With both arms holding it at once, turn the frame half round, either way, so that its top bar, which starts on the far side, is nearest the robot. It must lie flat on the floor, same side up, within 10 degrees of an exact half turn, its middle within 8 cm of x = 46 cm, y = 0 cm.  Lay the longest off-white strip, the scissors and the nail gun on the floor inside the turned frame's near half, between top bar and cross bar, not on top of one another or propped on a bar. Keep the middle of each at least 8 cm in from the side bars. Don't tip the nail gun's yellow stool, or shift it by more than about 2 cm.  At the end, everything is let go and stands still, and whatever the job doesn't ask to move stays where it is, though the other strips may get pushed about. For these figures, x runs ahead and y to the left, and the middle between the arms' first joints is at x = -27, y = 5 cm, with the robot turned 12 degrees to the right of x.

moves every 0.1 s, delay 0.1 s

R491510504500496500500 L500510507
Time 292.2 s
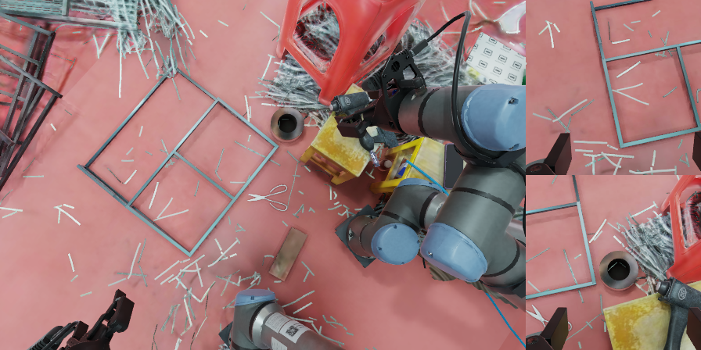C583 R551643308472588538577498563087 L420642203469588537577500564088

R483520507500492499500 L500520515499499499500
R474532511500488498500 L500532523498499498500
R471535512500486498500 L500535526498498498500
R462545516500483498500 L500545533498498497500
R456552519499480498500 L500552539498497497500
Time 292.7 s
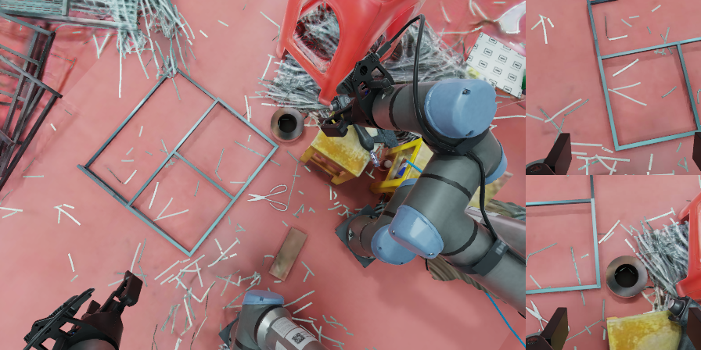C583 R540656312467589532565496576087 L420655213470589535576500565088

R452559521499478497500 L499560543497498496500
R452559521499477497500 L500561544497498497500
R451560520500477497500 L500561544496498497500
R451560520500477497500 L501561545497497497500
R451560520500477497500 L500561544497497497500
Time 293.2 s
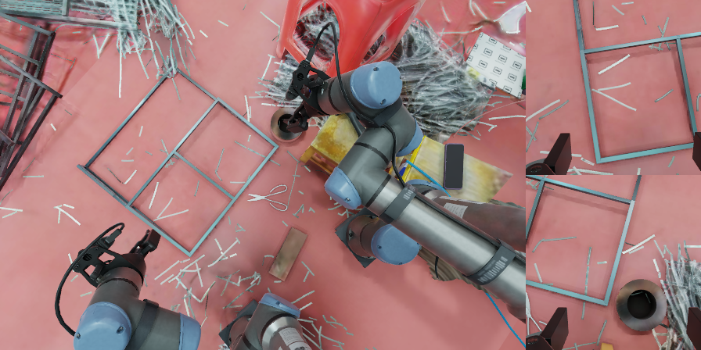C583 R518683322462591519533494594087 L420682233473592529573499568088

R451558521499477498500 L500561544497497497500
R450558522499477498500 L500561544496497497500
R451558522500477498500 L500561545497497496500
R451559521500477497500 L499560545497497496500
R451558521500477497500 L499560545497498497500
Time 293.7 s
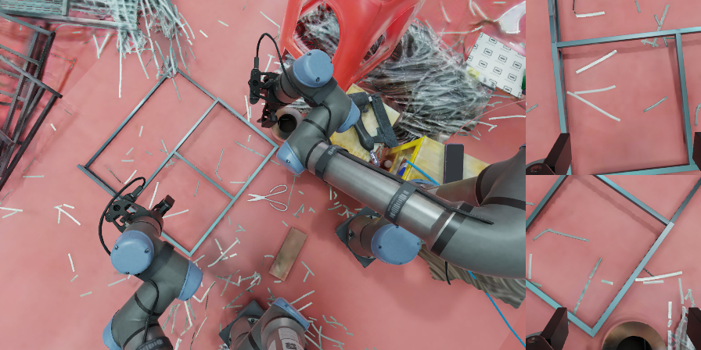C583 R495710332462592504497494600087 L421710253477595524570499572088

R450558521500477497500 L500560545497498497500
R450558521500477498500 L500561545497498497500
R450559521499477498500 L499561545497497497500
R450559521499477498500 L499561545497497497500
R450560521500476497500 L500560545497497497500
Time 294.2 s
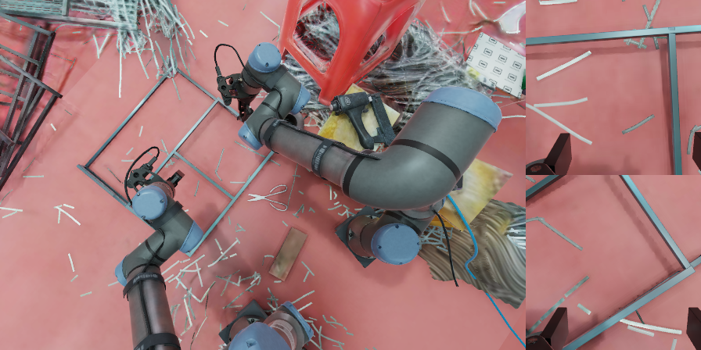C583 R473736342467594490461496592087 L420738273481597518567499574088

R451559520500476497500 L500560545497497497500
R452558520500477497500 L500559544497497497500
R453557519499478498500 L499558543497498497500
R460549517500481498500 L500549536497498497500
R467541513499484498500 L500540529498499498500
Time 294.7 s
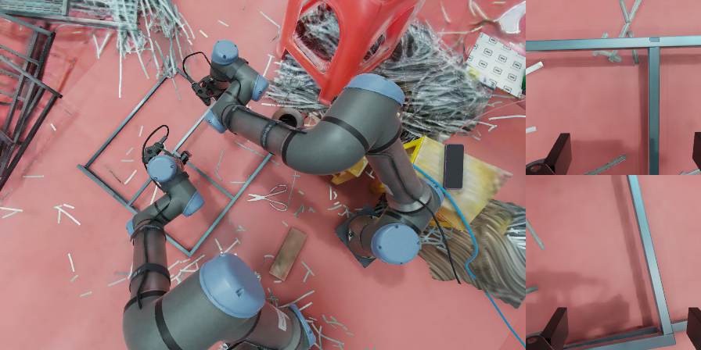C583 R452762351476595479431499573087 L421764293485598513564500577088

R474531510500488498500 L500531522498498499500
R476528510500489499500 L500528520
R486517506500494500500 L500517512
R494508503 L501508505
hold
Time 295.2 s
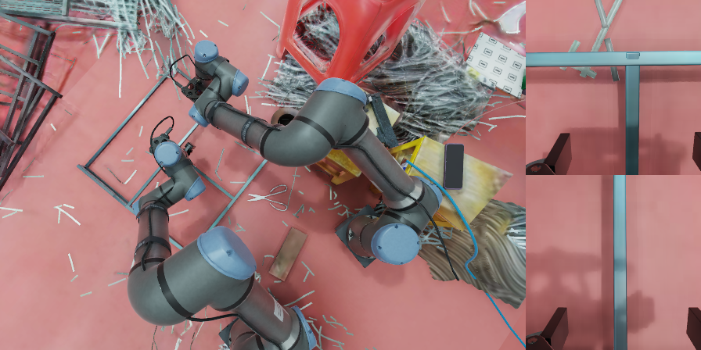C583 R443772354480595476422500563087 L421774300486598511563501578088

hold
hold
hold
R501507498500500500460 L500506501500500499460
R501513497500500500460 L500512502500500499460
R499523494500500499460 L500523503500500499460
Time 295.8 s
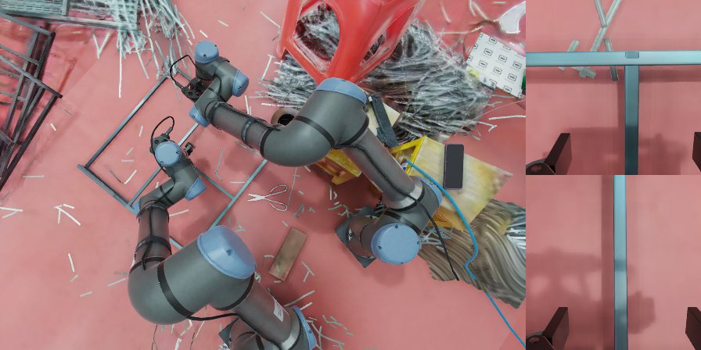C583 R444774354480595476422500563071 L421776300487599511563500578071

R496527493500500499470 L498528503500500500469
R496525493500500500485 L498526503500500500486
R496517496500500501495 L497518503500500500493
R497509497 L498509501
R498505498 L499504500
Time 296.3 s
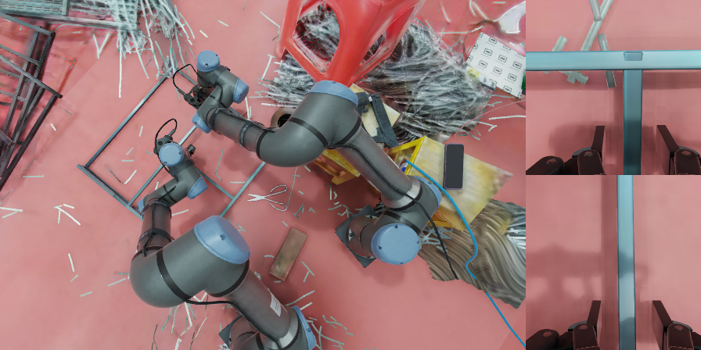C583 R443784352480595476422500563040 L420785301487599510563500578040

R498500499500500500460 L500500500500500500460
R499499500500500500460 L500500499500500500460
R499499500500500500462 L500500499500500500460
R499499500500499500477 L500500499500500500477
R499499500500499500487 L500500500500500500487
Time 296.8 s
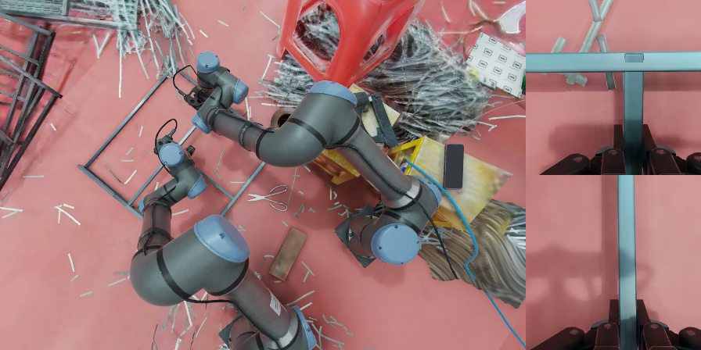C583 R442784352481595476422500563013 L420785301486599511563500578013

R499499500500499500487 L500500500500500500487
R499499500500500500487 L500500500500500500487
hold
R499492500 L500493500
R499486500 L500486500
R502471498501502500490 L499472499500502500490
R505462496501504500490 L498462499500504500490
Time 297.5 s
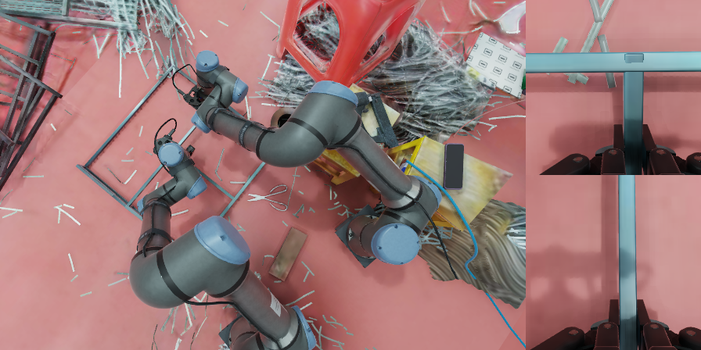C583 R443780352481595475422501563013 L420782301487599510563500578013

R512456491501509500490 L497456499500509500490
R516457488500512501490 L496456499501512500490
R524466481500518500490 L495466499501518500490
R526474476500521500490 L494474498501521500490
R530487467500526500490 L492487498500526500490
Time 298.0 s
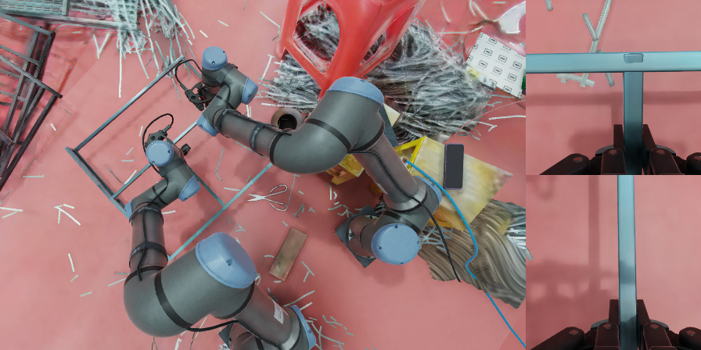C583 R452764345477595480438501578013 L419766300490599513578500562013

R530493461501528501490 L491493498500528501490
R529498455501530500490 L491498499500530500490
R525497453501530500490 L490497500501530500490
R518497449500530500490 L490498500501531500490
R515498448500530501490 L490498501501531500490
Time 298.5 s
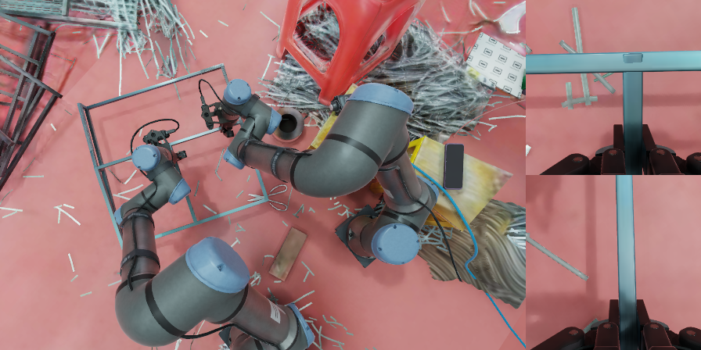C583 R464763324470595494480500598013 L415764299497599517598500521013

R508498446500530501490 L489499502500531500490
R504498446500530501490 L490498503500530500490
R497498445500530500490 L489499503500530500490
R493497445500530500490 L490499503501530500490
R487500448501529500490 L491502504501529500490
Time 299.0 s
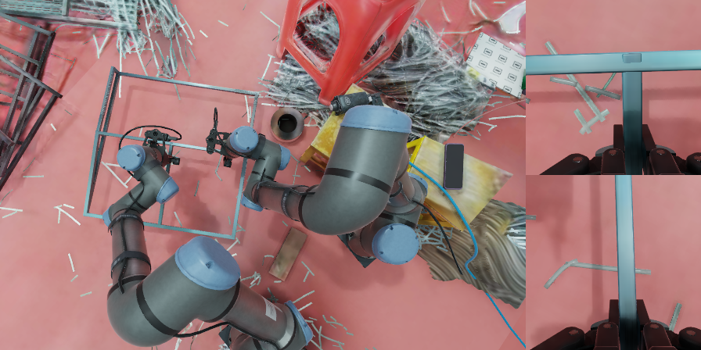C583 R466763300471595508528500596013 L410765300505599516596500473013

R485503452501527501490 L492504504501527500490
R483513461501523501490 L493513504500523500490
R484520468500519501490 L495521504500519500490
R486529478500514500490 L497529503500514500490
R488531483500510500490 L497532503500511500490
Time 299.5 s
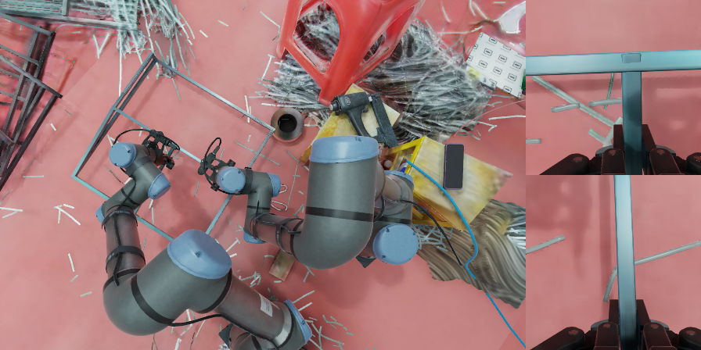C583 R460770282476595518559500581013 L407772301510599514581500441013

R492532491500505500490 L499532502500506500490
R495530495 L500531501500503500490
R497522499 L500522501
R497516500 L500517501
R497507500 L500507501
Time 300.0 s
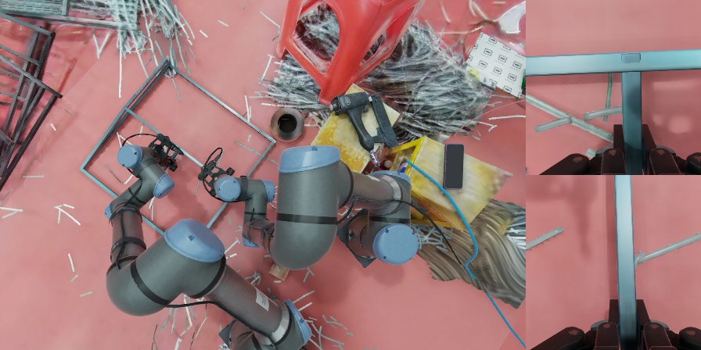C583 R458782280477595519563500578013 L407784302511599513578500437013

R497502500 L500503501
R497498500
R498498500
R498498500
R497498500
R497498500
R498498500
R498498500500501501527
R498497500500501501527
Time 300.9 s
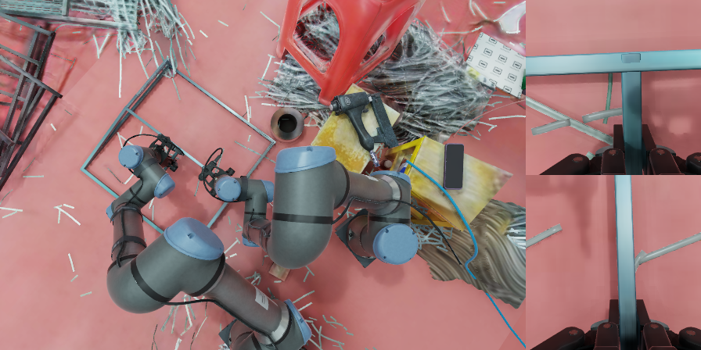C583 R458783280477595519563500578013 L407785302511599513578500437013

R498489500500500500527
R498481500500499499516
R497467508499499498500
R497459517497500497500
R492469542496500496500
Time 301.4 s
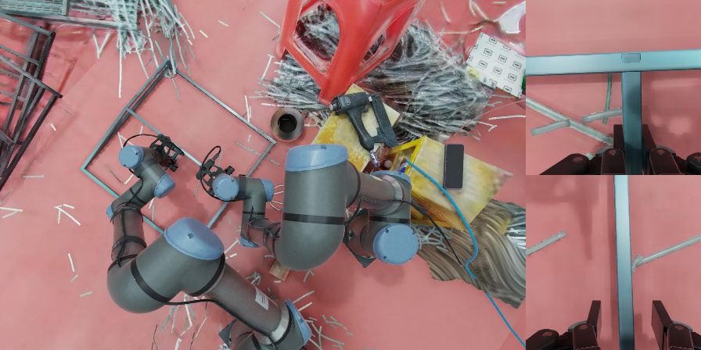C583 R457773282479596518563499578040 L407785302511599513578500437013

R489486560496500495500
R486500574497499495500
R488503573497499495500
R488504573496499496500
R488505573496500496500
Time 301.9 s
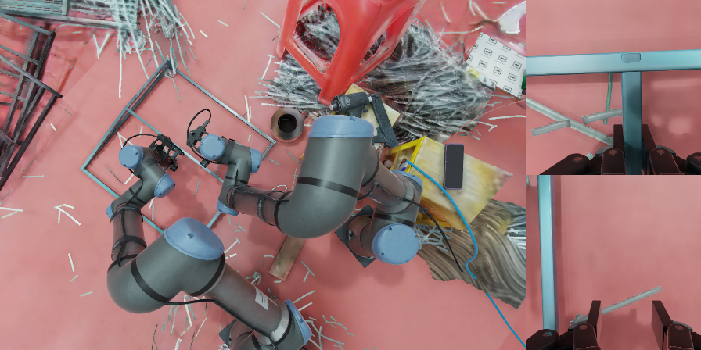C583 R453771312486598512562499578040 L407785302511599513578500437013

R487504574496499496500
R487505574497499495500
R488504574497499495500
R488505573497500495500
R488504573496499496500
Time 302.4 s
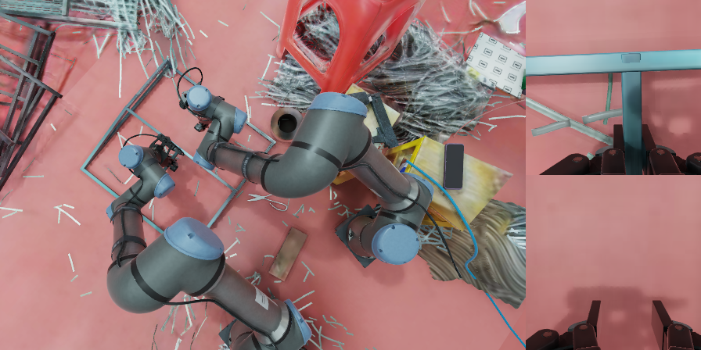C583 R447773346493600506562499579040 L407785302511599513578500437013

R488505574496499496500
R489512571496499496500
R489519568497500495500
R492534545498500497500
R496543525
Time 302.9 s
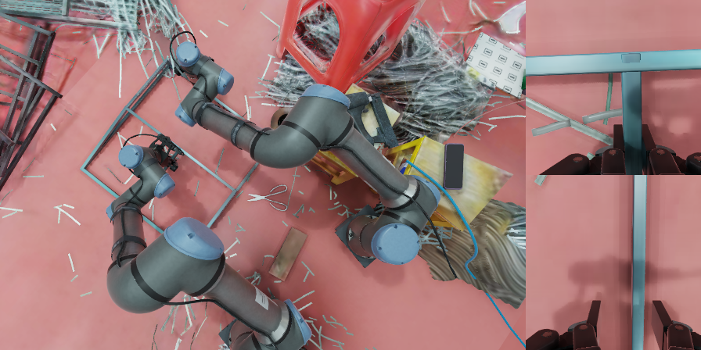C583 R442779377500600501561500579040 L407785302511599513578500437013

R500540506
R499527504
R499512501
R499505501
R500500500500500500460
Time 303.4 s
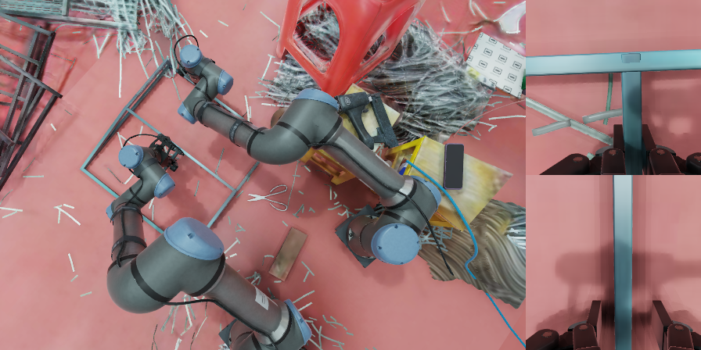C583 R442791379500600500561500579040 L407785302511599513578500437013

R500500500500500499460
R500500500500500499462
R500500500
R500500500500500500510
R501499498500500500510
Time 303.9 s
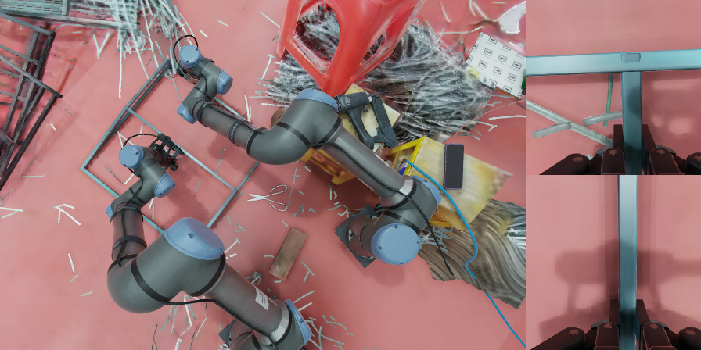C583 R442791378500600500561500579013 L407785302511598513577500437013

R501499498500500500510
R500498499
R500497499
R499498500
R499498500
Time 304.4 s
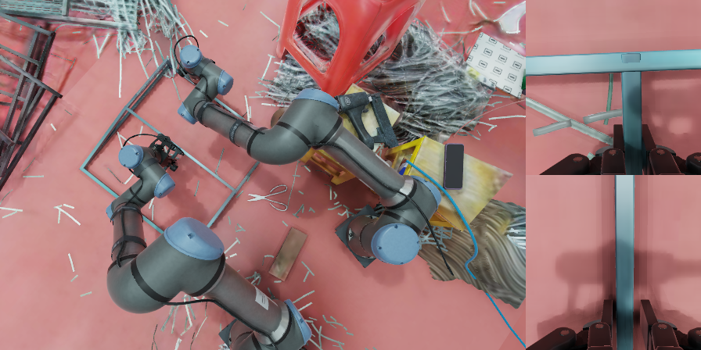C583 R443791378500600500561500579023 L407785302511599513578500437013

R498498500
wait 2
R499497500
R499496500
R499496500500500500478
R499496500500500501478
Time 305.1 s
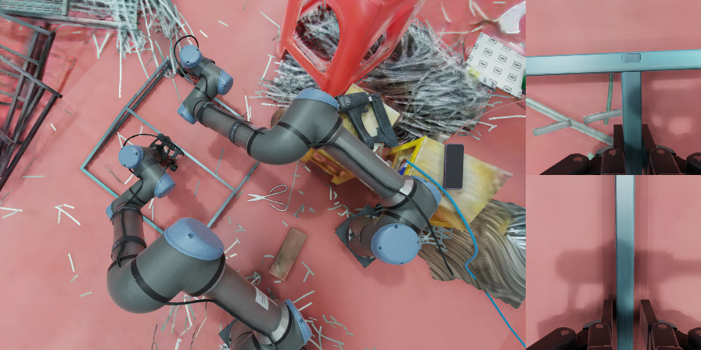C583 R443791378500600500561500579021 L407785302511599513578500437013

R499497500500500500480
R500497501500500500488
R499497502500500500488
R500499501501500500488
hold
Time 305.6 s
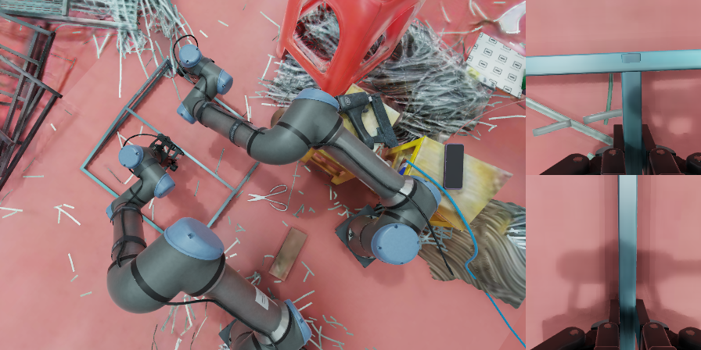C583 R442790378500600500561500579013 L407785302511599513578500437013

hold
R499498501
R499498501
R499498501
R500491502 L500493500
R500484501 L500486500
R505470499500502501490 L500472500500502500490
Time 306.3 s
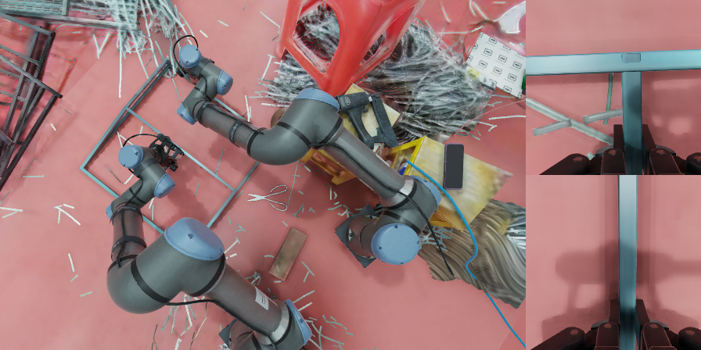C583 R442788378501600500561500579013 L407783302511599513578500437013

R510462496500504501490 L500464500500504500490
R522457490500509500490 L499458502500509500490
R529457486500513500490 L498459502500513500490
R542467476500518500490 L497467504500518500490
R547475470500521501490 L496475505501521500490
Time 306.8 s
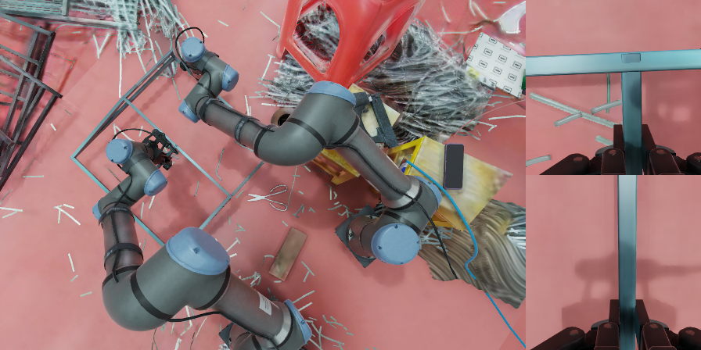C583 R453772372500600500572500569013 L407766302513599511567499426013

R555488457500526500490 L496488506501526500490
R556494449500529500490 L496494507501529500490
R555499439500531500490 L496499508500531500490
R549499435500530500490 L497501507500530500490
R541498429500530500490 L498501507500530500490
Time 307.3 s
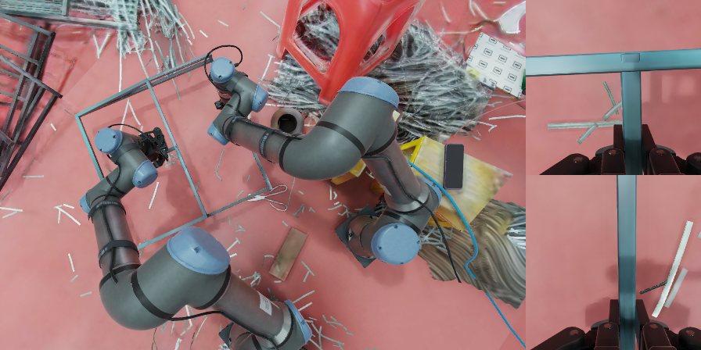C583 R477769348500600500595500531013 L405763305517598505528500404013

R536498426500530500490 L499501507500530500490
R527499423501531500490 L499501508500531500490
R521499421501531500490 L500501508500531500490
R511499419500531500490 L501501507500531500490
R505499418500530500490 L502501508500531500490
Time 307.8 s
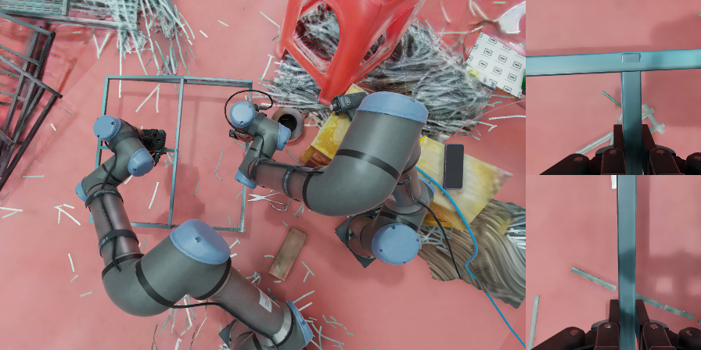C583 R489769312500600500598500482013 L405763308517598496480500402013

R496502423500529500490 L502504507500529500490
R491505427500527500490 L503507507500527500490
R487514441500523500490 L503515505500522500490
R486521449500519500490 L503523504500520500490
R487530464500514500490 L502531503500514500490
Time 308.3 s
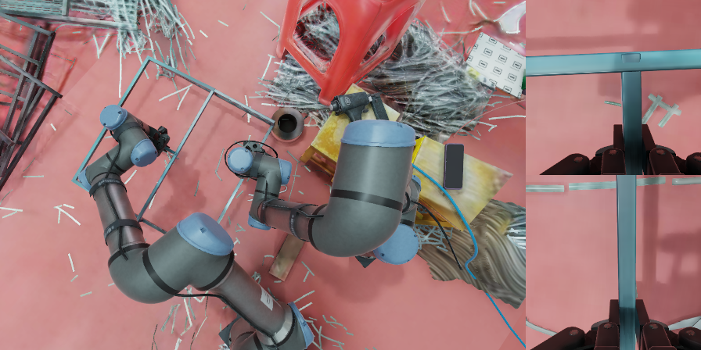C583 R485773282501600500584500445013 L406767310515598490444500417013

R490533473500511500490 L502534503500511500490
R494533486500506500490 L501534502500506500490
R497531493 L501532501500503500490
R499524498 L500525501
R499518499 L500518501
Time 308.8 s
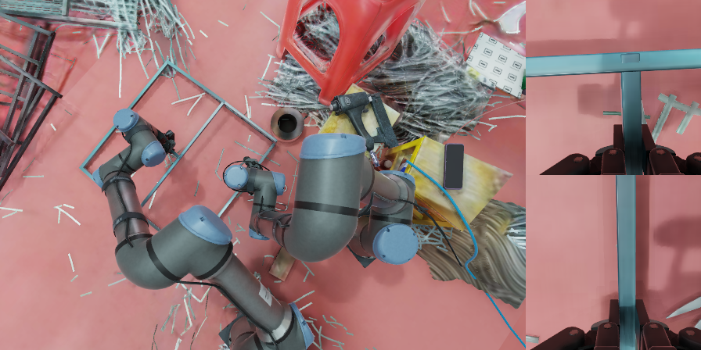C583 R482787274501600500578499437013 L406782311514598489435500424013

R499508500 L500509501
R500504500 L501505501
L501502500
hold
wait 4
R500501500500500500518 L500502500500500500517
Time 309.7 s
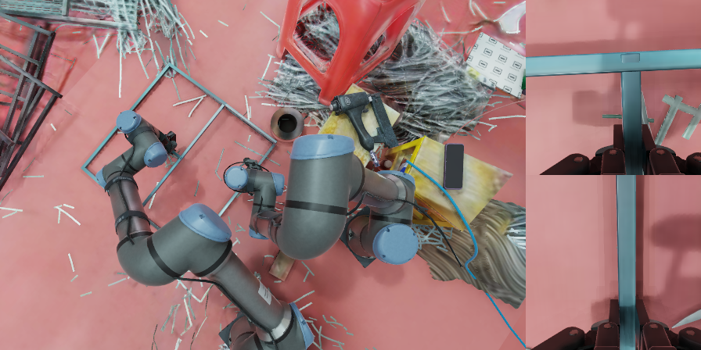C583 R482789274501600500578500437013 L406784311513598489435500424013

R500501500500500500518 L500503500500500500517
R500498500500496500518 L500493500500498500517
R499494500500492500508 L501484500500496501508
R499487500500484500500 L502466493500489501500
R500482500500479501500 L502455488500485502500
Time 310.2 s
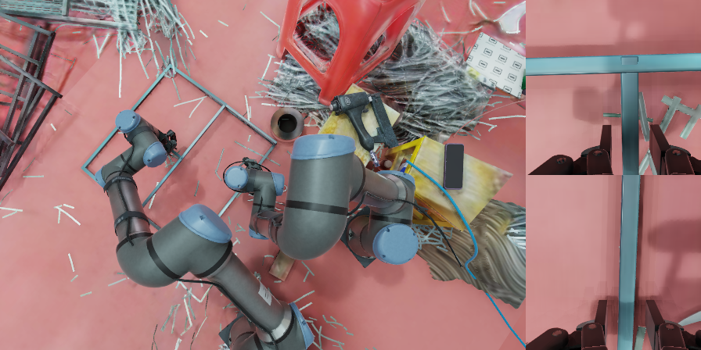C583 R482787274501600500583499444031 L407779311513599489439499420030

R500476500500472501500 L505455466500479503500
R500474499500468500500 L508464448500477504500
R501473499500465500500 L511482431500477504500
R502474498500464500500 L511492429500479503500
R505477497500464500500 L511501427500480503500
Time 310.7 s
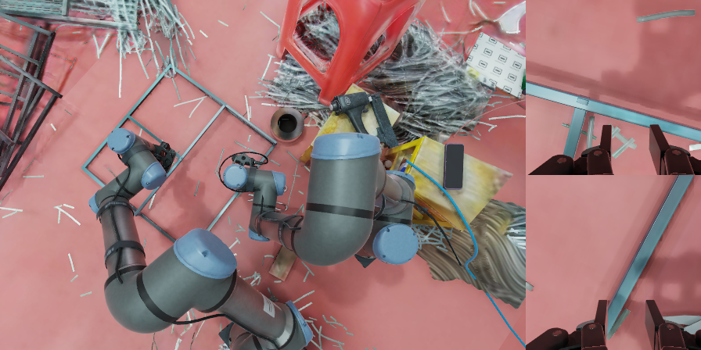C583 R482777274500600500600500491031 L411766288511599493469497405030

R506479496500464500500 L511501427501480503500
R508482495500465500500 L511502427501481503500
R509484494500465500500 L511501427500481503500
R511487492500464500500 L511501428500481503492
R513489491500464500500 L511502427500480503492
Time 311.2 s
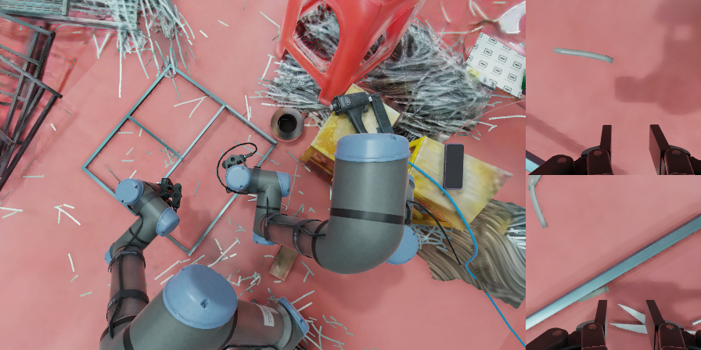C583 R486769272500600500589500546031 L416767254508600497500497400030

R515492490500464500500 L512502427500480503492
R516494489500465500500 L512502427500480503500
R518497488499464501500 L511502427500481503500
R519499487499464501500 L511502427501481503500
R521502486500465500500 L511502428500481503500
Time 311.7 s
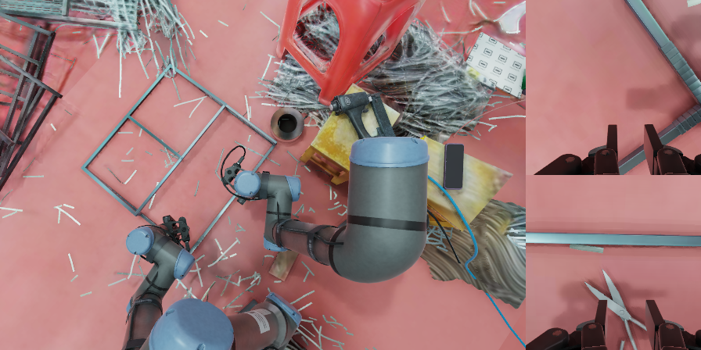C583 R494767267500600500549500587031 L421769220504600499531498405022

R521503485500465500500 L511502428500481503500
R519504487500470500500 L509502438500483502500
R516503489500474501500 L508501448500486502500
R511502493500483500500 L506501464500490501500
R508501495500487500500 L505501470500492501500
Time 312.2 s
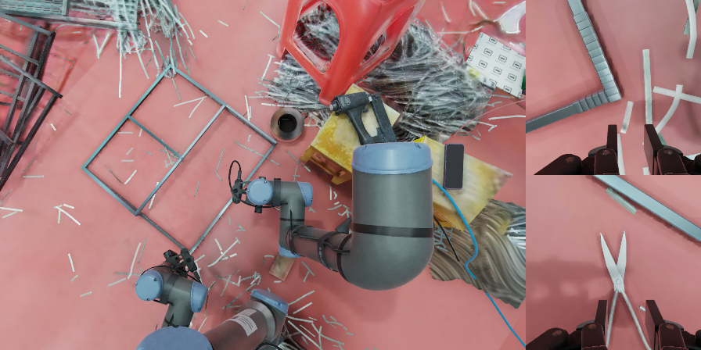C583 R502769261500600500506500600031 L425770194501600500553499415022

R504500497500494500500 L502500484500496501500
R502500498 L501499493
hold
hold
hold
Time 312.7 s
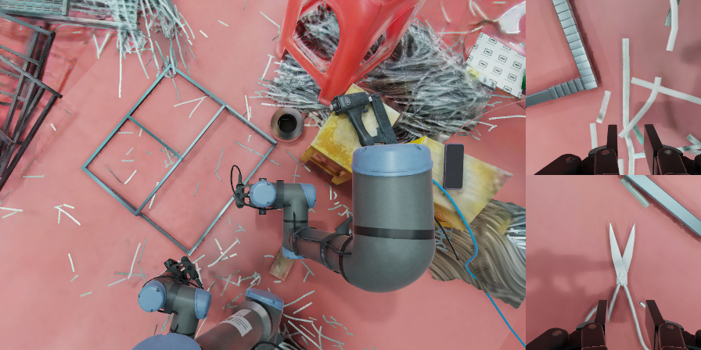C583 R503769261500600500501500600031 L425770190500600500556500417022

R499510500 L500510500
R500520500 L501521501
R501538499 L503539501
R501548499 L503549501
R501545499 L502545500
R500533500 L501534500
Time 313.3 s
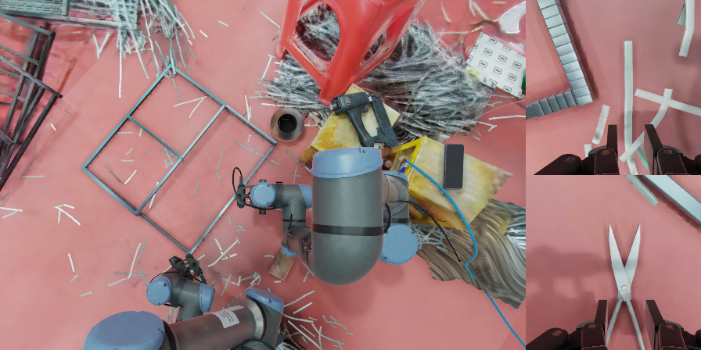C583 R503785261500600500501500600031 L426785190500600500556500417022

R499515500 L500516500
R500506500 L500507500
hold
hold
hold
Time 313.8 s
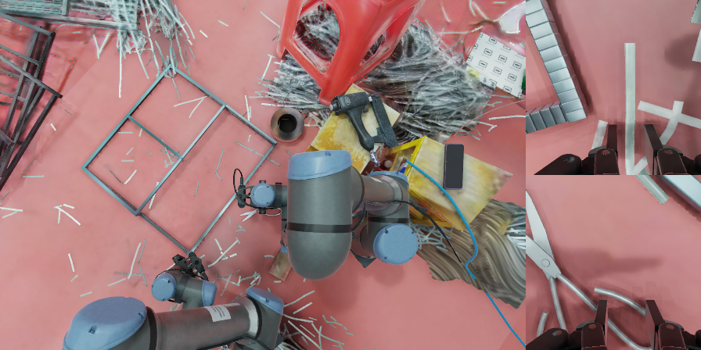C583 R503788261500600500501500600031 L426789190500600500556500417022

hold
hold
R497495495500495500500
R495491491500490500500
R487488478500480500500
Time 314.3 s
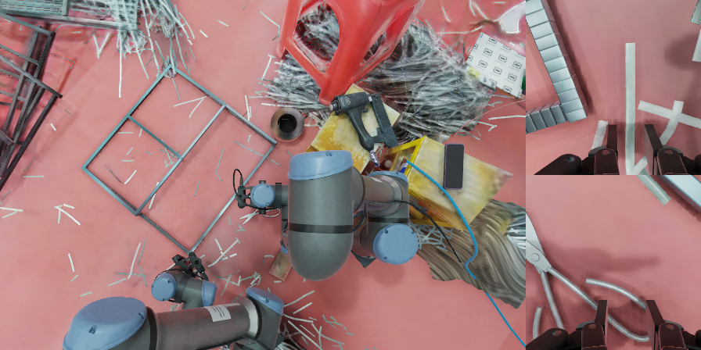C583 R502787259500600500495500600031 L426789190500600500556500417022

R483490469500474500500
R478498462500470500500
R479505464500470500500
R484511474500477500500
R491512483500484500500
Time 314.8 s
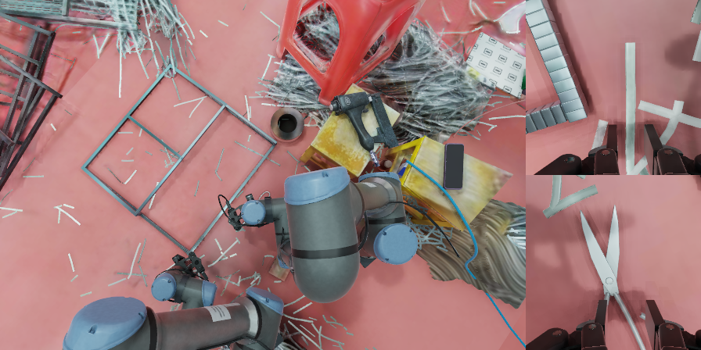C583 R494786245500600500455500589031 L426789190500600500556500417022

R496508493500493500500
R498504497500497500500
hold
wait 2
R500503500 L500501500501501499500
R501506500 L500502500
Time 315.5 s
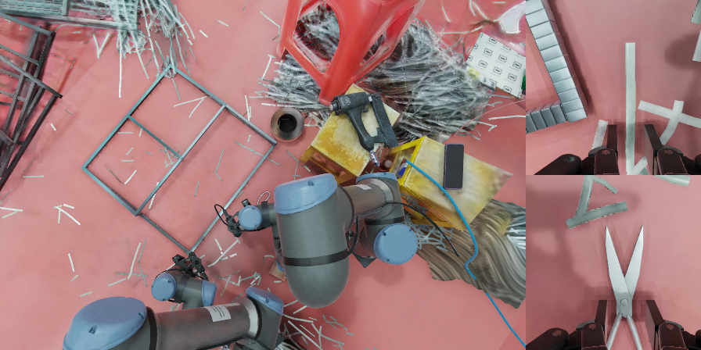C583 R493788243500600500449500586031 L426789190500600500556500417022

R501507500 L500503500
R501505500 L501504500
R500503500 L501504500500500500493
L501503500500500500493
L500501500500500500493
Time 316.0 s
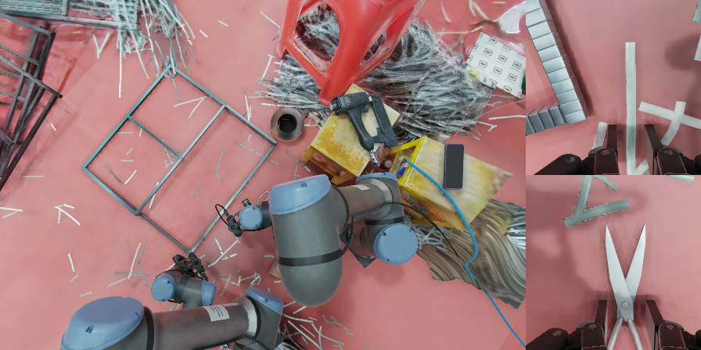C583 R493790243500600500449500586031 L426791190500600501556500417015

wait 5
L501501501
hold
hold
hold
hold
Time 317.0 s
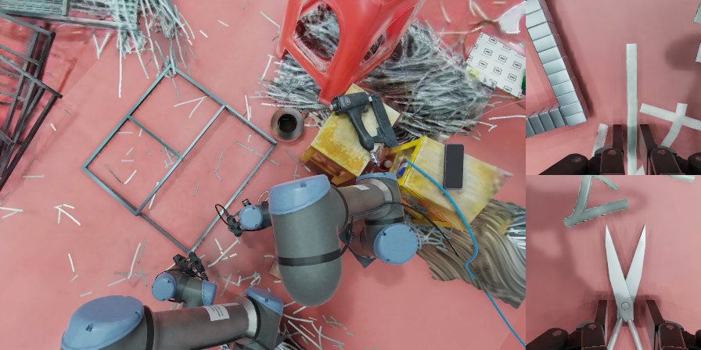C583 R493790243500600500449500586031 L426791190500600501556500417015

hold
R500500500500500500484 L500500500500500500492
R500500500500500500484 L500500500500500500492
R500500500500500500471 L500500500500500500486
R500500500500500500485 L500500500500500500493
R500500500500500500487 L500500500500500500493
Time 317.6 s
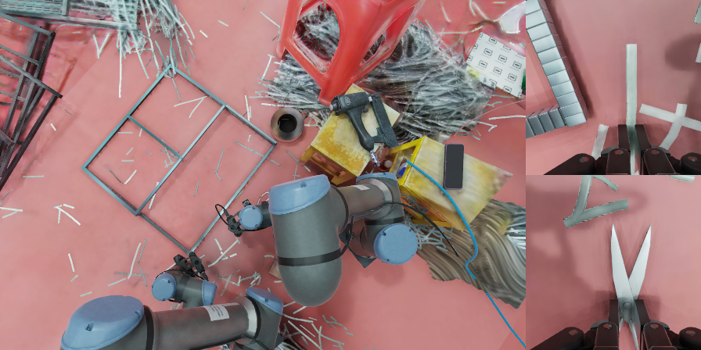C583 R493790243500600500449500586013 L426791190500600501556500417007

R500500500500500500487 L500500500500500500494
R500500500500500500487
hold
R500492500500503500490 L500494500500496500494
R500484500500505500490 L500487500500491500494
R498469506500513500490 L500476502500481500494
R497461511500518500490 L499469505500475500494
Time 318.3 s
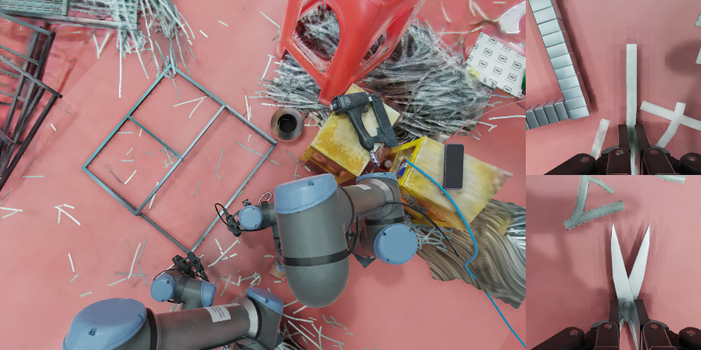C583 R493786243500600500455500589013 L426787190500600501564500423007

R489466533500525500490 L496469515500467500494
R482477549500527500490 L494472523500463500494
R477491564500528500490 L490483536500460500494
R477495564500526500490 L488490544499461500494
R477500566500525500490 L487498551499461500494
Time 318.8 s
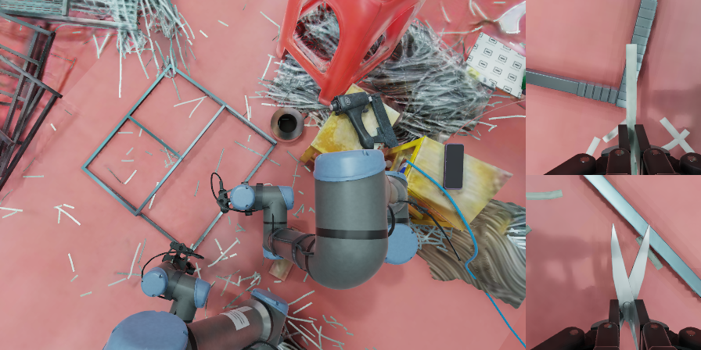C583 R486776265500600500495500600013 L423777203500600501596500471007

R477500566500525500490 L487499552500461500494
R478500565500525500490 L487500552500460500494
R478500565500525500490 L487500552500461500494
R478500565500525500490 L487500552500461500494
R478500566500525500490 L487501552500461500494
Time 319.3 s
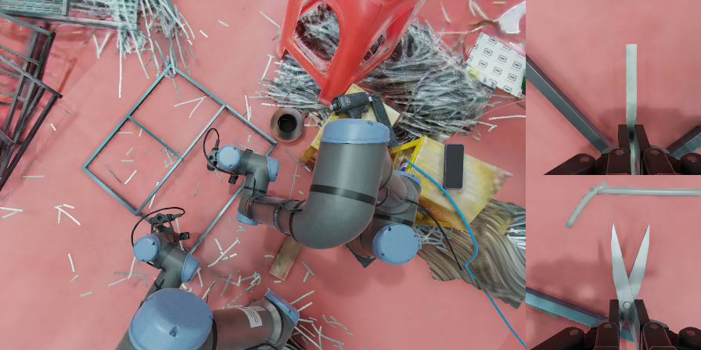C583 R475776295500600500534500594013 L417776227500600500595500532007

R478506563500524500490 L487504552500461500494
R479513561500524500490 L487507552500461500494
R486526542500517500490 L490523540500469500494
R492535526500510500490 L493536529500477499494
R498533508 L497537513499489499494
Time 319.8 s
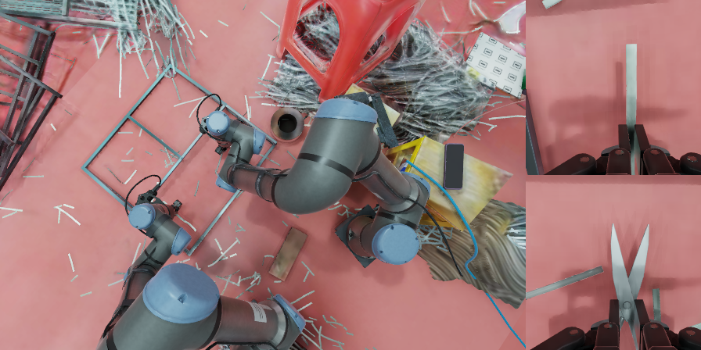C583 R468784318500600500561500579013 L412783247500600500565500576007

R499524504 L498527506500496500494
R501511500 L500513500
R500504500 L500506500
hold
hold
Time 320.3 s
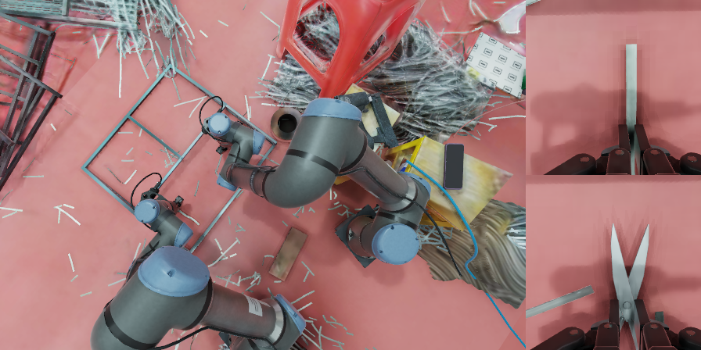C583 R468790319500600500562500579013 L411790249500600500562500578007

R500499501500500500517 L501500499500500499524
R500499501500500500517 L501499499500500499524
R500490501500501500517 L500490500500500500524
R500481500500502500508 L499480500500500501512
R503462500500505500500 L498462496
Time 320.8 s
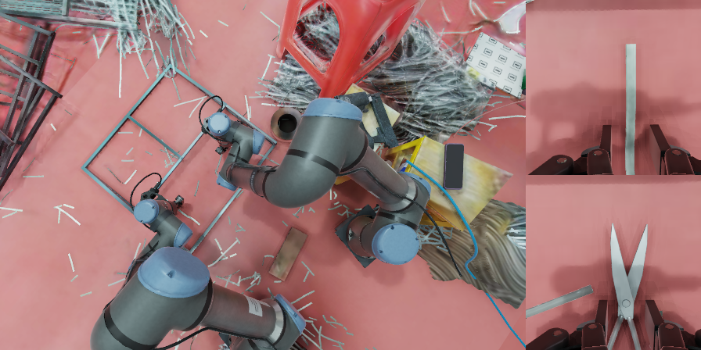C583 R467787319500600500562500578030 L412787249500600500562500578030

R507451500500506500500 L498450492
R518438500500508500500 L493447476
R527434500500508500500 L489453462
R539434500500509500500 L485469448
R543437500500509500500 L484480445
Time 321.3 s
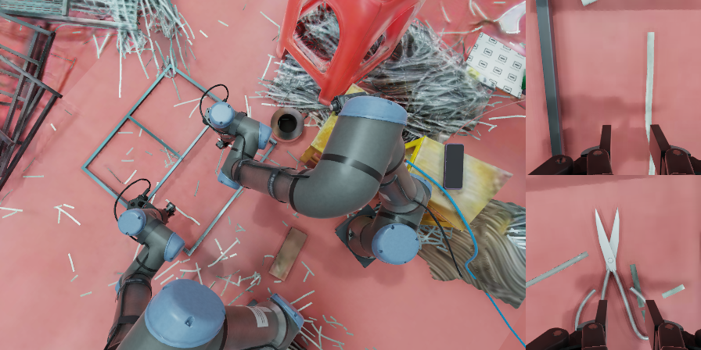C583 R476761319500600500571500570030 L408767237500600500562500578030

R547440500500509500500 L484491442
R547439500500509500500 L483492442
R548439500500509500528 L483493442
R548439500500509500528 L483493442
R548440500500509500526 L484493445
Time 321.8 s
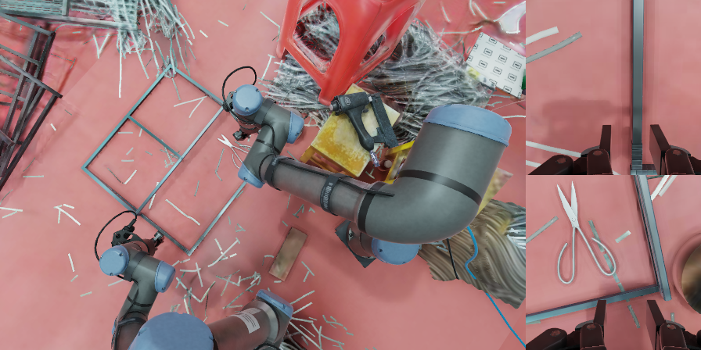C583 R497733319500600500580500559044 L400764210500600500562500578030

R549441500500509500514 L485493448
R553445501500509500500 L488495461
R557449501500509500500 L492496471
R562455502500510500500 L496498487
R565460502500510500500 L499498494
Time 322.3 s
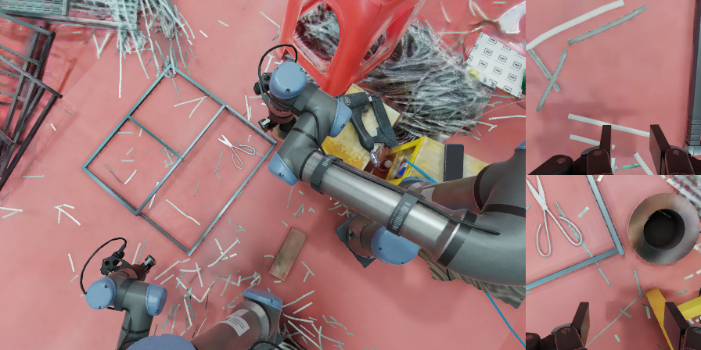C583 R522708319500600500588500547058 L395762193500600500562500578030

R570471503500510500500
R573478503500510500500
R576490504500510500500
R576496505500509500500
R576503505500509500500
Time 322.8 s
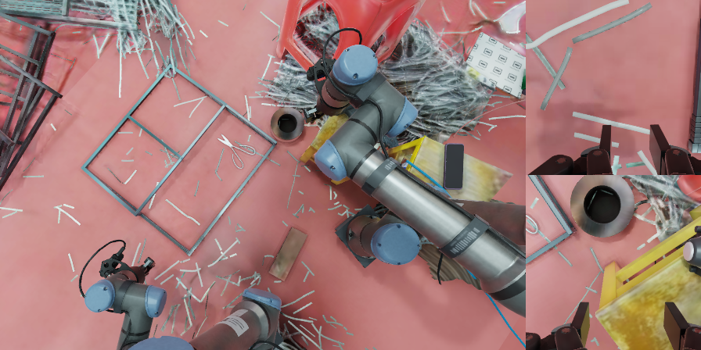C583 R554700321500600500595500532058 L395761193500600500562500578030

R576504505500509500500
R567508504500508500500
R558510504500506500500
R535514502500504500500
R520516501
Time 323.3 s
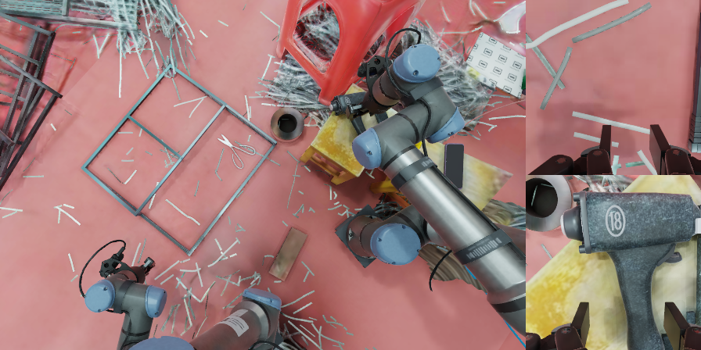C583 R583703323500600501598500521058 L395761193500600500562500578030

R506512500
R503506499
hold
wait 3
R499509502500499500500
R497518504500497500500
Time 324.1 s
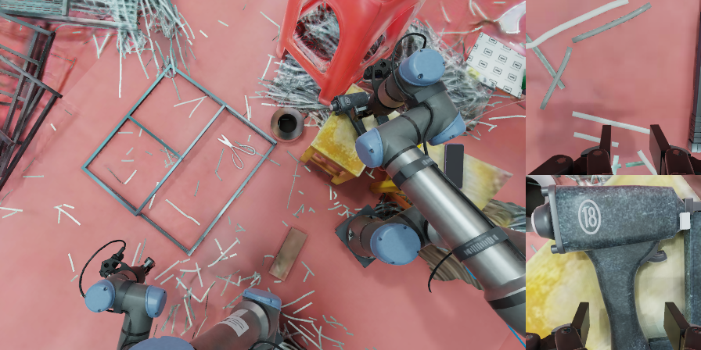C583 R584706323500600501598500521058 L395761193500600500562500578030

R497533504
R498540502
R500537500
R500528500
R500514500
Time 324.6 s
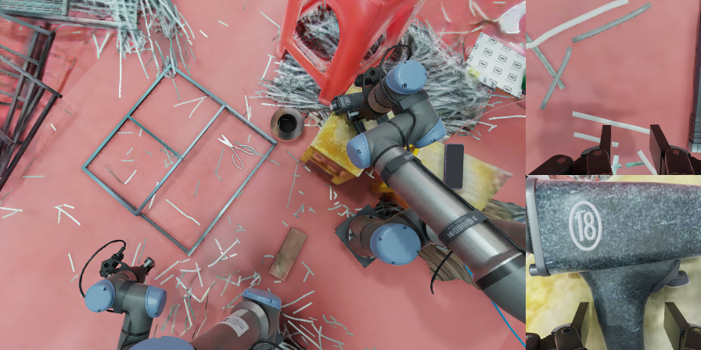C583 R583721324500600501597500523058 L395761193500600500562500578030

R500507499
R500500499499500500460
R501500499499500500460
R500499500500500500460
R501500501500500500460
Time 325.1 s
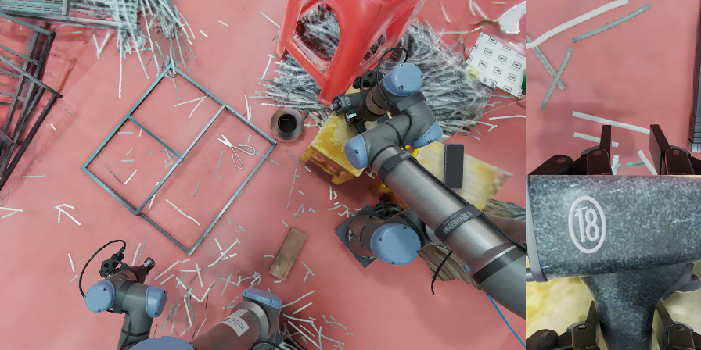C583 R583722323500600500597500523042 L395761193500600500562500578030

R500500501500500500460
R500500501500500500460
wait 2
R500491500500497500490
R500482500500494500490
R490468498500486500490
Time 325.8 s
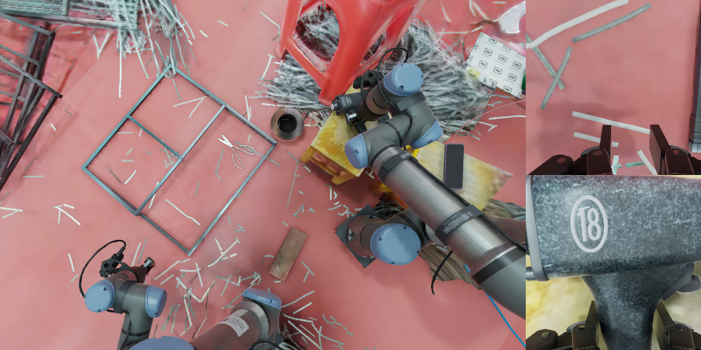C583 R584720323500600500596500526040 L395761193500600500562500578030

R479462497500481500461
R453471492501475501461
R436485488501474501461
R423497484500473500490
R424498485500473500490
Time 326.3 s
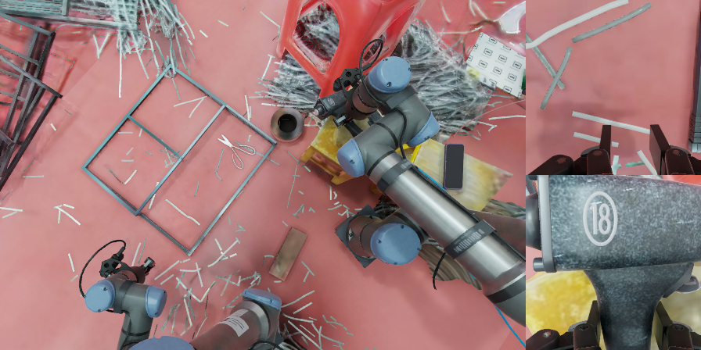C583 R563710319500600500581500559040 L395761193500600500562500578030

R424499485500473500490
R424499485500474501490
R422498485500474500490
R422499485500474500490
R422499485501473500490
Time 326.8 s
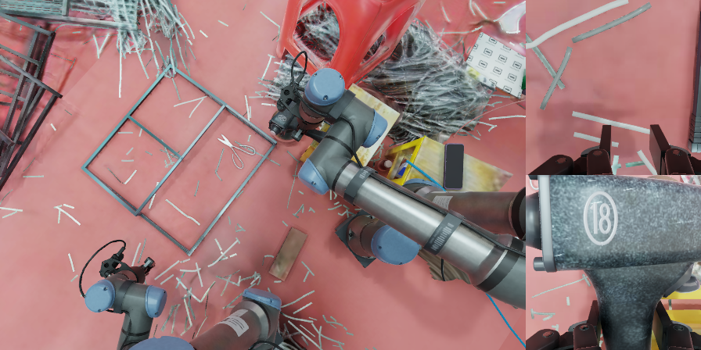C583 R528710312500600499550500587040 L395761193500600500562500578030

R424501484500474501490
R424505482500473501490
R425510480500472500490
R428519477500471500490
R431525475500471500490
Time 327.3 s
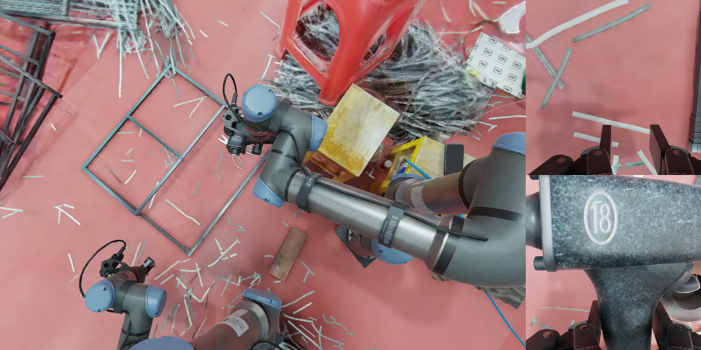C583 R494714304501600500508500600040 L395761193500600500562500578030

R437535471500472501490
R440539469500472501490
R447546468500473501490
R450549468500473500490
R454553467500473500490
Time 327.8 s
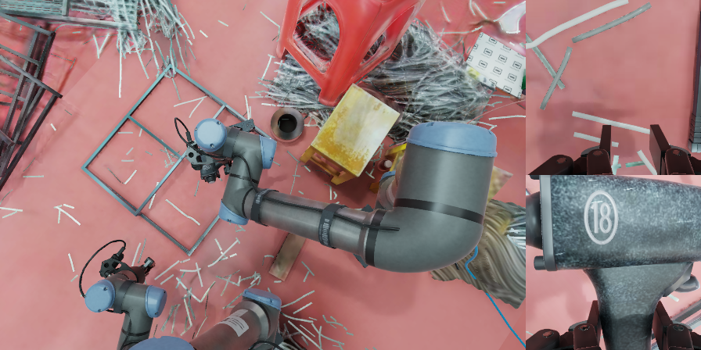C583 R468733290500600499465501594040 L395761193500600500562500578030

R454553467500473500490
R454553466500474501490
R453553466500474501490
R456556468500475501490
R459559471500477500490
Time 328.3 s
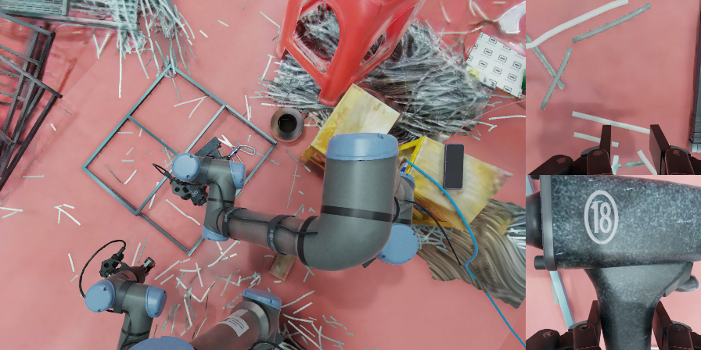C583 R448758275500600500430500571040 L395761193500600500562500578030

R473563480500485500490
R483565488500491500490
R494556496500497500490
R496545498
R498526500
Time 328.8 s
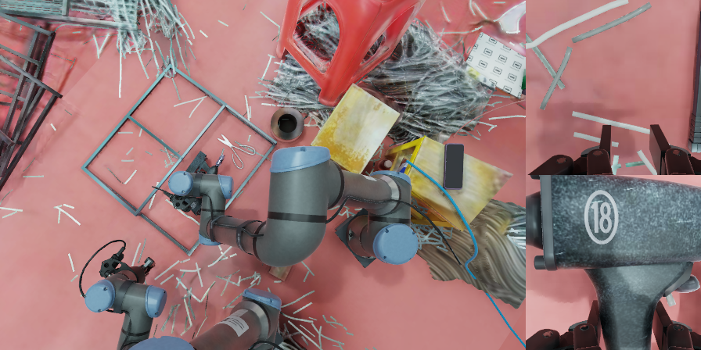C583 R441784270501600499420501560040 L395761193500600500562500578030

R499517500
R497505500
R499503500
hold
hold
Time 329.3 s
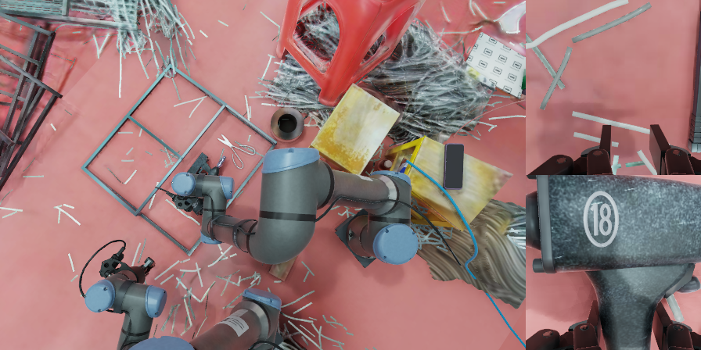C583 R440789270500600500420501560040 L395761193500600500562500578030

hold
R499501500500500500521
R499501500500500500521
R500501500500500500521
R500500500500500500513
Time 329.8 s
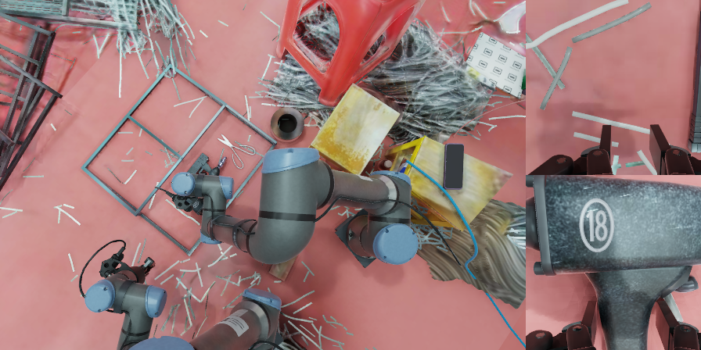C583 R440789270500600500420501560059 L395761193500600500562500578030

R500492500
R501484500
R501467500
R501457500
R500442500
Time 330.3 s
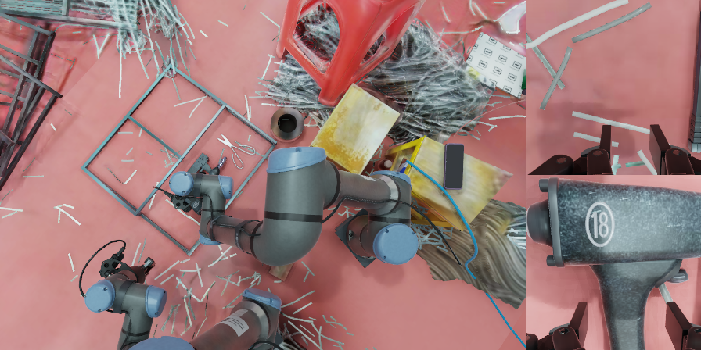C583 R440779270500600500420501560061 L395761193500600500562500578030

R501436500
R501439500
R501448500
R499463500
R499473500
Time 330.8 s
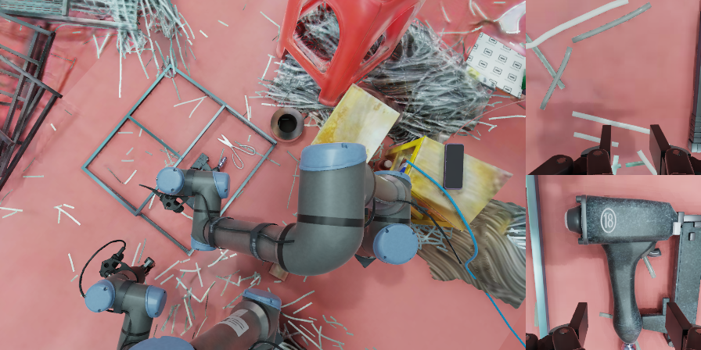C583 R440754270500600500420501560061 L395761193500600500562500578030

R500487500
R500494500
hold
hold
hold
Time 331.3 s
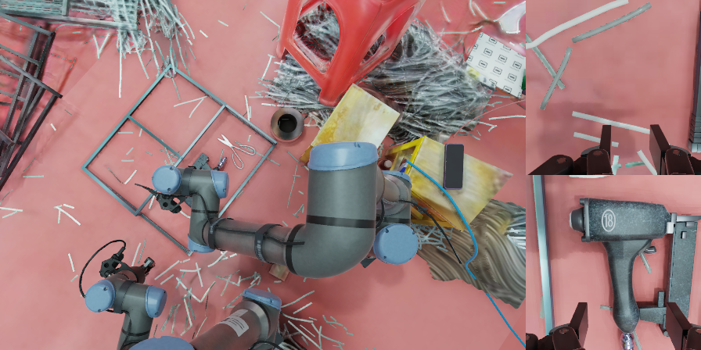C583 R440751270500600500420501560061 L395761193500600500562500578030

hold
hold
hold
hold
hold
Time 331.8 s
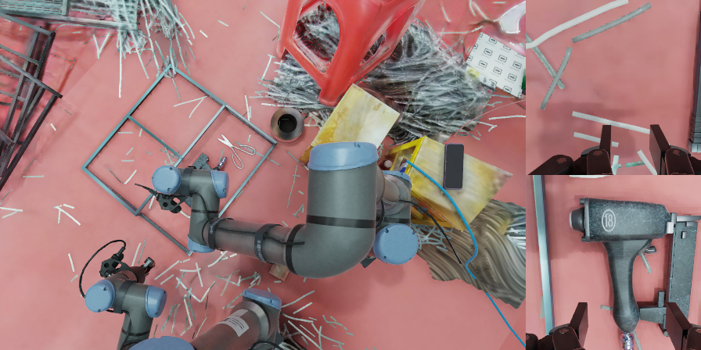C583 R440751270500600500420501560061 L395761193500600500562500578030

hold
hold
hold
hold
hold
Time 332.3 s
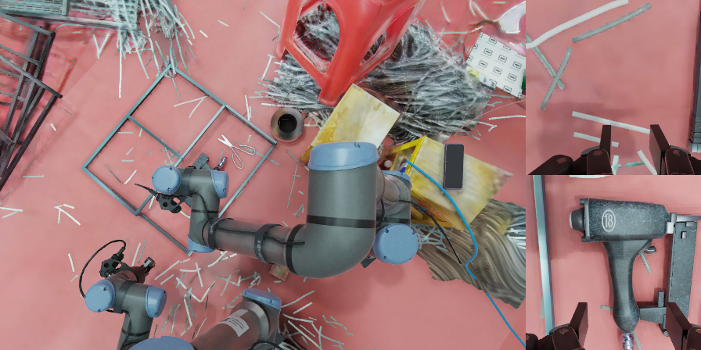C583 R440751270500600500420501560061 L395761193500600500562500578030

done
